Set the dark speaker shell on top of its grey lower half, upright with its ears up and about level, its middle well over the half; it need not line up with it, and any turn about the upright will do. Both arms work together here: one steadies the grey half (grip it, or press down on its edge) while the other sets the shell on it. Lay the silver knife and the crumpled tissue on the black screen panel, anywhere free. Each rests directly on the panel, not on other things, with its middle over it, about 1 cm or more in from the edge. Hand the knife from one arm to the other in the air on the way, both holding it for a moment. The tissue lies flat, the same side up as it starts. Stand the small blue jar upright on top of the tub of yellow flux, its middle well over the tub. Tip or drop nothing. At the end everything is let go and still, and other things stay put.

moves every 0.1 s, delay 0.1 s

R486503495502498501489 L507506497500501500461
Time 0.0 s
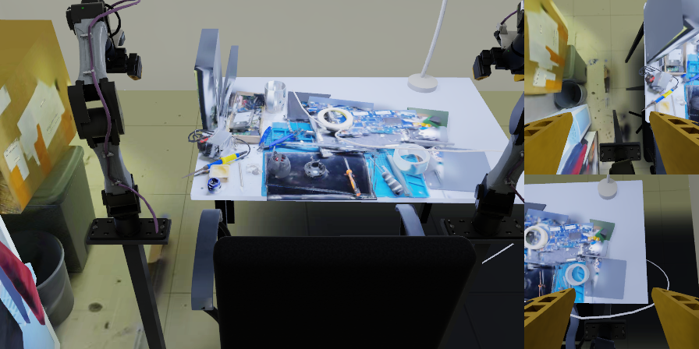C541 R663676551498587549600503498093 L409677549501587549600499499093

R472506490503496501489 L514511494500503500461
R461508486505494501493 L519515492500504500480
R468500489506496501500 L516507493502503501500
R471499490507498502500 L515504494504501501500
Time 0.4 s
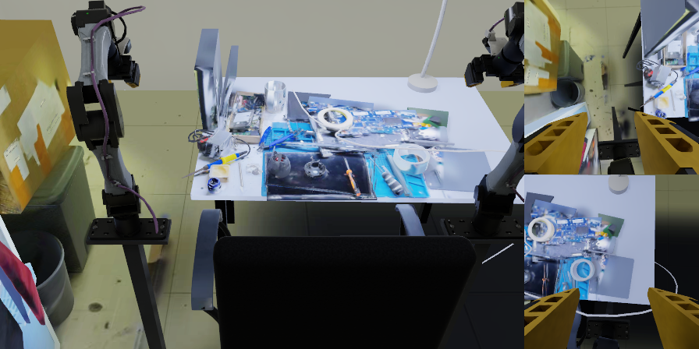C541 R653680546493587549600504507082 L414683547505589545600498494055

R470502491507499502500 L516506494504501501500
R462506488507497502500 L519511492503502501500
R472502491507499502500 L513507495503500501500
R474500493507500503500 L513506496503500501500
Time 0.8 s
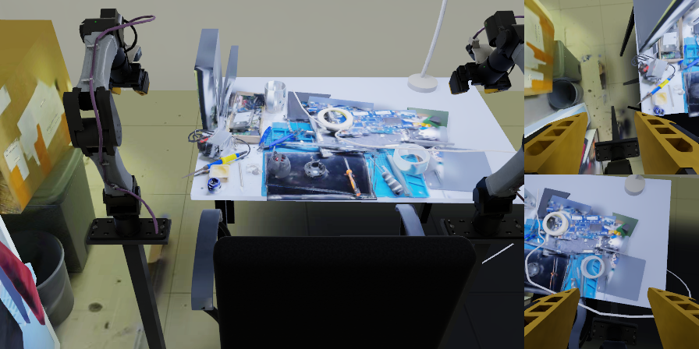C541 R641682542488585552599504515082 L419687544506589545599498490055

R472501493507501503500 L514507496504500501500
R462504490507498503500 L518511493503501500500
R473501493507500503500 L513507495503500500500
R475500494508502503500 L513506496504500500500
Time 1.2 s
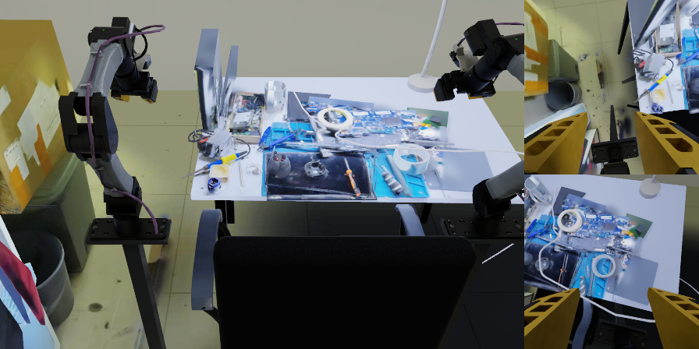C541 R629685538484582554597505522082 L425691542507589544599499486055

R473501494508502503500 L514508496504500500500
R464503490508500503500 L518512493503501500500
R474501494507502503500 L513507495503500500500
R476500495508503504500 L513507497503499500500
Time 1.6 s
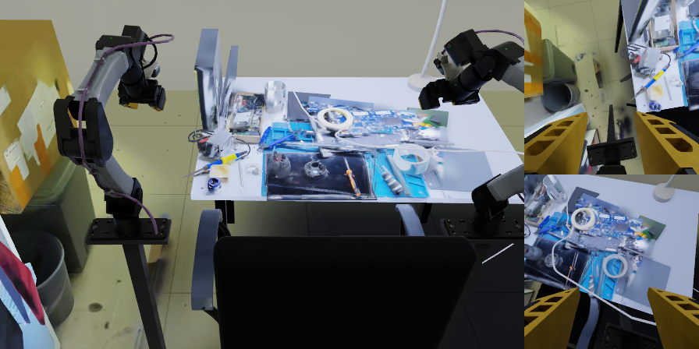C541 R618687534480581556596505528082 L430696539509590543598499482055

R473501495508503504500 L514508496504500500500
R464503490508500504500 L518512494503501500500
R474500495507501504500 L512507495503500500500
R474502497507502504500 L512506497504499500500
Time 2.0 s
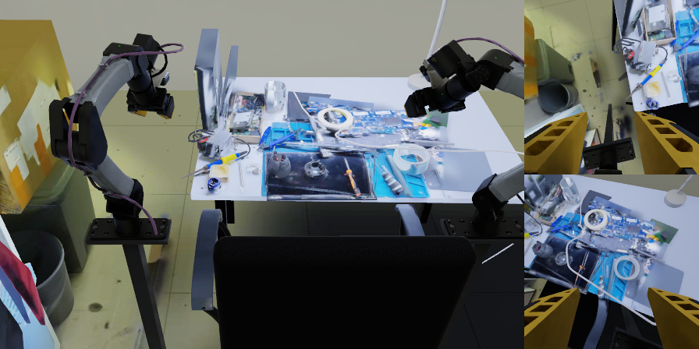C541 R608689529475577559594505533082 L436700537510590542598499479055

R470504496507502504500 L514508497504499500500
R461506491507499504500 L518512494503500500500
R470504495506501503500 L513508496503499500500
R472503497507501504500 L512507497504499500500
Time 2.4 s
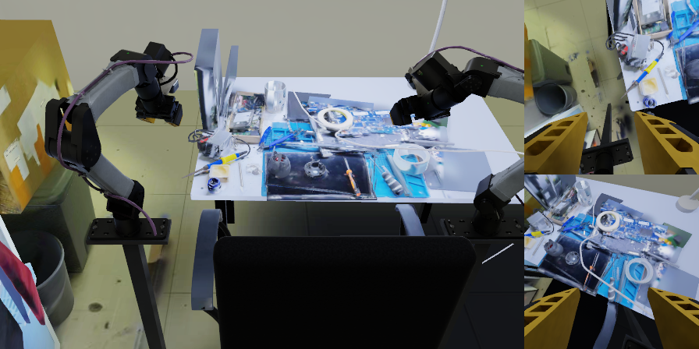C541 R598692526471574560592505538082 L441705534511591541597500475055

R469502495507501504500 L513508497504499499500
R462505491508498504500 L517512494504500499500
R470504494506500503500 L513508497503499499500
R470504495507500504500 L514508497504499499500
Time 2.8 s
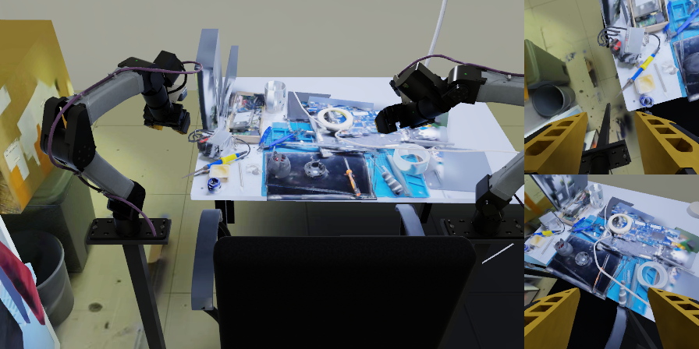C541 R586694522467571562590505542082 L446709532512591540596500472055

R468504495507500505500 L516509497504500499500
R462506491507497504500 L519514494503501500500
R461512492508497504500 L521516493502501500500
R461515494508496505500 L523517494503500499500
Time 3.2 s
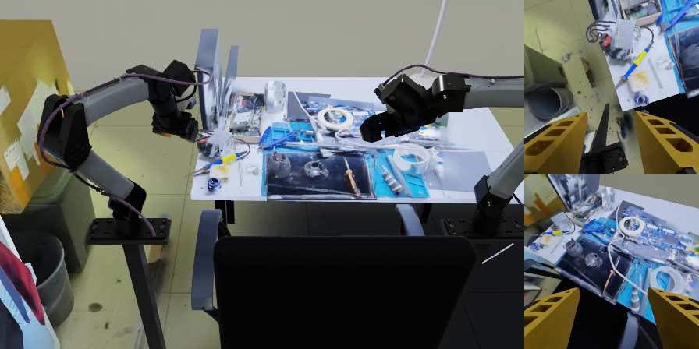C541 R575698518462567564588504548082 L453714528514591540594500467055

R468513496508497505500 L520516497502500499500
R469516498508496505500 L520517496502500500500
R468520499509495505500 L523517497502500500500
R473519500508495504500 L521516496
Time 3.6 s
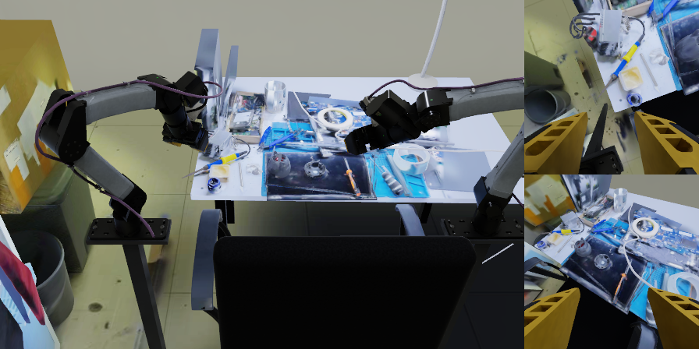C541 R567705517458564565586504551082 L459719525515591539593500463055

R474523502508495504500 L520517496502500499500
R475523504508494505500 L520516496503500499500
R476525504508494505500 L520516496
R478524504508494504500 L518514497502500500500
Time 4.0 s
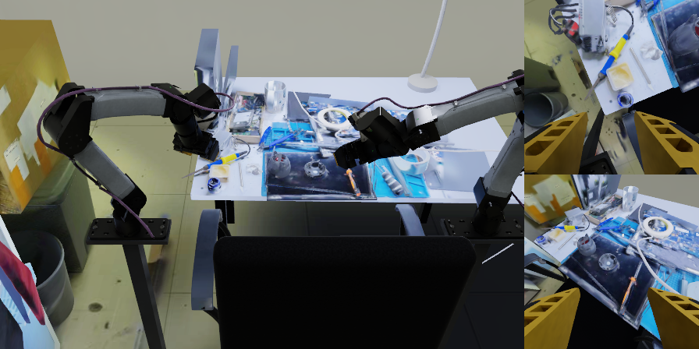C541 R561717517454560565582502557082 L466726522516591537591500459055

R480517504507495505500 L514511499
R482511504506496506500 L511508500503499499500
R485508504505497505500 L508508500
R487507503504497504500 L506507500
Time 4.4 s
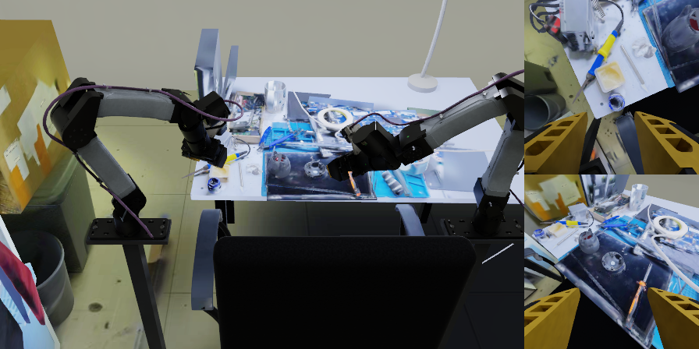C541 R557722518450556566580501560082 L470728521518591537591499458055

R489507503504497503500 L505506500502499501500
R492507502503497502500 L505505500
R493508501503498502500 L503505500
R493508501502498501500 L503504500
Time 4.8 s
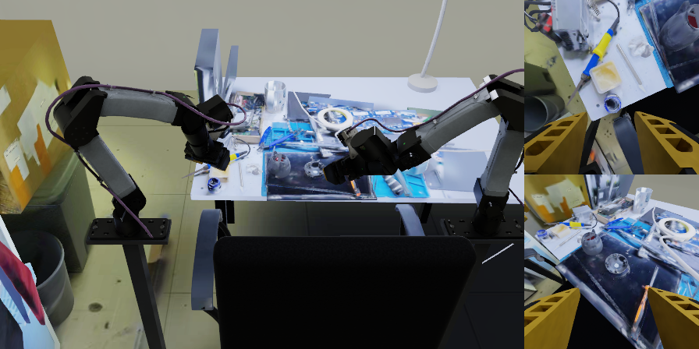C541 R555724518447553566578501562082 L472730521518591537591499458055

R493509501502498501500 L503504500502499501500
R495507501 L502504500
R497505501 L500504501
R497502501 L499503501
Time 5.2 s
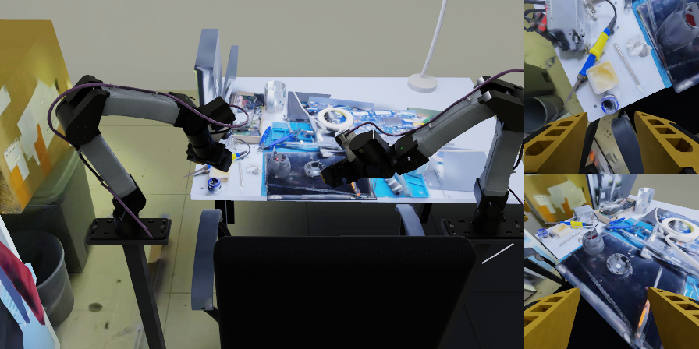C541 R554726518446552566578501563082 L473730520518591537590499457055

R498502501 L498502501
R499503501 L498502501
R499503500 L498502501
R499503500 L498502501
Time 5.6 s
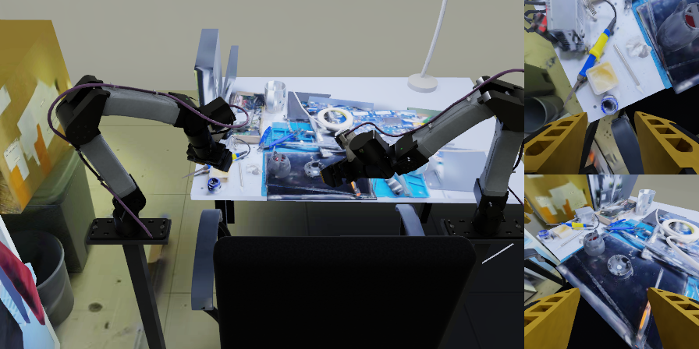C541 R553726518445552566577501563082 L473730520518591538591500458055

R500503500 L499502501
hold
hold
hold
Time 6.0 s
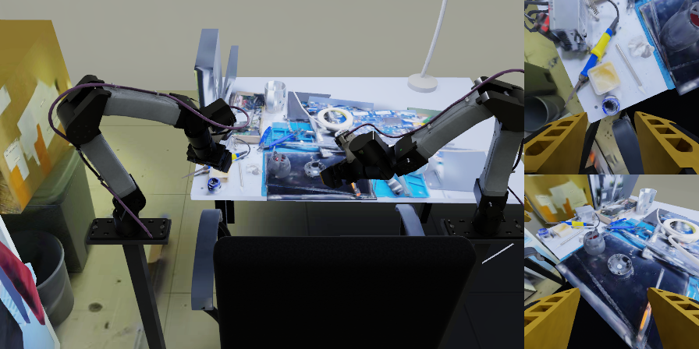C541 R553727518445552566577501564082 L472731521517591539591501459055

hold
L500513500
L499524501
L499530501
L502519503
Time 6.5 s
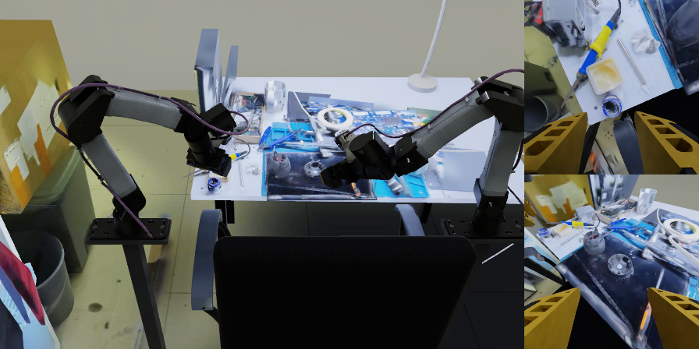C541 R553727518445552566577501564082 L471739520514592538591503459055

L506512505501500496500
L507509506502500496500
L504512505501500497500
L502512504
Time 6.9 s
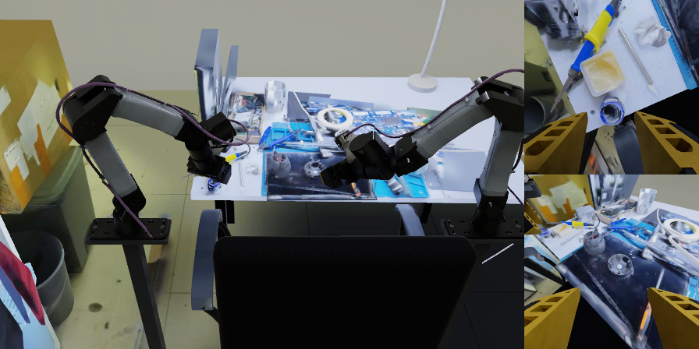C541 R553727518445552566577501564082 L472742520516591539591502459055

L502509504
L503505503
L503505503
L502507503
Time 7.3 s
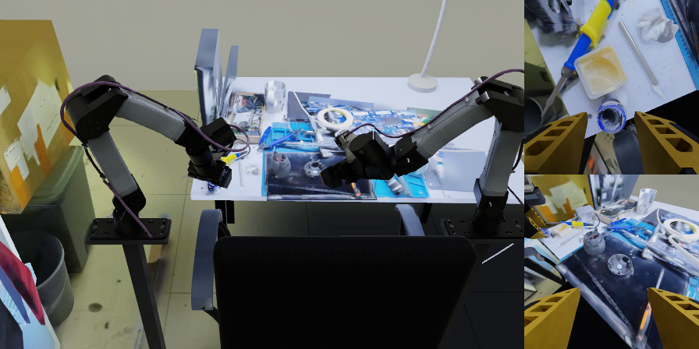C541 R553727518445552566577501564082 L472745521517590539591501459055

L501509502
L500507502
L501503502
L502500502
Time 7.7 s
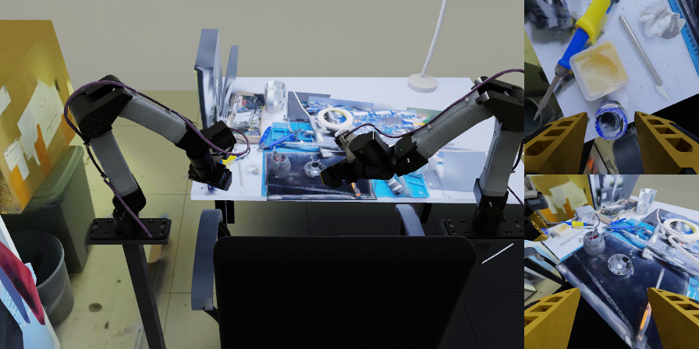C541 R553727518445552566577501564082 L472747521517590539591501459055

L501500502
hold
hold
hold
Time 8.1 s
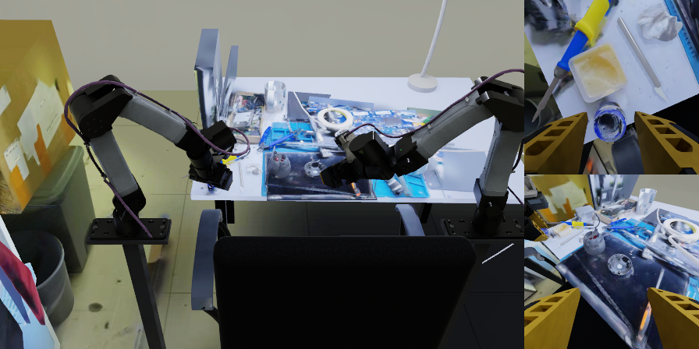C541 R553727518445552566577501564082 L472747521517590540591501459055

hold
hold
hold
hold
hold
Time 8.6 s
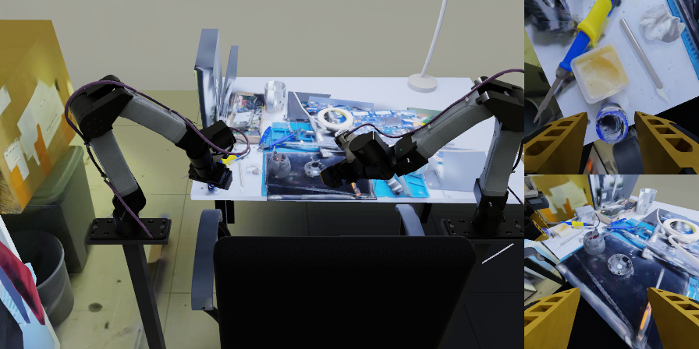C541 R553727518445552566577501564082 L472747521517590540591501459055

L501500499499501500471
L501500499499500500471
L501500500500500500485
L501499500500500499493
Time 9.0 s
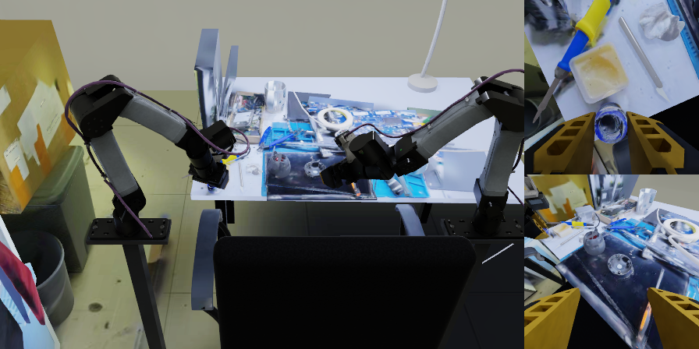C541 R553727518445552566577501564082 L472747521517590539591501459033

L501483500500505500493
L501466501500511500493
L502463504500514499490
L505462507501515498490
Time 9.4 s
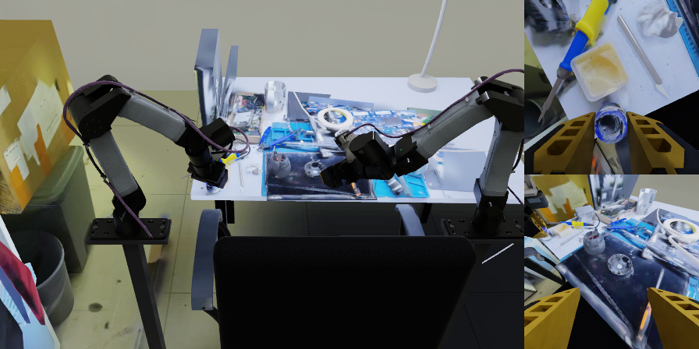C541 R553727518445552566577501564082 L472743522520591537588500453033

L504476509501517499490
L503486511500520501490
L506489515501523500490
L510488519501526499490
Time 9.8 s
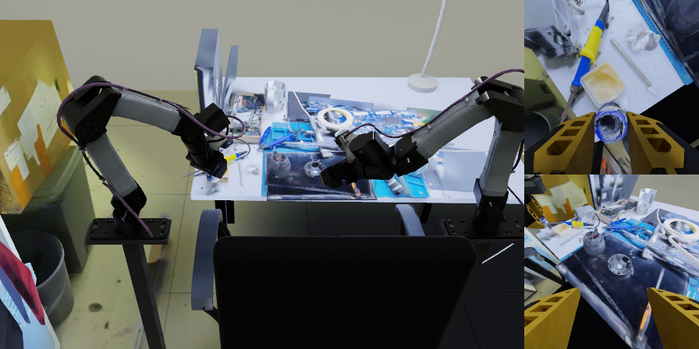C541 R553727518445552566577501564082 L471739526524591534581501441033

L514489521502529499490
L516489521502528498490
L516488515503523497490
L516490512503521496490
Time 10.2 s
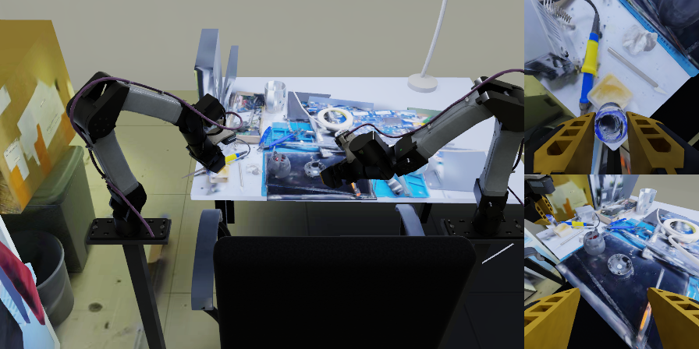C541 R553727518445552566577501564082 L472740532530592525564501423033

L514492511503519496490
L513492511503514496490
L513493509503512495490
L514494507503511495490
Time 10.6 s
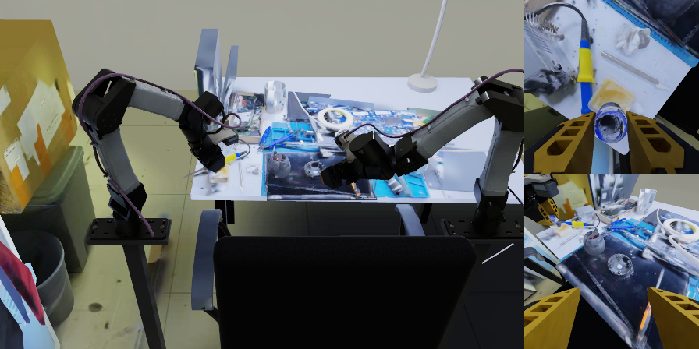C541 R553727518445552566577501564082 L472741533532592521554500416033

L513496507503510495490
L511498507503509495490
L510499507503509495490
L509499505502507496490
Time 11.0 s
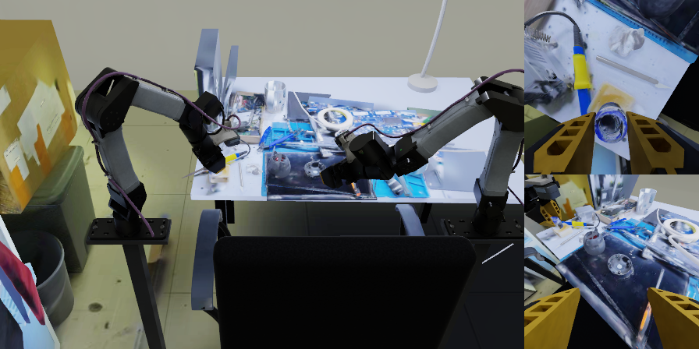C541 R553727518445552566577501564082 L473742534536591520547501411033

L508498502501505497490
L506498501500503498490
L505498500
L505498500
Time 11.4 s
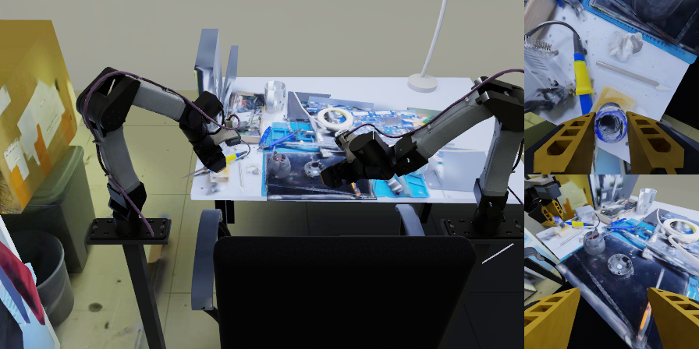C541 R553727518445552566577501564082 L474742535537591520545501410033

L505498500
L504498500
L503498500
L502498500
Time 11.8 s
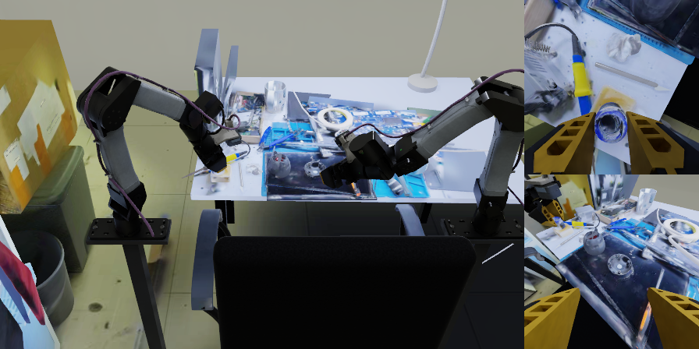C541 R553727518445552566577501564082 L475742535538590519544500410033

L502498500
L501498500
L501498501
hold
hold
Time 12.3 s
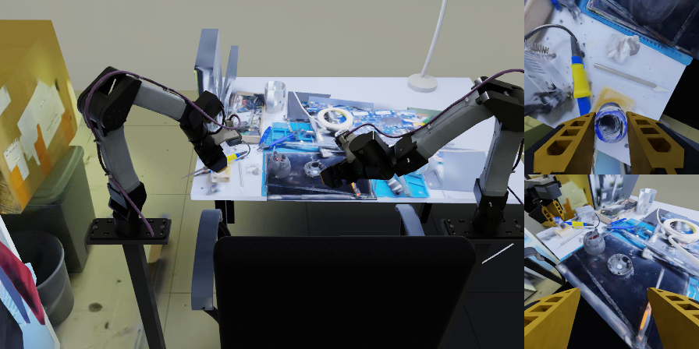C541 R553727518445552566577501564082 L475742535539590518543500410033

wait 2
L500499500501500500540
L500499500501500500540
L500499500500500500540
L500498500500500500522
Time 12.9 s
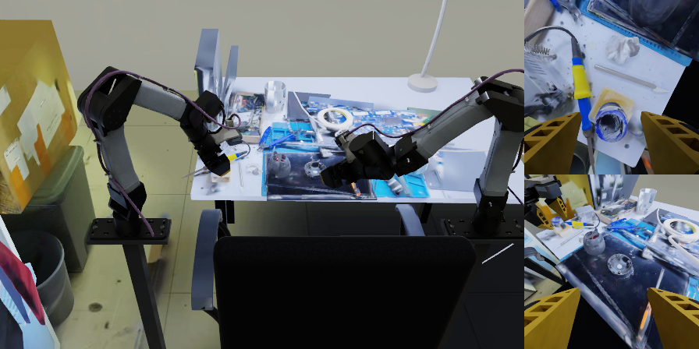C541 R553727518445552566577501564082 L475742535539590519543500410079

L501483500501504496514
L502469500500508493500
L506467500500511490500
L510470500501512489500
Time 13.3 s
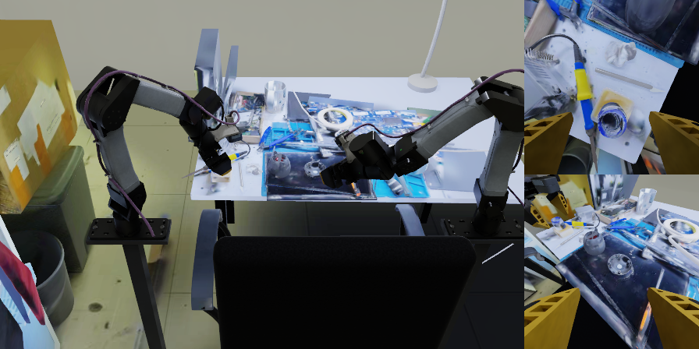C541 R553727518445552566577501564082 L476736537544588517539498408093

L516483496500516488500
L520492496499518486500
L526494499499520484500
L530496503500521482500
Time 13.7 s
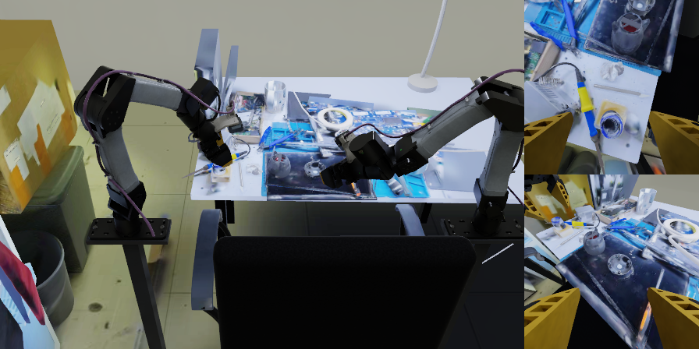C541 R553727518445552566577501564082 L481733536556582509525493403093

L534494506501522480500
L535491507502522478500
L536490507502522477500
L535490506502522477500
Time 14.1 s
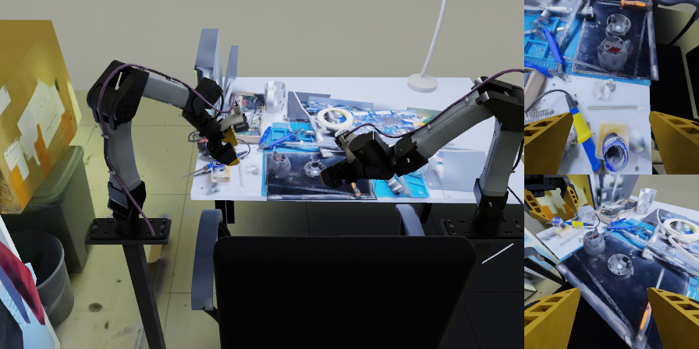C541 R553727518445552566577501564082 L490733538569572495504489401093

L534490505502522477500
L533490504502522477500
L530490503502521478500
L526491501501519480500
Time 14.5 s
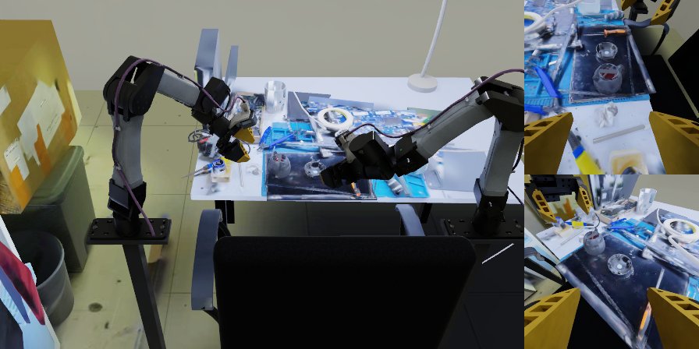C541 R553727518445552566577501564082 L501731541580556479480492402093

L521492499501517482500
L514494497500512487500
L511496496499510489500
L509497495498509491500
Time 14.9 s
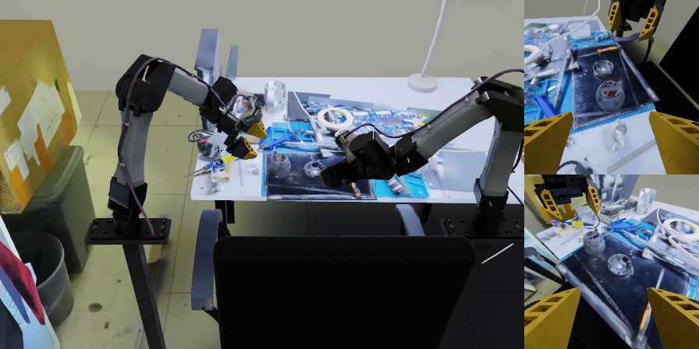C541 R553727518445552566577501564082 L506729543583547471469497405093

L510499496498509491500
L509500494497509492500
L509501493496509493500
L508501493496509494500
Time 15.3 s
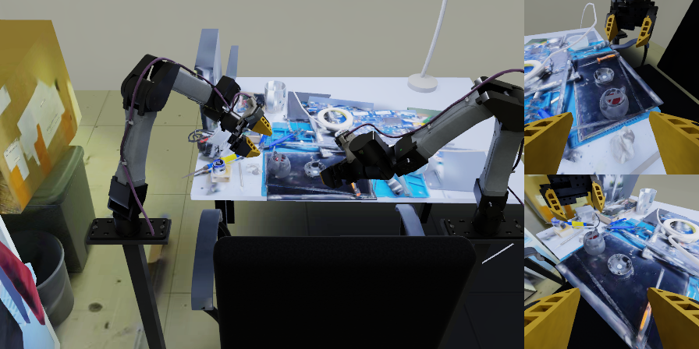C541 R553727518445552566577501564082 L509729545585541467462502407093

L505502492495507495500
L501503490495505497500
L499504489494504499500
L499505490494503500500
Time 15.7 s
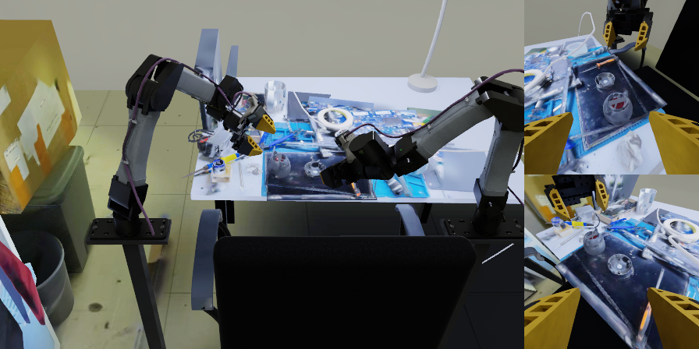C541 R553727518445552566577501564082 L510728545585539464459504409093

L499505490494502500500
L499505491494502500500
L499505492495502501500
L499505493496501501500
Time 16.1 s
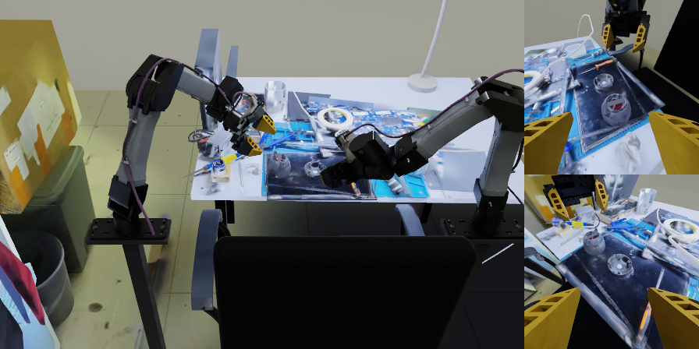C541 R553727518445552566577501564082 L510728544585537462458502409093

L499503495
L500501496
L500501497
L500501497
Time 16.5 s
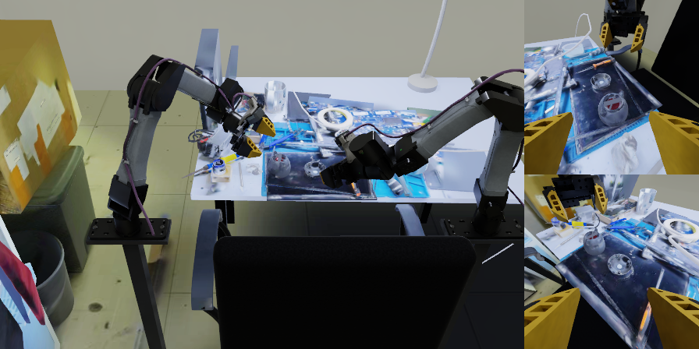C541 R553727518445552566577501564082 L510729543584537461458500409093

L500501498
L499501499
hold
hold
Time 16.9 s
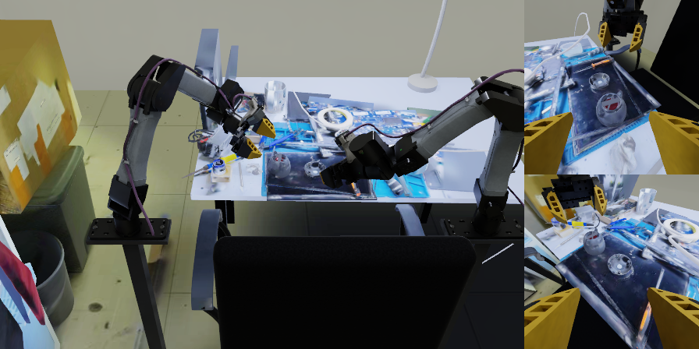C541 R553727518445552566577501564082 L510730542584537460457499410093

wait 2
R493510510498497499500 L503509498
R486519519497494497500 L506519496
R481524523496492497500 L509524495
R474520521497490499500 L512523498
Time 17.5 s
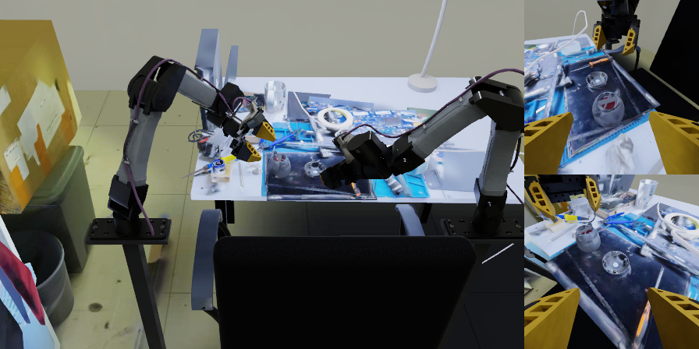C541 R555735524450558564577497563082 L510733540584537459457499410093

R469509517497489504500 L513522500
R469504516498490505500 L512519502
R473500512499491506500 L510515503
R477498510500493506500 L510513503
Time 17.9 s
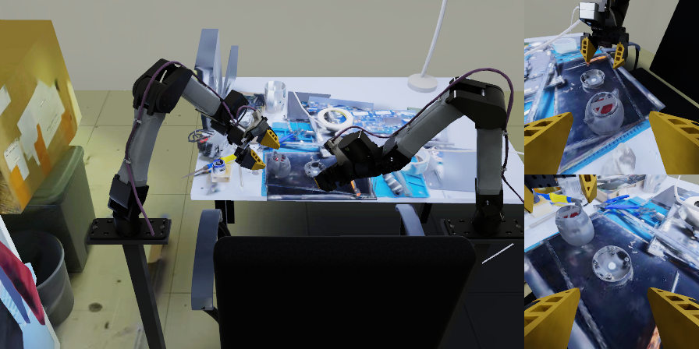C541 R551742530448563558574498568082 L513737538584536459456499410093

R480497509501494506500 L510513503
R481497509502495506500 L510513502
R482496509502496506500 L510514502501498502500
R482494508502496506500 L508514503501498503500
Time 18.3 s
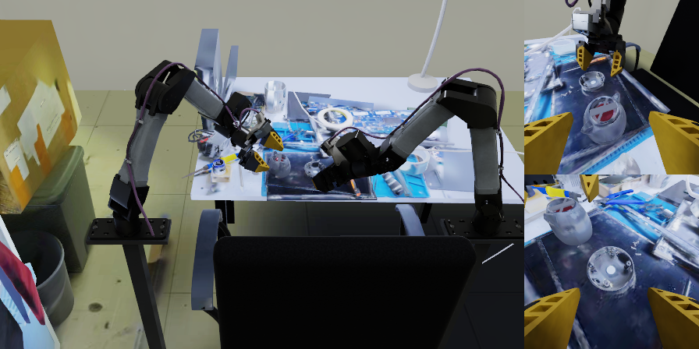C541 R550746532447563557572498569082 L516738537584535458456499410093

R483493508502496507500 L508514503502498503500
R484493509502497507500 L507513504502497503500
R484495508501497506500 L508512504502497502500
R485495506501497505500 L506511505502497502500
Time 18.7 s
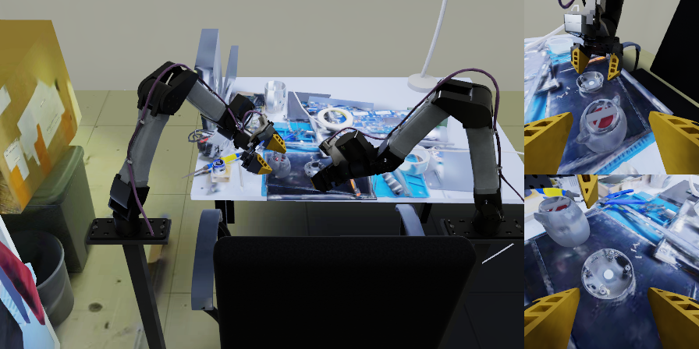C541 R549747535446562557572499570082 L518739536584535458456499410093

R486494503501497505500 L504511505502498502500
R488494501501497505500 L503511506502498502500
R488494501501497504500 L502511506502498502500
R489494501501497504500 L502510506502498502500
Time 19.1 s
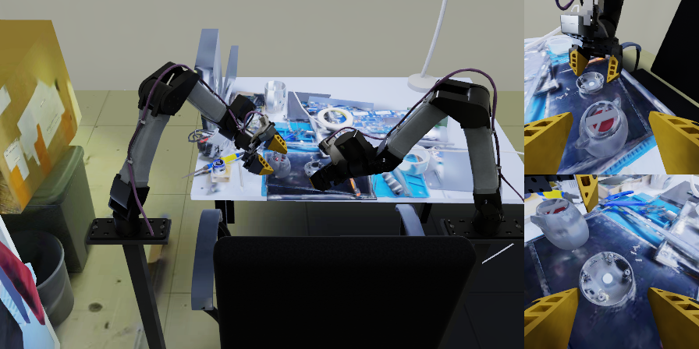C541 R548747535445562556571499570082 L518740536584535458456499410093

R489494501501497504500 L502509506502498502500
R490493501501498504500 L502508505502498502500
R492494501501499503500 L502504505
R495494501 L502501503
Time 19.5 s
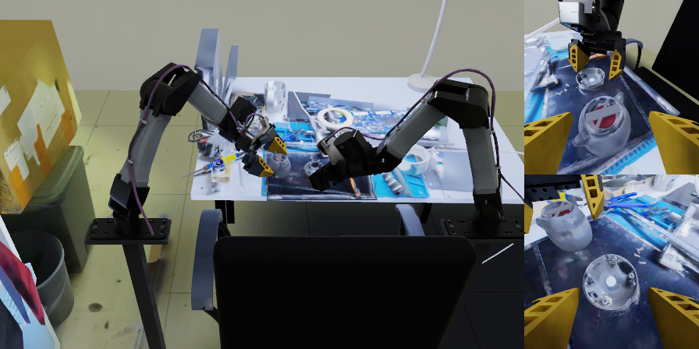C541 R546746535443560556570500571082 L518742536584537460457499410093

R497496501 L502499502
L502498501
L501498501
L501498501
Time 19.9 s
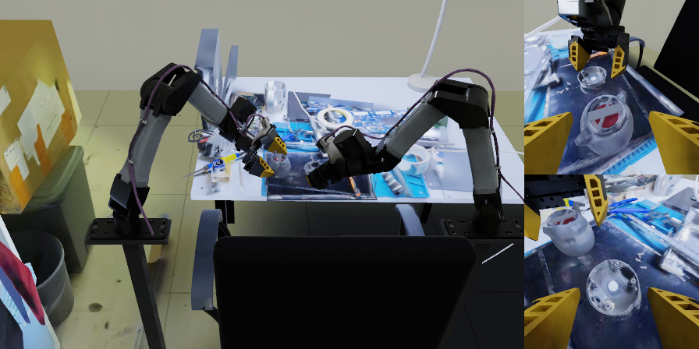C541 R545745536442559556570501572082 L519742537584538460457499409093

L501498501
L501498501
L501498501
L501498501
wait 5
R500500500500500500473 L500500499499500500463
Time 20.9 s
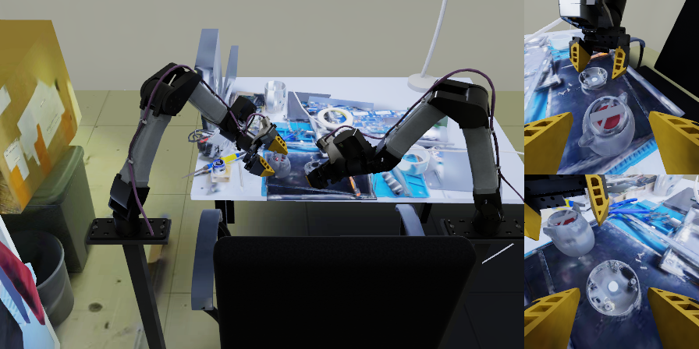C541 R545745536442559556570501572082 L519742537584538461457500409093

R500500500500500500473 L500500499499500500463
R501500500500500500485 L500500499500500500480
R500500500500500500493 L500500499500500500494
R500500500500500500493 L500500499500500500494
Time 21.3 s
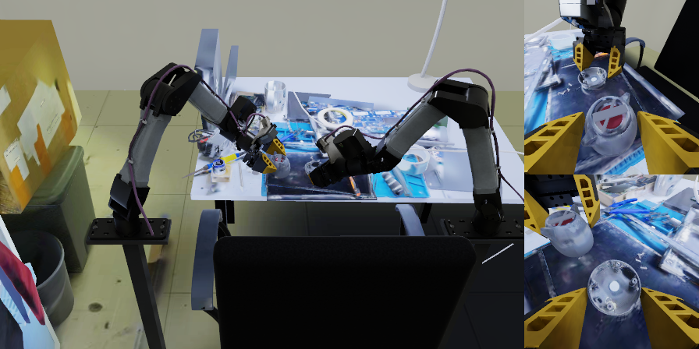C541 R545745536442559556570501572062 L519742537584538461458499409062

R501501500500500500493 L500500499500500500494
L500486499500502500504
R500500500 L501473499500504500500
L506470499500506499500
L509470498501507498500
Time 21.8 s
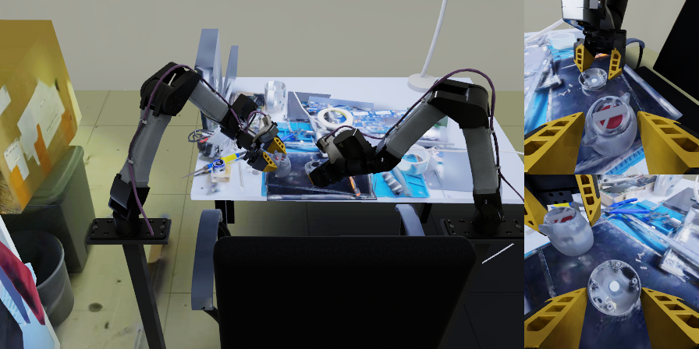C541 R545745536442559556570501572062 L520738538583538459457498410062

L518478494500510498500
L525486491499512499500
L534493491498514500500
L532500489497514501500
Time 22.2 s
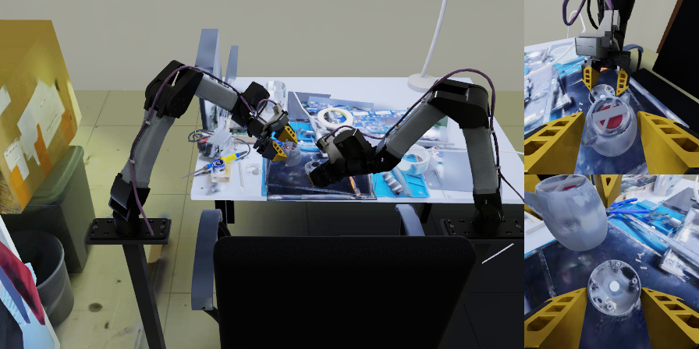C541 R545745536442559556570501572062 L531732540580538454449504414062

L527501489496513501500
L518500490496511501500
L513500491496509501500
L509501491496508501500
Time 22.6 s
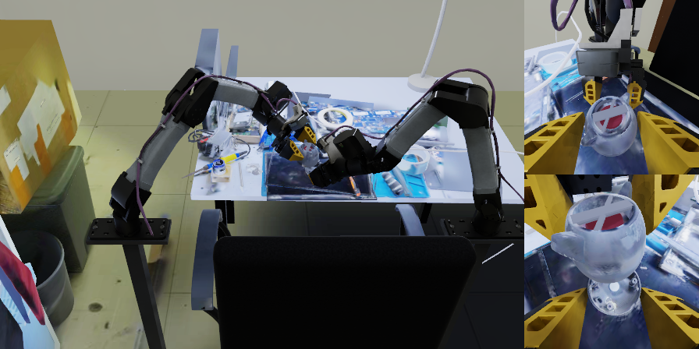C541 R545745536442559556570501572062 L541733539575539446440504420062

L507502491496507501500
L504502491496506501500
L500503491496504500500
L498504492496504500500
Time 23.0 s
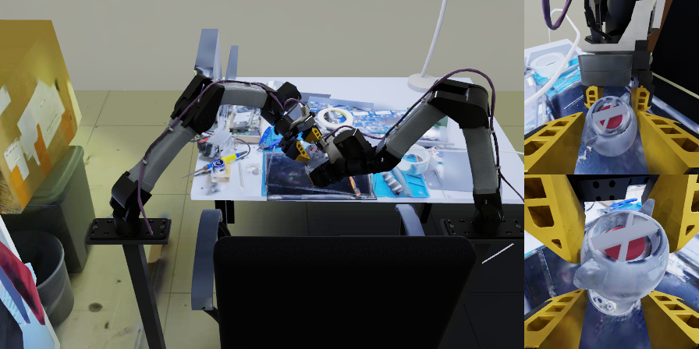C541 R545745536442559556570501572062 L544734538572540443437502423062

L499505493496503499500
L499508494496503499500
L500508494497503499500
L500504494497503498500
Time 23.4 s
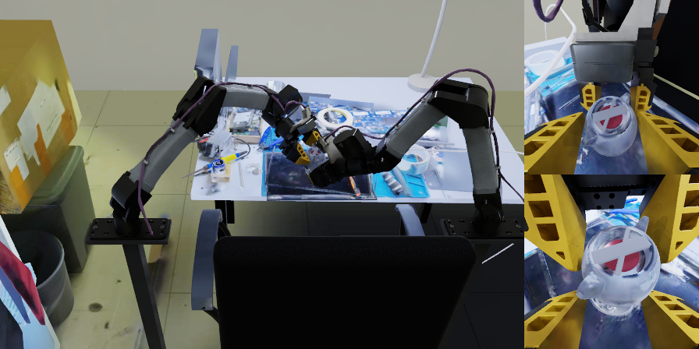C541 R545745536442559556570501572062 L545737538571540441436500423062

L500500495498502498500
L499499496499502498500
L499500496498502498500
L498500497498502499500
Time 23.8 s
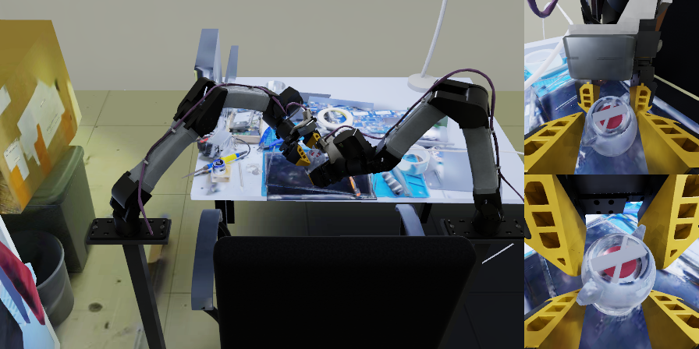C541 R545745536442559556570501572062 L545737537570539441436500423062

L498500497498502499500
L498500498
L499499498
L499499499
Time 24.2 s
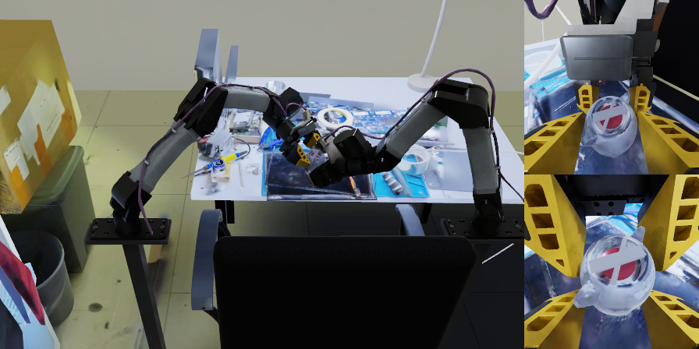C541 R545745536442559556570501572062 L545737536570538440435500424062

hold
hold
hold
hold
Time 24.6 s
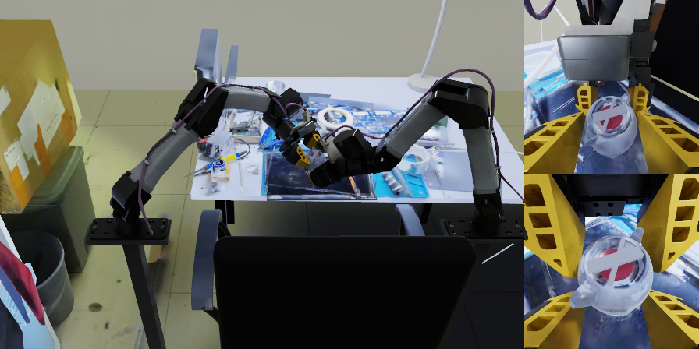C541 R545745536442559556570501572062 L545737536570537439434500425062

hold
hold
L500500501500500499525
L499500501500500499525
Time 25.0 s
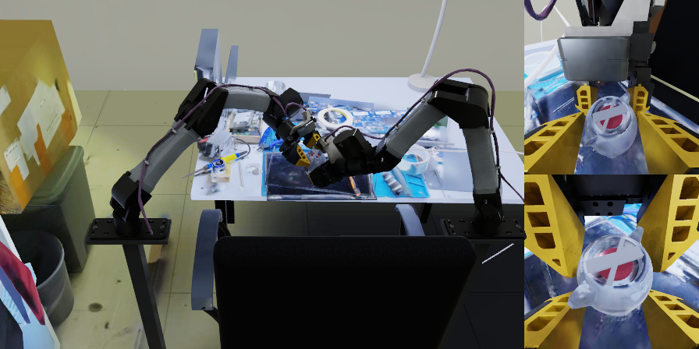C541 R545745536442559556570501572062 L545737536570537439434500425071

L499500502500499500515
L498500503
L488494511502497502500
L479487520502495504500
L472481524503493506500
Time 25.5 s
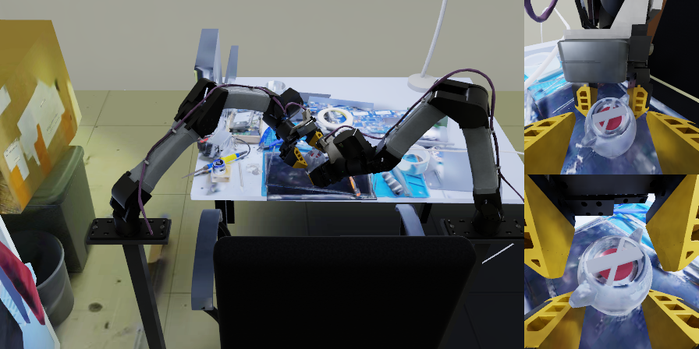C541 R545745536442559556570501572062 L544737536570537438434499425086

L467478526504490508500
L466474523507489509500
L466476512509487512500
L467482505509486514500
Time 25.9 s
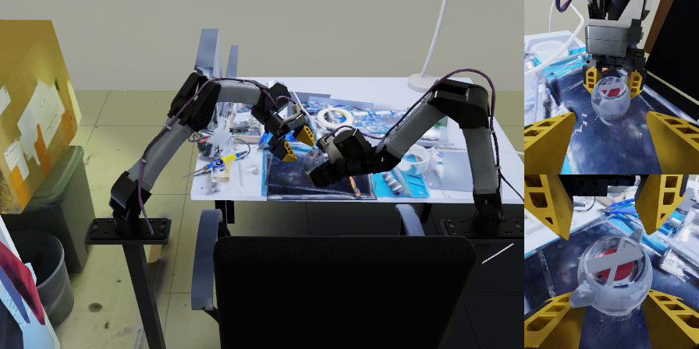C541 R545745536442559556570501572062 L533734542571544446442493419086

L467490503510483517500
L467496508512480517500
L466498511513477518500
L466498513514476518500
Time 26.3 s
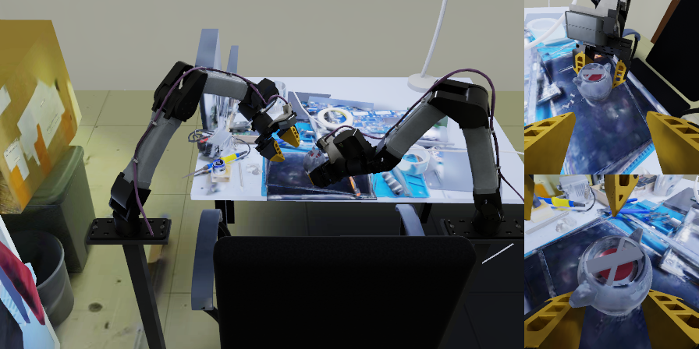C541 R545745536442559556570501572062 L522735538568560458456487411086

L467497515514476518500
L467497514514476518500
L467499513514476517500
L469499512513478516500
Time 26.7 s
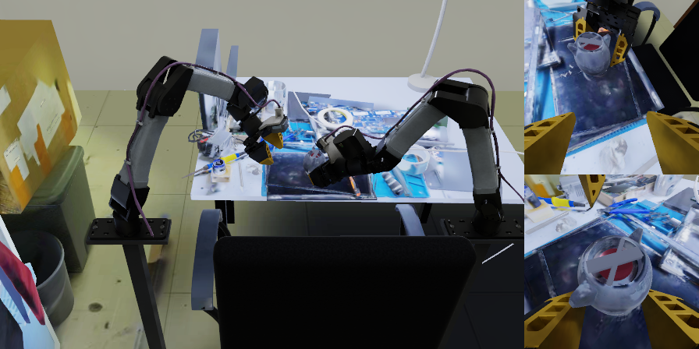C541 R545745536442559556570501572062 L513736538563573473472488405086

L474497513512480513500
L483495513511485509500
L485495511510487507500
L486494508509489506500
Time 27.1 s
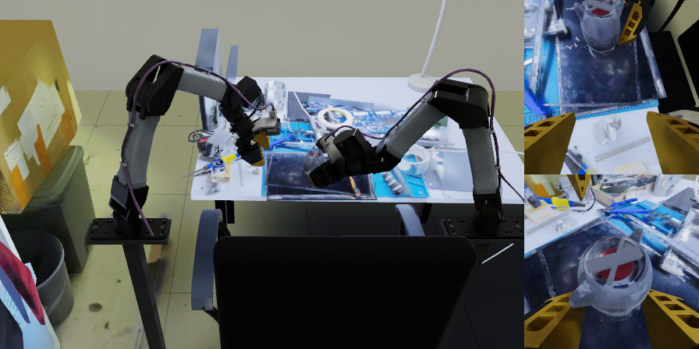C541 R545745536442559556570501572062 L507737540556581484486490401086

L486493506509489506500
L487492506509490505500
L488491506509490505500
L487492505509491505500
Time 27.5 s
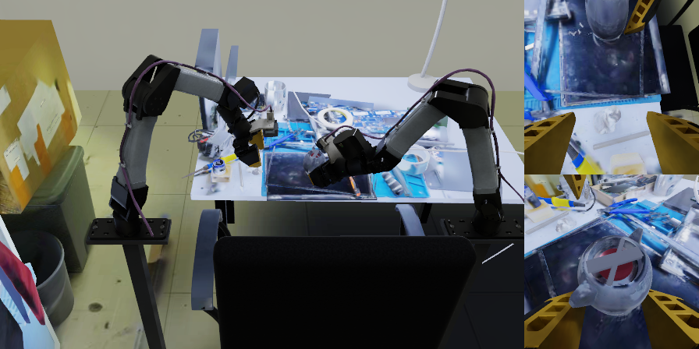C541 R545745536442559556570501572062 L503738540552585490493492401086

L488492505509491505500
L491492505508493504500
L493492505507494502500
L494492505507495501500
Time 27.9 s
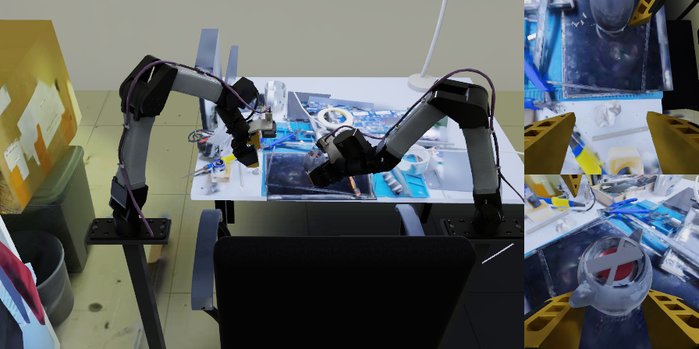C541 R545745536442559556570501572062 L502738540550587493496494400086

L495491504506495501500
L495491504507496501500
L496490505507496500500
L497491505506497500500
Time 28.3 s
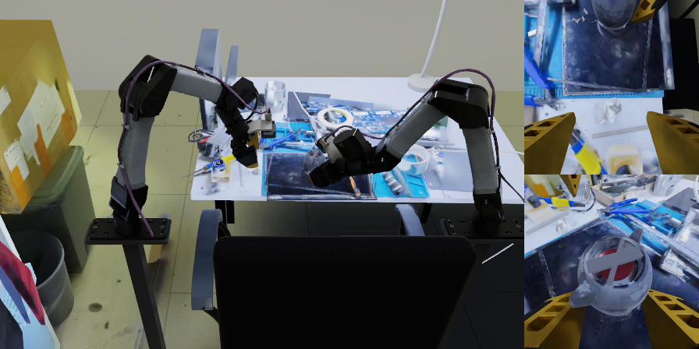C541 R545745536442559556570501572062 L501737540549587495498496400086

L499494505504497500500
L500499504
hold
hold
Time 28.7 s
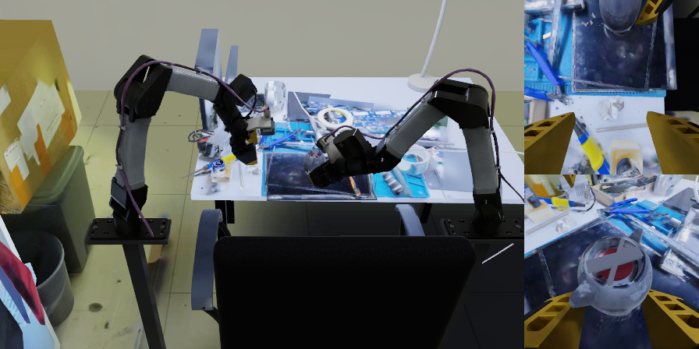C541 R545745536442559556570501572062 L500736541549587500501499400086

hold
hold
hold
R501500499500500500518 L501506499500502500478
R501500499500500500518 L500511499500502500478
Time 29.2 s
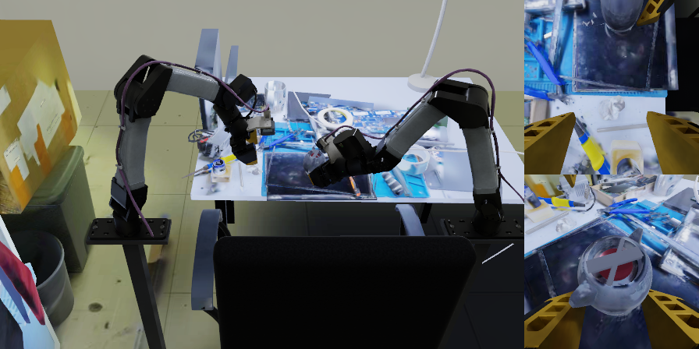C541 R545745536442559556570501572067 L500736541549587500501500400076

R501501499500500500513 L500519500500504500488
R502501498 L500525501499505500500
R508493487 L501529502500506500500
R513485476 L501533502499506500500
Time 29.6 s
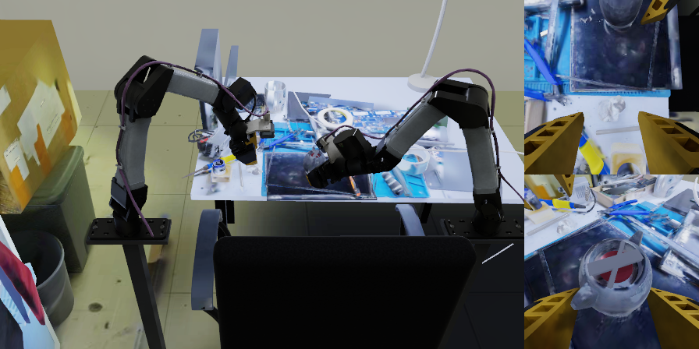C541 R546745536442559556570501572079 L501739541549587501500501400064

R514480476 L500530501498506500500
R511469473502503503500 L500525501498506500500
R512470475502506503500 L501521500498506499500
R516477476501508501500 L501520499498505499500
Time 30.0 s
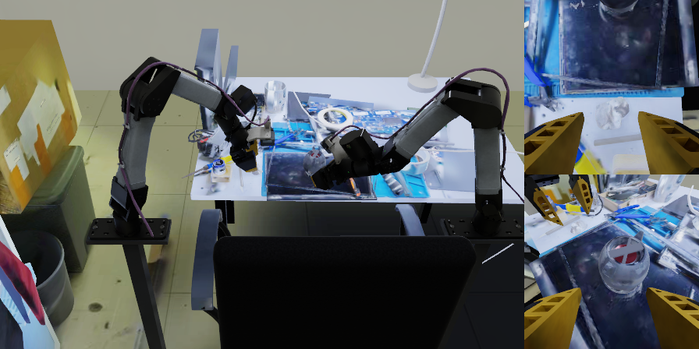C541 R548738527439556556569502573079 L501745542549587500496502400064

R516480480501508500500 L500519498497504499500
R516484485502509499500 L500517498497504500500
R516488489502509499500 L499514498497504500500
R514490491501508499500 L499513498497504500500
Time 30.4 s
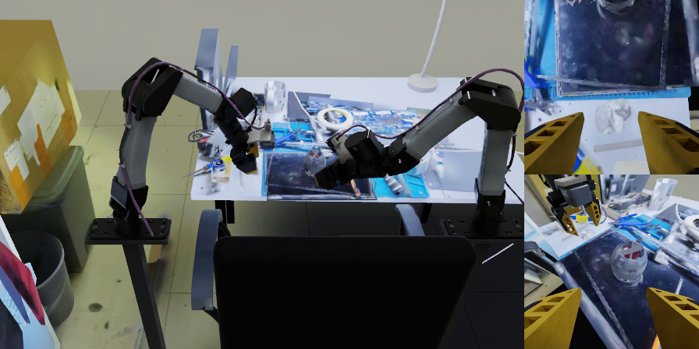C541 R549732521440553560572502569079 L501747542549587500495503400064

R514492493501507499500 L499513498496503500500
R513491493501506499500 L499514498496503500500
R512491493501506499500 L499514498496503500500
R511491493501505499500 L498511499497502500500
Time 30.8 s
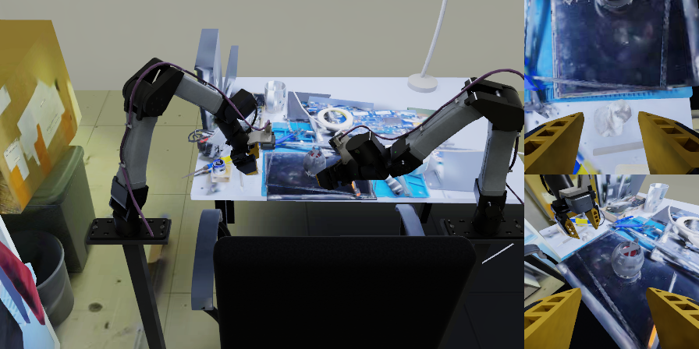C541 R550730519442552562574502567079 L501749541549587498494501400064

R511491493501505499500 L498507500
R510492495501504499500 L498506500
R509493497501504499500 L498506500
R509495499501504498500 L498506500
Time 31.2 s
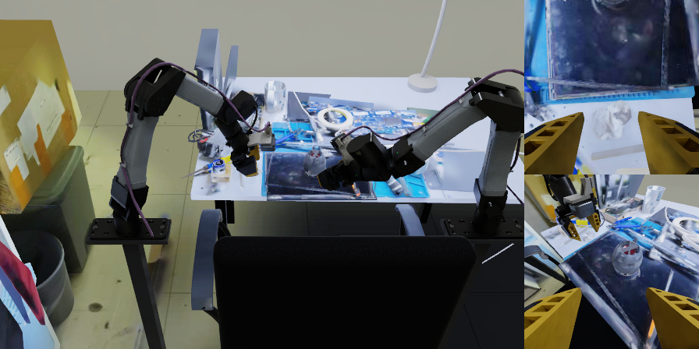C541 R551729518443552563575502566079 L501749541549587497493501400064

R508496499501503498500 L498505500
R507495498 L499502500
R506495498
R505495499
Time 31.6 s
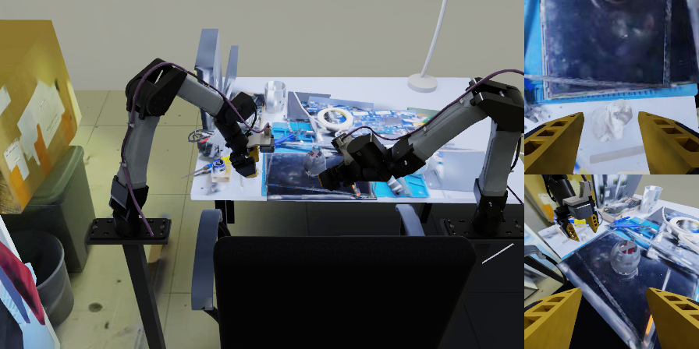C541 R552728517444552565576501565079 L501750541549587496492499400064

R504497500
R502499500
hold
hold
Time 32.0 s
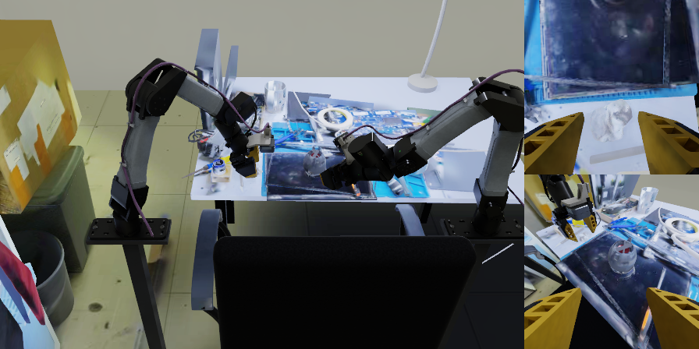C541 R553728517446552566577500564079 L501750541549587496492499400064

hold
hold
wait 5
L500500500500500500461
L500500500500500500461
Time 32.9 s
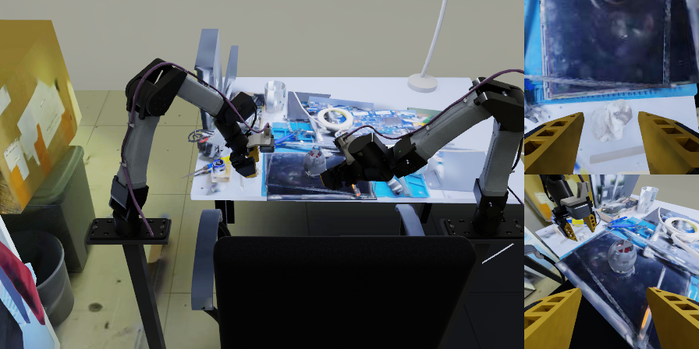C541 R553728517446552566577500564079 L501750541549587496492499400047

L500500500500500500479
L500500500500500500480
L502488499500496500480
L505476497500493500490
L510473496500490500490
L515469497501487500490
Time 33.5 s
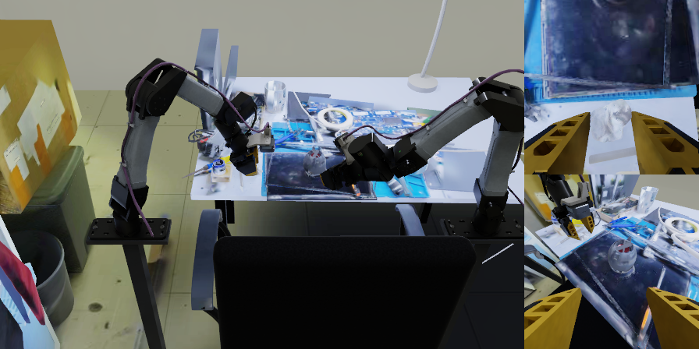C541 R553728517446552566577500564079 L500750541549587496496497400047

L530469496503483499490
L543471496504480498490
L549474497504477498490
L548477500504476497490
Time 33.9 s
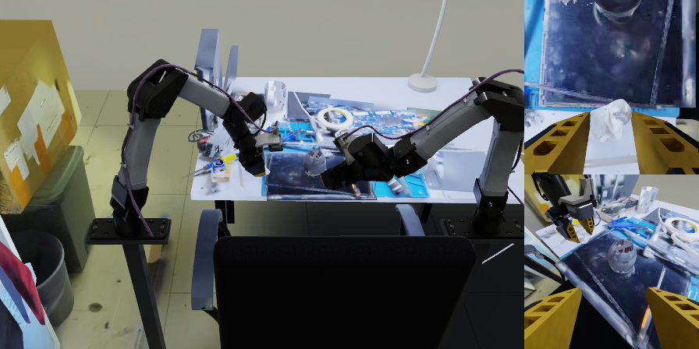C541 R553728517446552566577500564079 L509746536547588501509496400047

L543484504504477497490
L530491506503480499490
L525496507503482499490
L523495507504484498490
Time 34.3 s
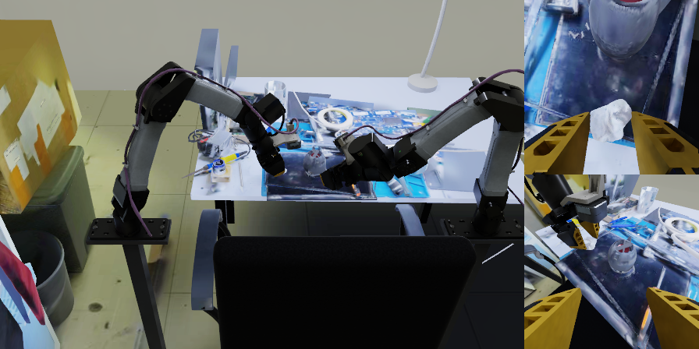C541 R553728517446552566577500564079 L519745534546588509525496403047

L523494506504486498490
L521495506505488497490
L518495507505489496490
L515497508505490496490
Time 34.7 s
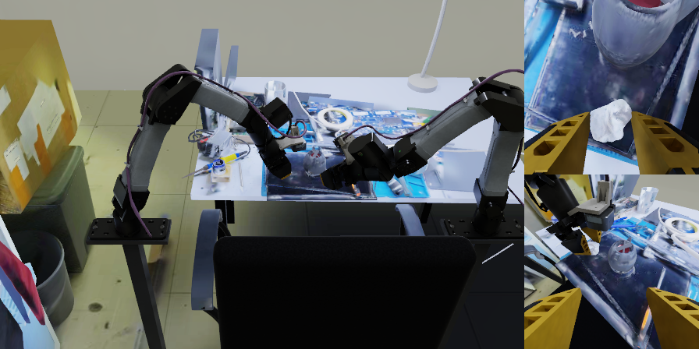C541 R553728517446552566577500564079 L522747534544589513535496406047

L514498507505491497490
L512501505505492498490
L511502504505493498490
L511499504505495497490
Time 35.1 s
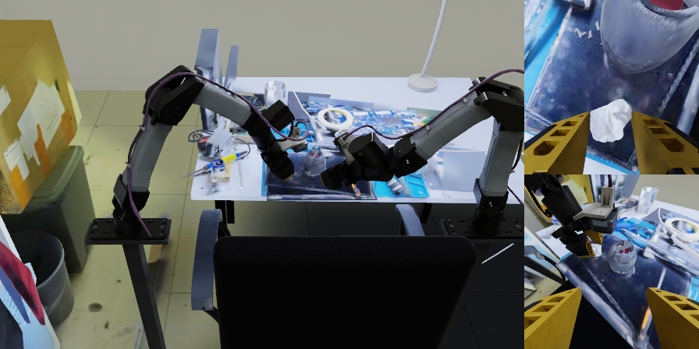C541 R553728517445552566577500564079 L523749535544588516540497408047

L509497504504496498490
L507498503504497498490
L506498502504497499490
L506498502504497499490
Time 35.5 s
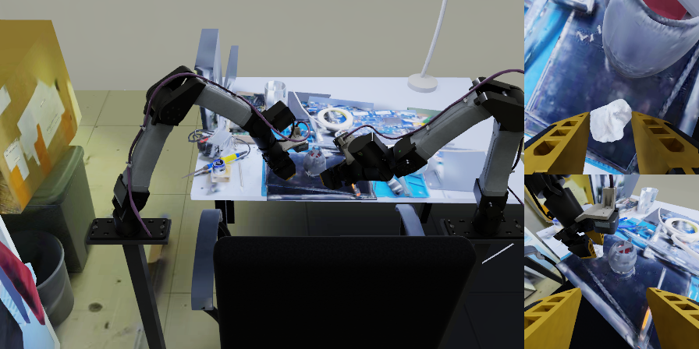C541 R553728517445552566577500564079 L524748535545588517540497409047

L506498502504497499490
L505498501503498499490
L504498501
L502499502
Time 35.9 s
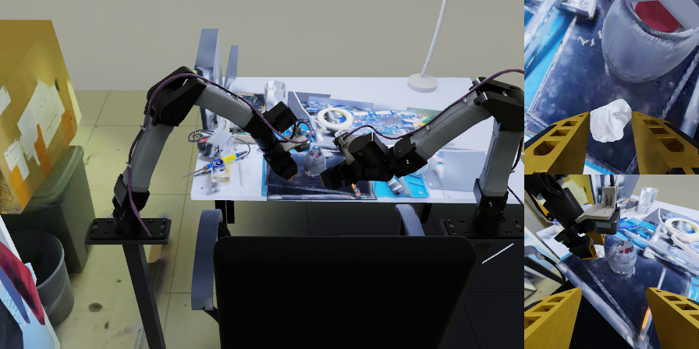C541 R553728517445552566577500564079 L525748536545587520542499409047

hold
hold
hold
hold
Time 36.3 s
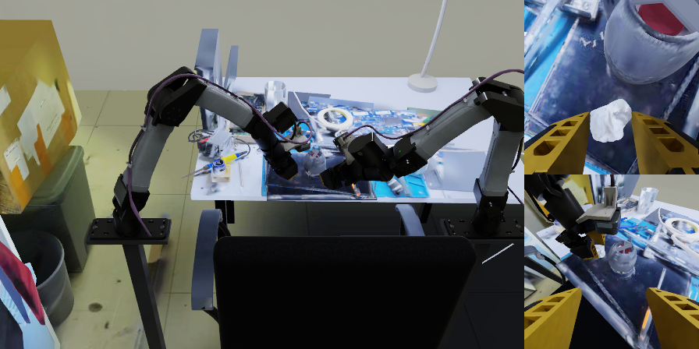C541 R553728517445552566577500564079 L525748536545587521543500410047

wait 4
L501498499500500500514
L501498500500500500512
L500498500500500500510
L500497500
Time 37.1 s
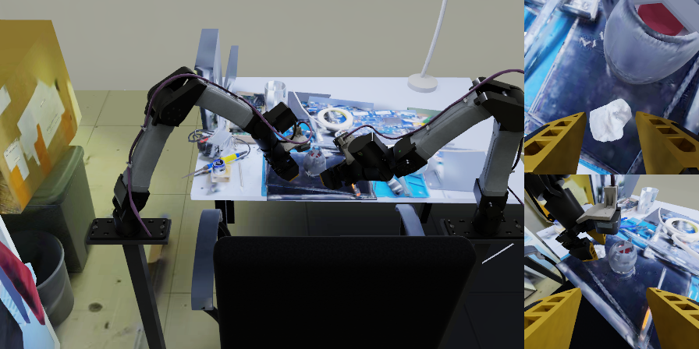C541 R553728517445552565577500564079 L525748536545587521543500410058

L499481500500496500500
L498465500501491499500
L495463499502488499500
L491463498502486498500
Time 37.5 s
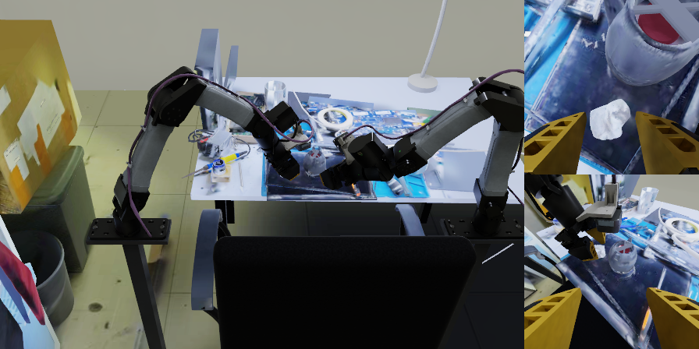C541 R553728517445552565577500564079 L526746535543587523547500412058

L482468498503481497500
L475475497504476497500
L467484495504473498500
L465489495504471499500
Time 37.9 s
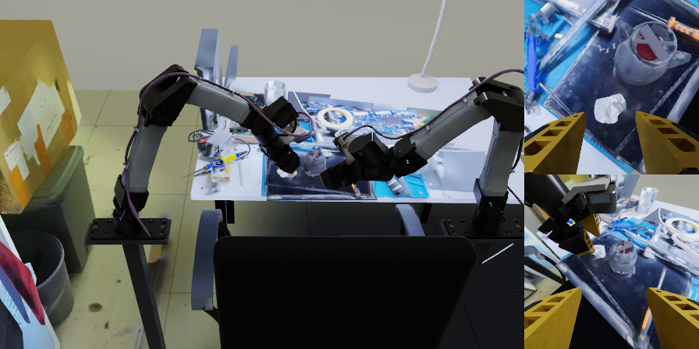C541 R553728517445552565577500564079 L521740533538586534564501424058

L467489497504470498500
L467487499505469496500
L465487498506469496500
L462487498506469497500
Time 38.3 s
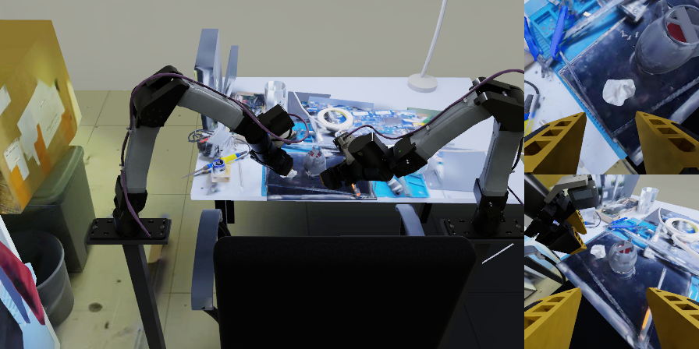C541 R553728517445552565577500564079 L515740531531584544580502441058

L462488498506469498500
L460489498505468499500
L457490497505468499500
L455491496505468500500
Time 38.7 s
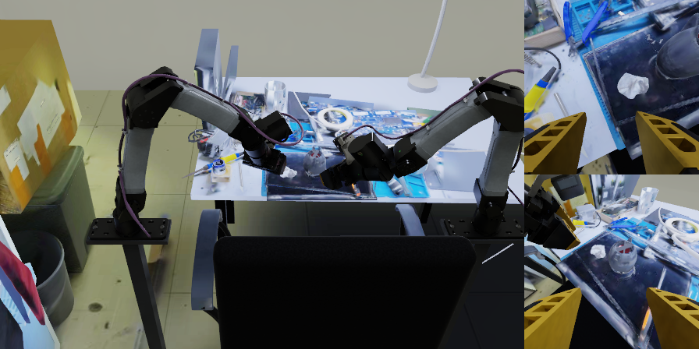C541 R553728517445552565577500564079 L509738530520582554594500465058

L455491495505470500500
L458491496505473501500
L460492497505477502500
L466492499504483503500
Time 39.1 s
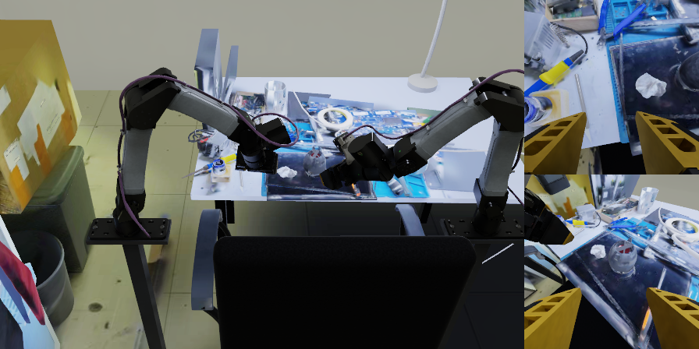C541 R553728517445552565577500564079 L502738528507580559600498491058

L469492499504486503500
L471491499504488503500
L472491498504488503500
L472491498504489503500
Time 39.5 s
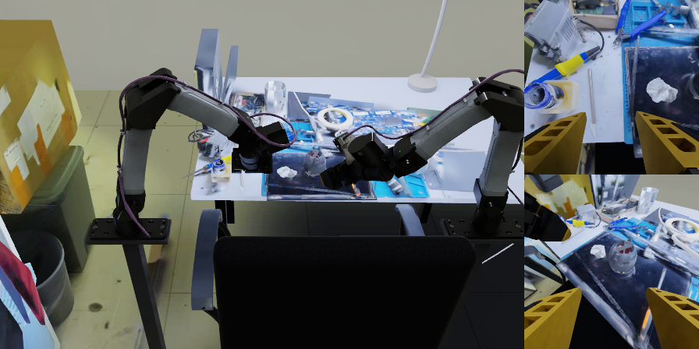C541 R553728517445552565577500564079 L499738527501580561600497502058

L471490498504489503500
L473490498504490504500
L475490499504492504500
L478491500504495504500
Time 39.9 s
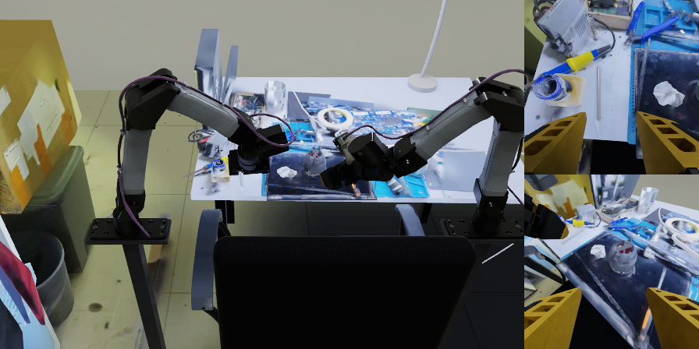C541 R553728517445552565577500564079 L496738527497579561600496509058

L481490501503497504500
L482491501503498505500
L482491501503498505500
L484492501503499505500
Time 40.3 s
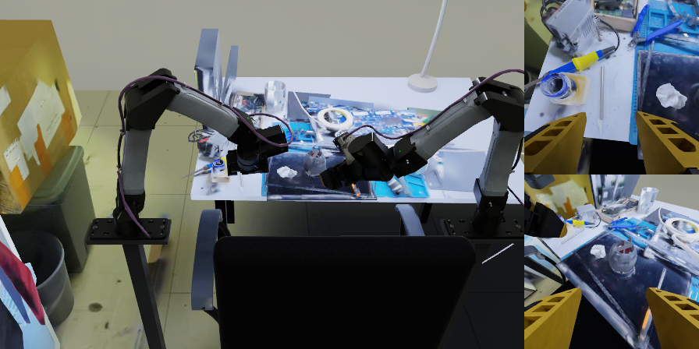C541 R553728517445552565577500564079 L495736527496578562599497511058

L487496500502499504500
L492500500501500503500
L496501499
hold
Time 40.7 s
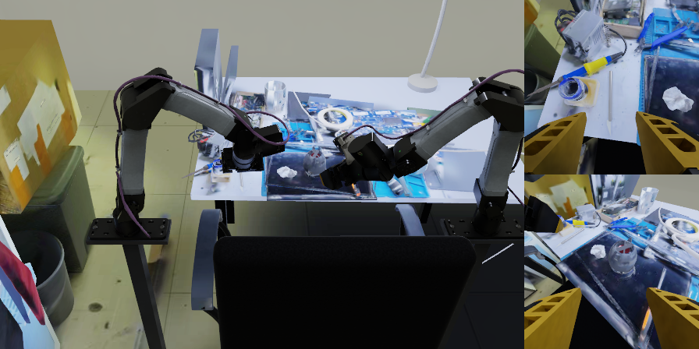C541 R553728517445552565577500564079 L491735527492577564599500512058

hold
hold
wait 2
L502506500499501499460
L501512500499501499460
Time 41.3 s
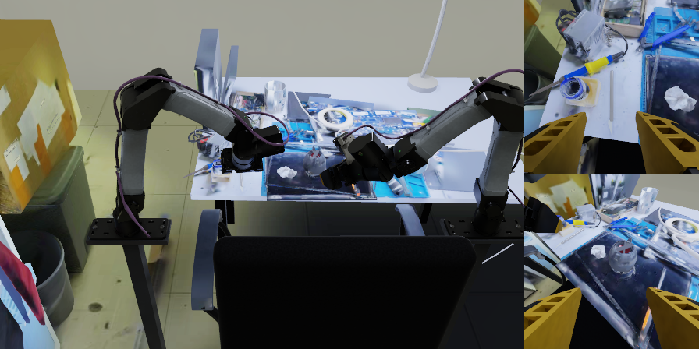C541 R553728517445552565577500564079 L491735527492577564599501512039

L502521501500501499478
L505525502
L508524503
L509524503
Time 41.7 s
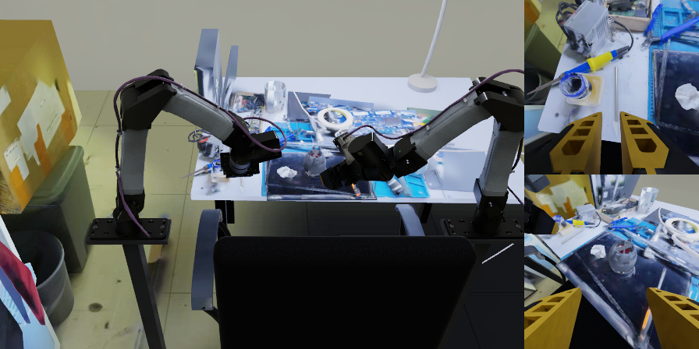C541 R553728517445552565577500564079 L489740526492577564599501512018

L509525503499502499500
L507524503
L506523502
L506520502
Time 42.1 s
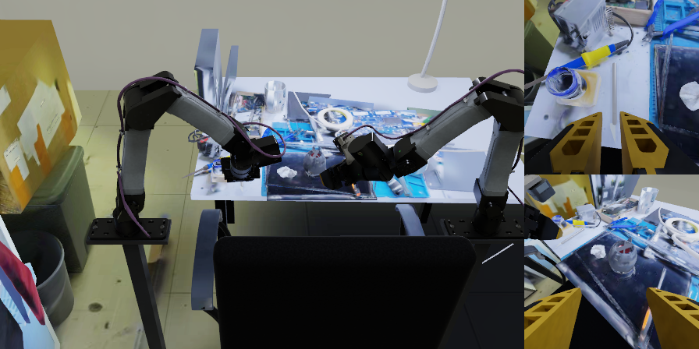C541 R553728517445552565577500564079 L490744527493577564599499512018

L505520502
L505521502
L504522502499502502500
L503520502499502502500
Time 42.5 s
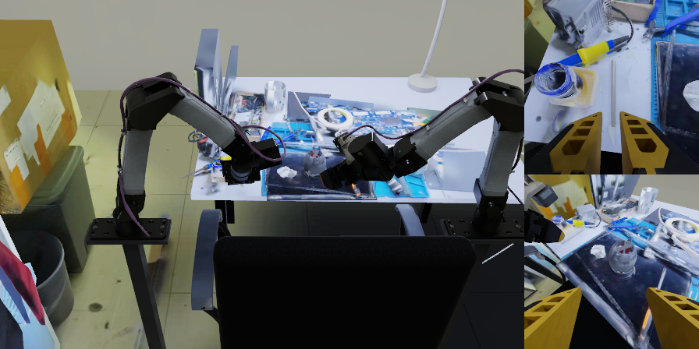C541 R553728517445552565577500564079 L490746527494577564599499511018

L503516502
L503513502
L504512502
L503512502
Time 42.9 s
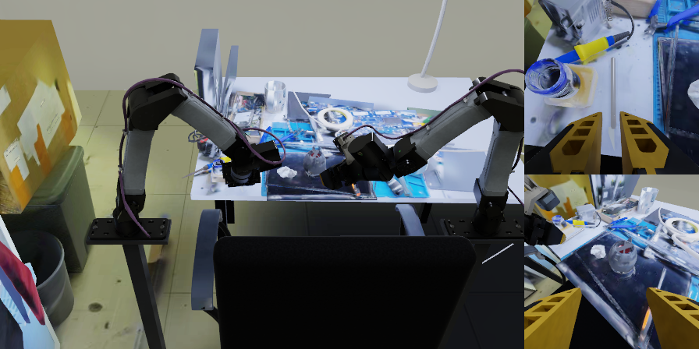C541 R553728517445552565577500564079 L491747527494576564599499511018

L503512502
L502510501
L502506501
L501502501
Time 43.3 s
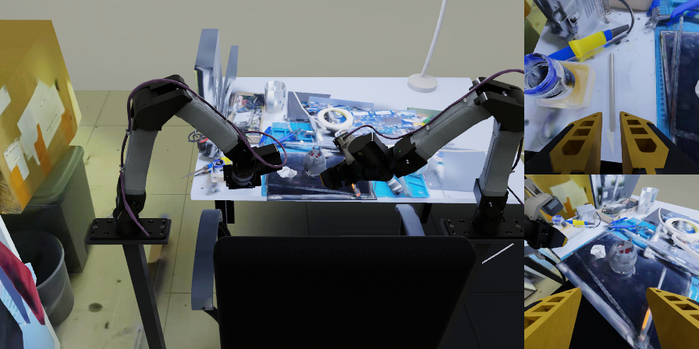C541 R553728517445552565577500564079 L491750527494577564600500509018

hold
hold
hold
hold
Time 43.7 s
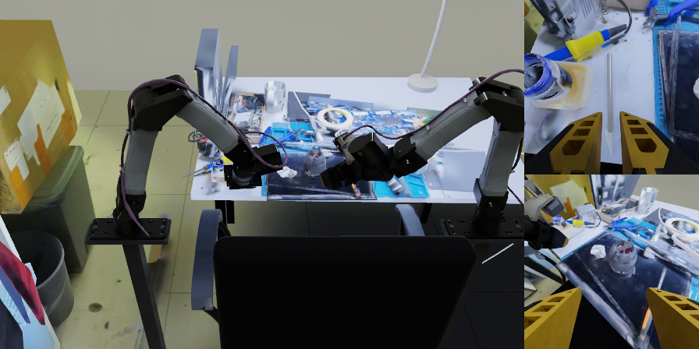C541 R553728517445552565577500564079 L492750527494576564600500509018

R500500500500500500460 L500501499499500500483
R500500500500500500460 L500501499499500500483
R500500500500500500465 L500501499499500500495
R500500501500500500486 L500500499499500500495
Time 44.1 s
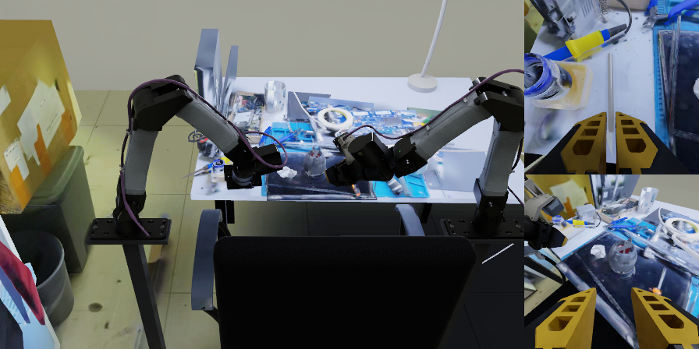C541 R553728517445552565577500564034 L492750527494577564600500509006

R497495503503494498492 L500489500499501499495
R493491506506487495500 L500477500499503499495
R490487508509482493500 L501468500499505498495
R488483509511479493500 L502461500499506497495
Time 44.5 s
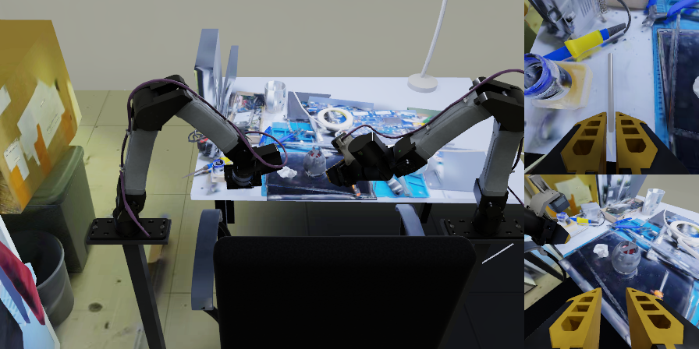C541 R551728517442553562570495571026 L492749526495578563600501507006

R487479508512477493500 L504460500500507496495
R485477506512475493500 L506463499500507497495
R483476506512474494500 L507468497500508497495
R484476505512474493500 L509470496500509496495
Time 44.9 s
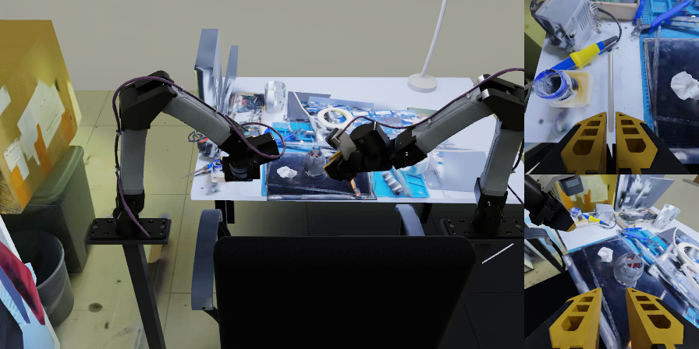C541 R548724519434553554553482583026 L492742525501579562600499500006

R485479504513474493500 L513469495501511494495
R486480503513473492500 L516468494501512494495
R488483503512473490500 L516470493501513493495
R490485503512474489500 L517471491501515493495
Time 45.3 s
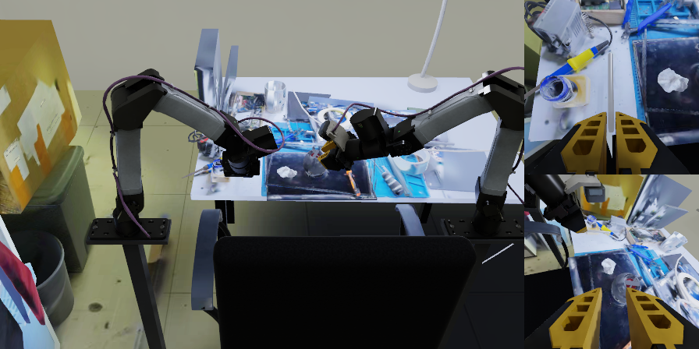C541 R543717522426551544532469590026 L494737524507580560600498491006

R491487502512474489500 L519471490501516492495
R492492500511473488500 L520471489501516492495
R493495500511473487500 L520473488500516492495
R493498500511473486500 L519474488500516492495
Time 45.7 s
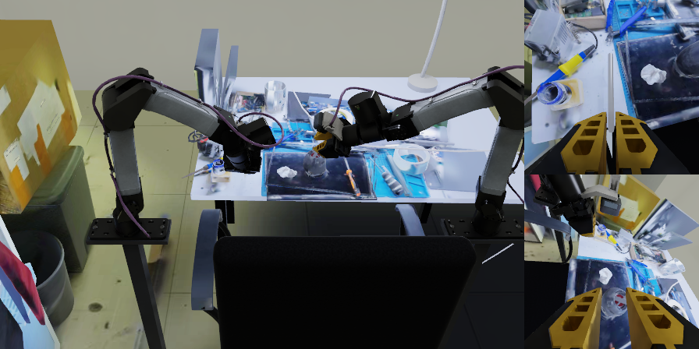C541 R539708524420551532506454589026 L497732521519580556597495475006

R493503500510473485500 L520473488500516491495
R494509500509474484500 L521471488501516490495
R495510500509474484500 L521471488501516489495
R496509499509474484500 L522471487501516489495
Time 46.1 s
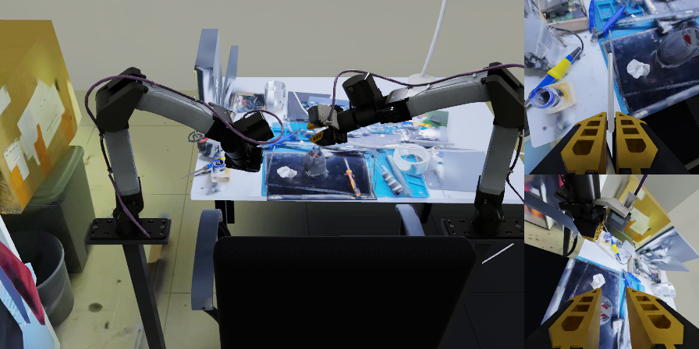C541 R535704525419555521485445582026 L500729519527581552593492464006

R496508499509473484500 L521471487500516489495
R497508499508473484500 L521470488500516489495
R498513499507476485500 L522469488500516489495
R500518497505478485500 L522467489501516488495
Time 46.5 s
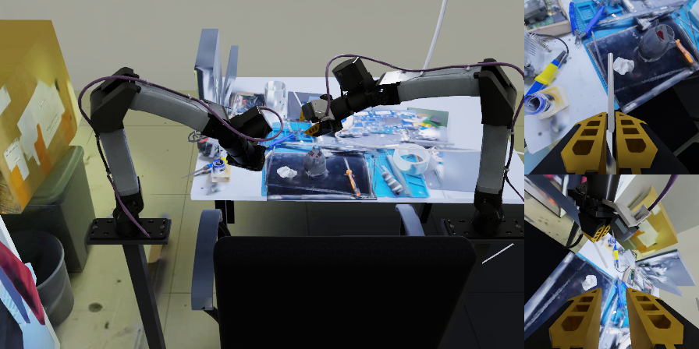C541 R531699527421560511462438568026 L503726516536581546587488452006

R494529494503481486500 L523465490501515488495
R488535493502483487500 L525462490501515487495
R492533493500488490500 L522464494501511487495
R493534493499491491500 L520465497502508487495
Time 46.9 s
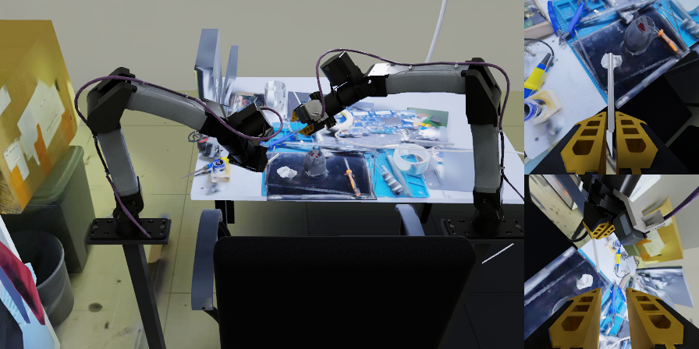C541 R527704528425566504448437558026 L505726512542582539580487442006

R493530493498492493500 L519464499502505487495
R489527493498493495500 L519464500503503487495
R489528492497494495500 L518465501503502487495
R491525491497494495500 L517465502503502487495
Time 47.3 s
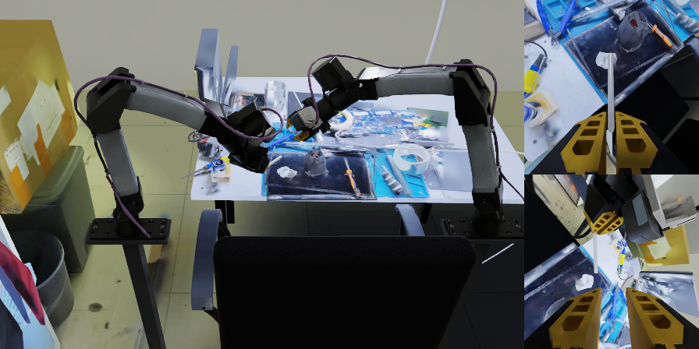C541 R524709528428569502443438555026 L506723512546581537578484439006

R491521492497495497500 L515469502502501488495
R493519493497495497500 L511480501501501492495
R493519493497495497500 L506493500501500496495
R492519493497495497500 L501502500
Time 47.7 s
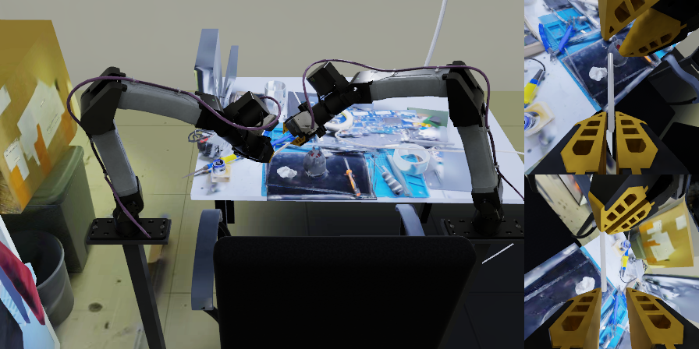C541 R522711528428570502442439554026 L510716512554575538575478438006

R492519493497495497500 L499504500
R495518492497496497500 L498505501
R497518493497497497500 L498505501
R499519494497497497500 L498504501
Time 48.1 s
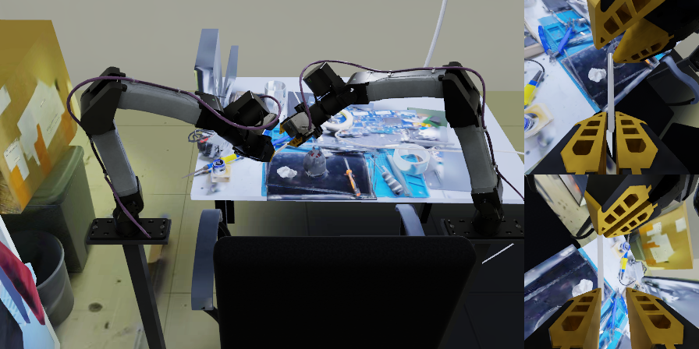C541 R520711527428569501441438552026 L510716512554575538575478438006

R499519494497497497500 L498504500
R499519494497497497500 L498504500
R499519494497497497500 L498504500
R500518495497498497500 L498503501
R501514496498498497500
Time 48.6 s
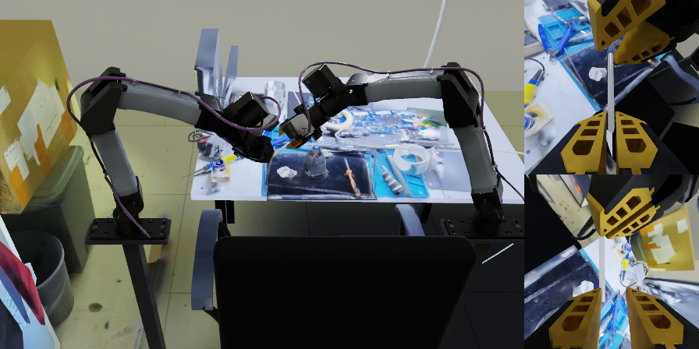C541 R520714526428570499440439552026 L509717512553576538575479438006

R502510498498499497500 L501499501
R502508498 L502498501
R503508499 L502497501
R503504499 L502498501
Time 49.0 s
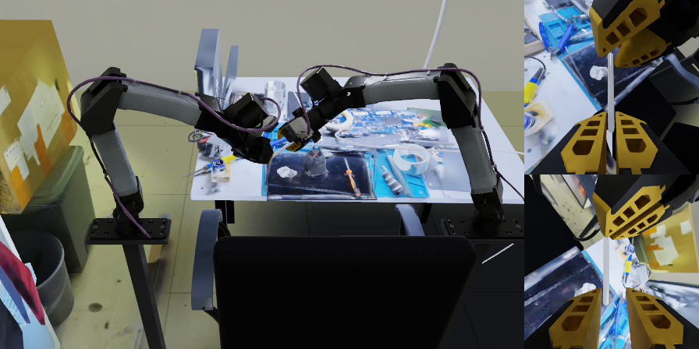C541 R519717526429571497438441552026 L510717512553576539576479438006

R503498500
R503495500
R502494500 L498501500
R501494500 L498501500
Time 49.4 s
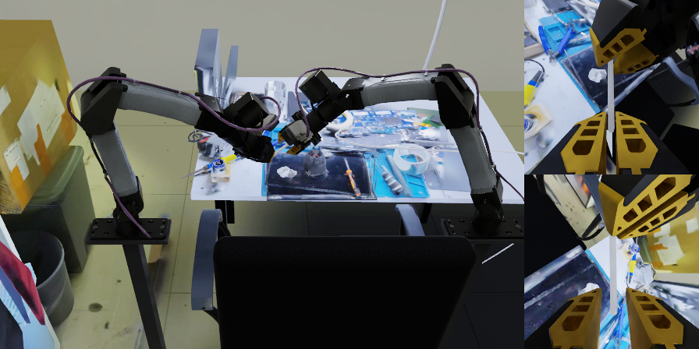C541 R520718525431572496437443553026 L510716512554575539575478438006

R501493500 L498501499
R500493501 L498501499
R500493501 L498501500
R500493501 L498501500
R500493501 L498501500
R500493501
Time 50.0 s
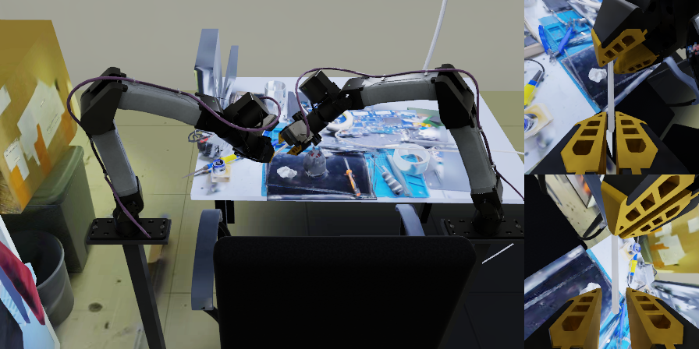C541 R520718525431572496437443553026 L510717512553575539575478438006

R500493501
R500493501
R500493501
R500494501
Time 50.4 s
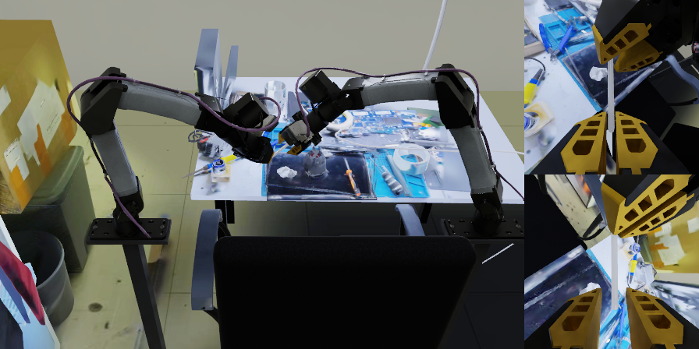C541 R520717525431572496438442553026 L510717512553576539576479438006

R500496501
hold
hold
hold
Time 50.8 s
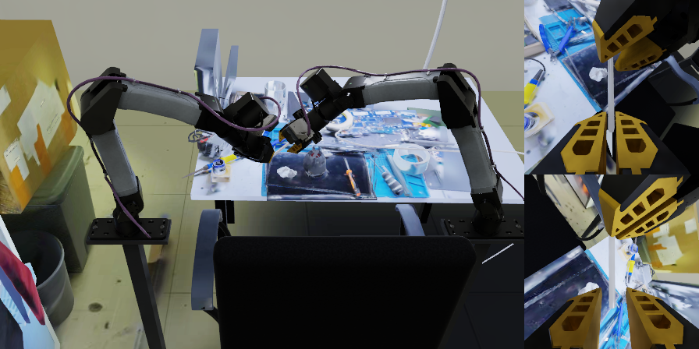C541 R520716525430572497438442553026 L510716512553575539576479438006

R499500501500500500474
R499501501500500500474
R499500501501500501490
R498500501501500501491
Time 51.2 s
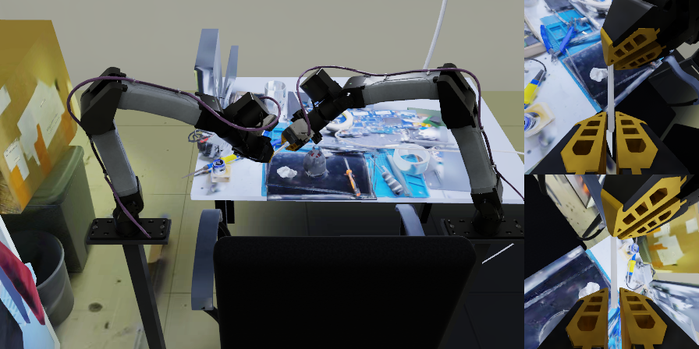C541 R520717525431572496437442552009 L510716513553575539576479438007

R498500501501500501491
R498499501
R498500501
R498500501
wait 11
R499499501 L501500499500500500525
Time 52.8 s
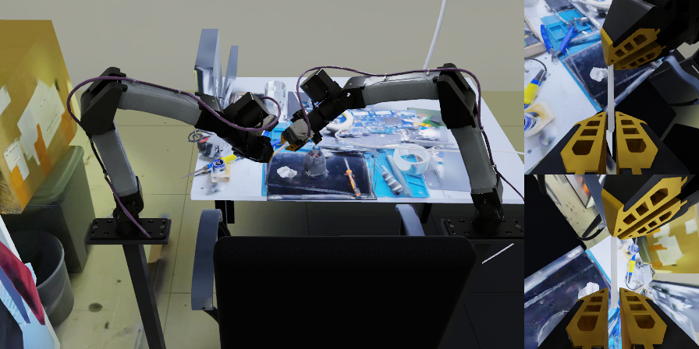C541 R520717525430572497438442552009 L509716512553576539576479438007

R500499501 L501500499500500500525
L500499500500500500518
R505504498498500498491 L500499500
R518510495495508496491 L495493496
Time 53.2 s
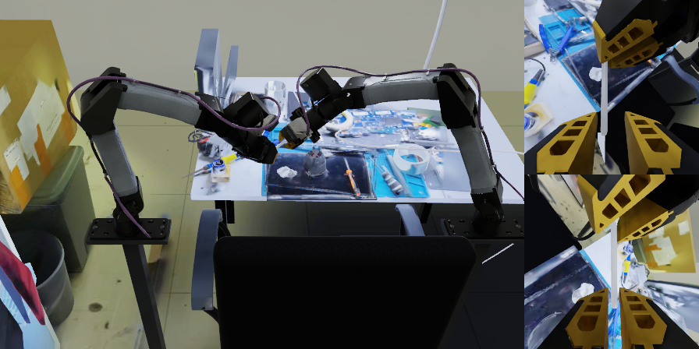C541 R519716526428569499440439551009 L510716512553575538575478438030

R529515492493516495491 L491487492
R538515490492523495491 L486482489
R536508491492526498491 L482477487
R533504492493528500491 L480477489
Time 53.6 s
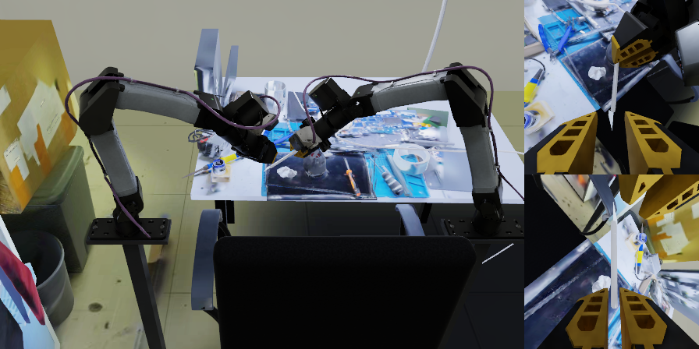C541 R530722523433574506445445563009 L509713510554576537575478437030

R533506495492529500491 L479480492
R535509496492530500491 L478486493
R536511496492531499491 L477488494501499503500
R537511496492531499491 L477489494
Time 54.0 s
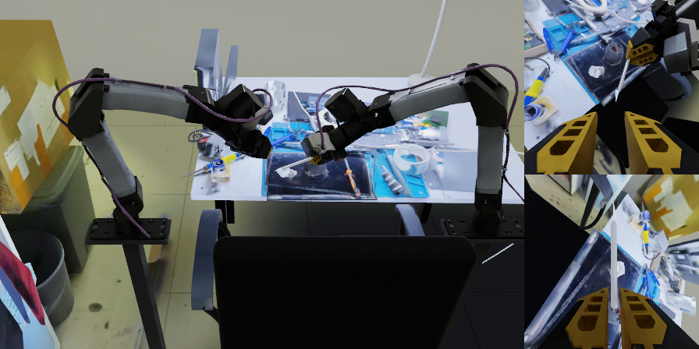C541 R541725520437575519464450579009 L505708507555575536574477437030

R537511496492531499491 L476489495
R538512496493531499491 L477490495
R538513496493530498491 L476492495
R530515499494527498491 L472495495501498502500
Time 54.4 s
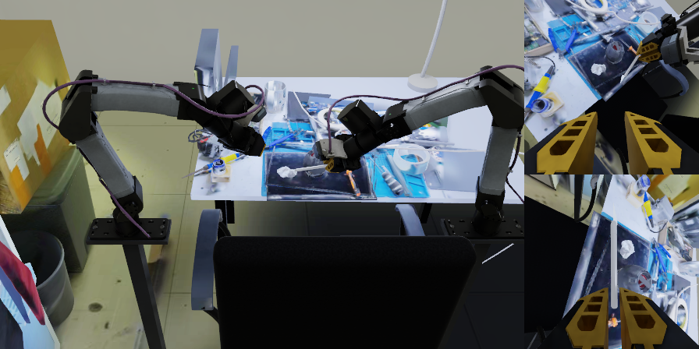C541 R551729518444578530485456588009 L501704506555575536573476436030

R524517502494525498491 L468496494501498503500
R517525506494523498491 L472501496501498503500
R511531507495521497491 L478507497501498505500
R507529506496517497491 L483514499501498506500
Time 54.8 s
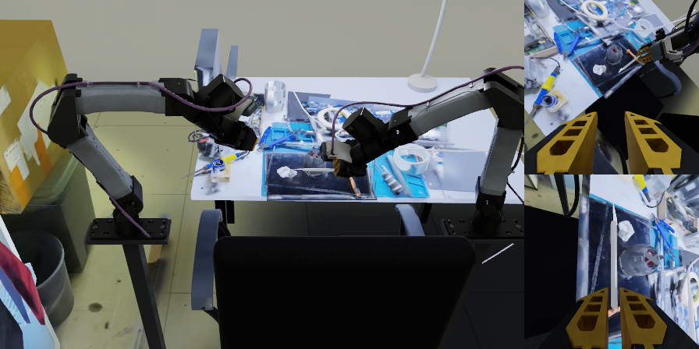C541 R555733519451578538507460592009 L497699505558573536573474436030

R505532504497512496491 L485516499501498507500
R505530502497509496491 L486515500501498506500
R505529502498507496491 L486514500501498506500
R505528501498506495491 L488511500501498505500
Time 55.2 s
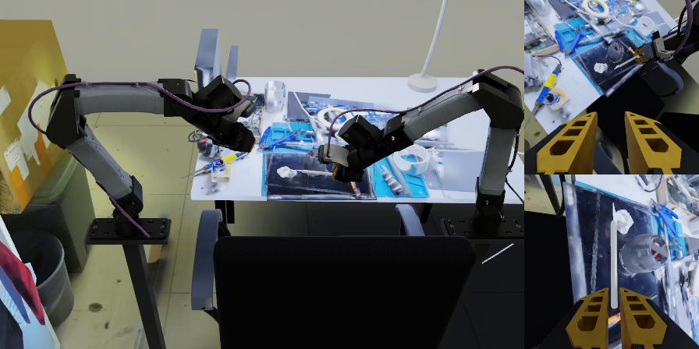C541 R555738520453579539513462592009 L495702504555575537574477436030

R506526500499505495491 L492504500501498502500
R506524500499505495491 L496500501
R507523500499504495491 L498499501
R507524500499504495491
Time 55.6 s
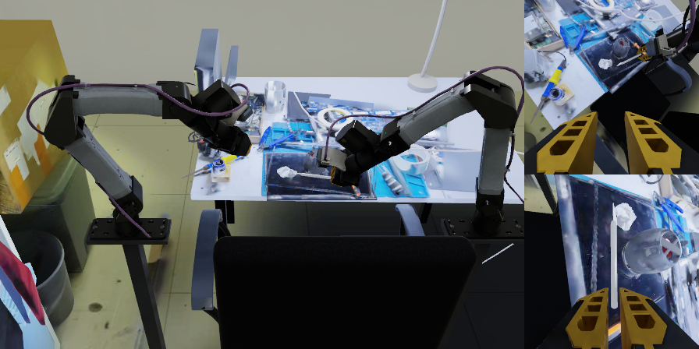C541 R554741521454579540515462591009 L493703504553576538575479437030

R508524500499504495491
R508522499499503494491
R508518499499503494491
R508516499499503495491
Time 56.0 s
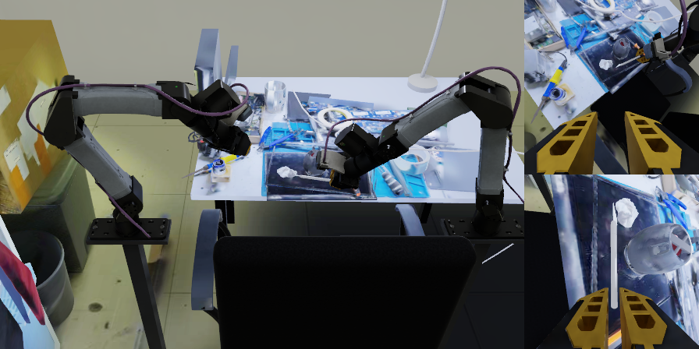C541 R554743521454579541516462591009 L493703504553576538575479438030

R508515499499503495491
R508515498499502495491
R509516498499502494491
R509515498499502494491
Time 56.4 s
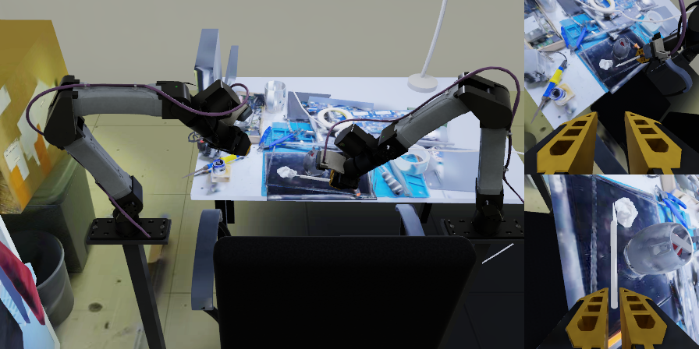C541 R554745521455579541517462591009 L493703504553576538575479438030

R507510499499501495491
R506506499499501497491
R505504499
R505503499
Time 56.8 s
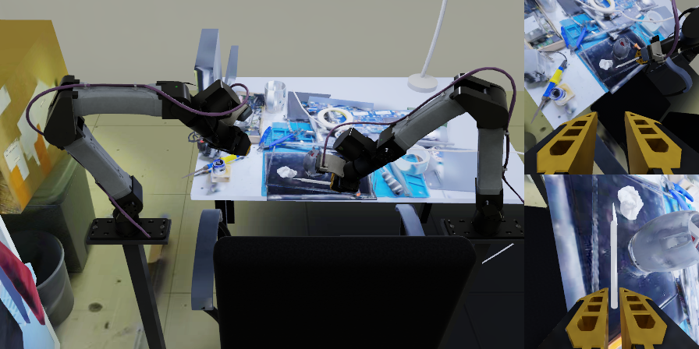C541 R555747521457580541518462591009 L493703504553576538575479438030

R504502499
R503502499
hold
hold
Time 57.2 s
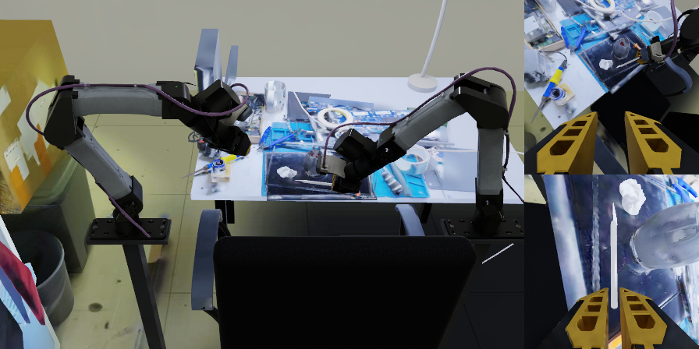C541 R556747521459581541517463591009 L493703504553576538575479438030

hold
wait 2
R499499500500500500514
R499499500500500500507
R499498500500500500505
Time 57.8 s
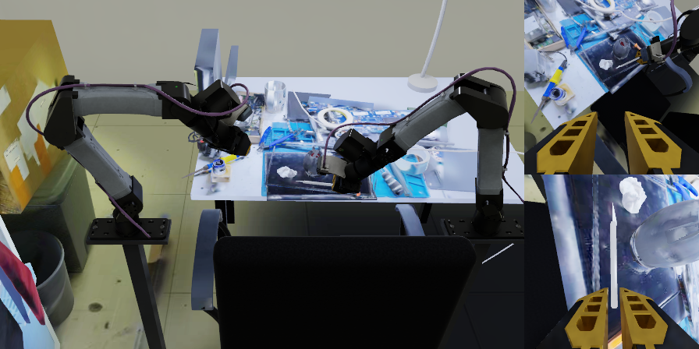C541 R556747522460581543518461590018 L493703504553576538575479438030

R499499497
R507480487
R514462478
R518442469
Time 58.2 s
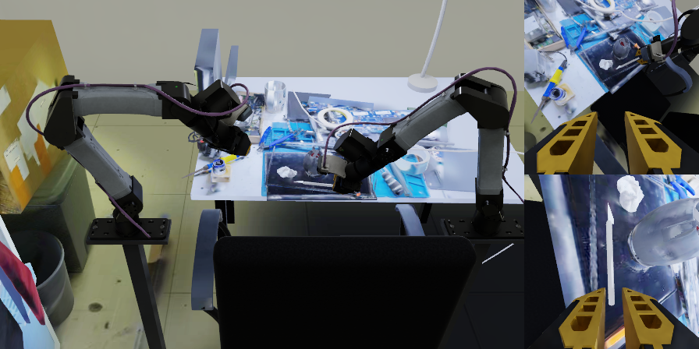C541 R558745519461582542517462591017 L493703504553576538575479438030

R519430467
R515450480
R510471493
R508489502501503498500
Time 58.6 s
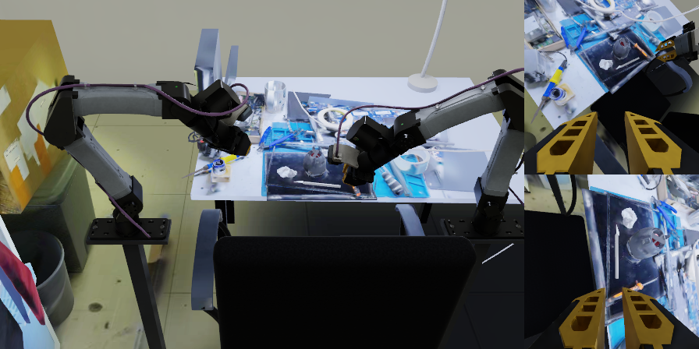C541 R561729510457581539515464592017 L493703504553576538575479438030

R505493504
R501490504
R499489505502502502500
R497489504502501503500
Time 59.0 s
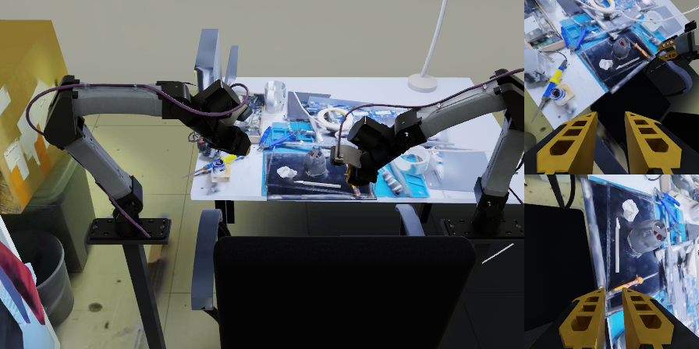C541 R563730510461583539515464592017 L493703504553576538575479438030

R496489504501501503500
R496490503501501503500
R497492502
R499497501
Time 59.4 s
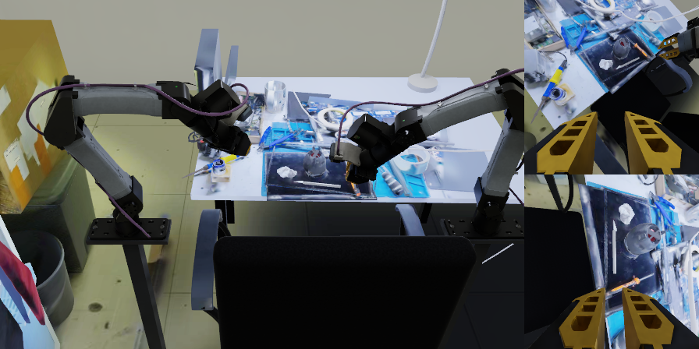C541 R562727510459582541517463591017 L493703504553576538575479438030

hold
hold
hold
hold
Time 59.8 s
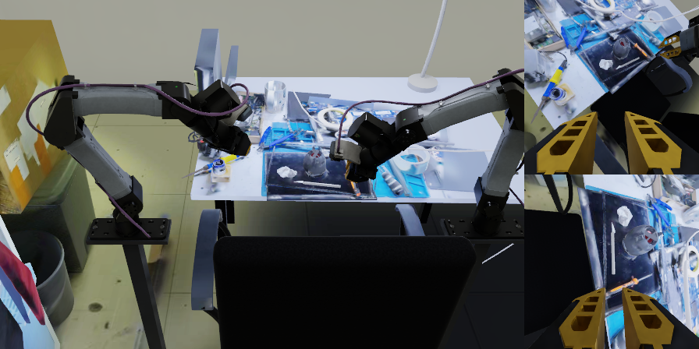C541 R562727510459581541517463591017 L493703504553576538575479438030

hold
hold
hold
hold
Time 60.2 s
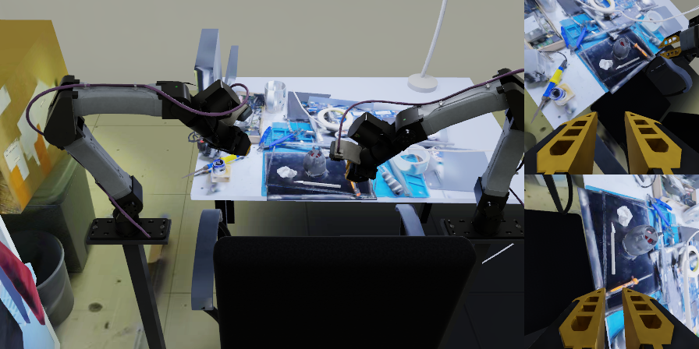C541 R562727510459581541517463591017 L493703504553576538575479438030

hold
hold
hold
hold
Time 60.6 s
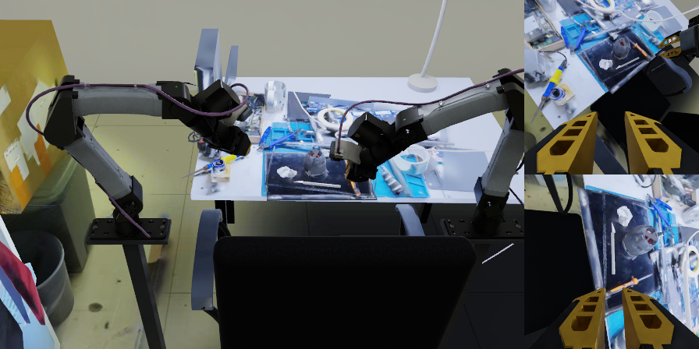C541 R562727510459581541517463591017 L493703504553576538575479438030

hold
hold
hold
hold
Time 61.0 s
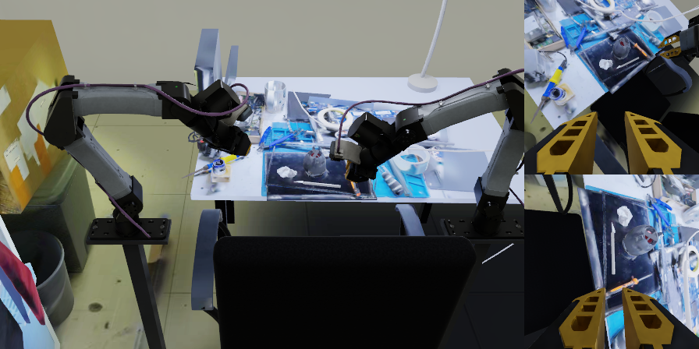C541 R562727510459581541517463591017 L493703504553576538575479438030

done
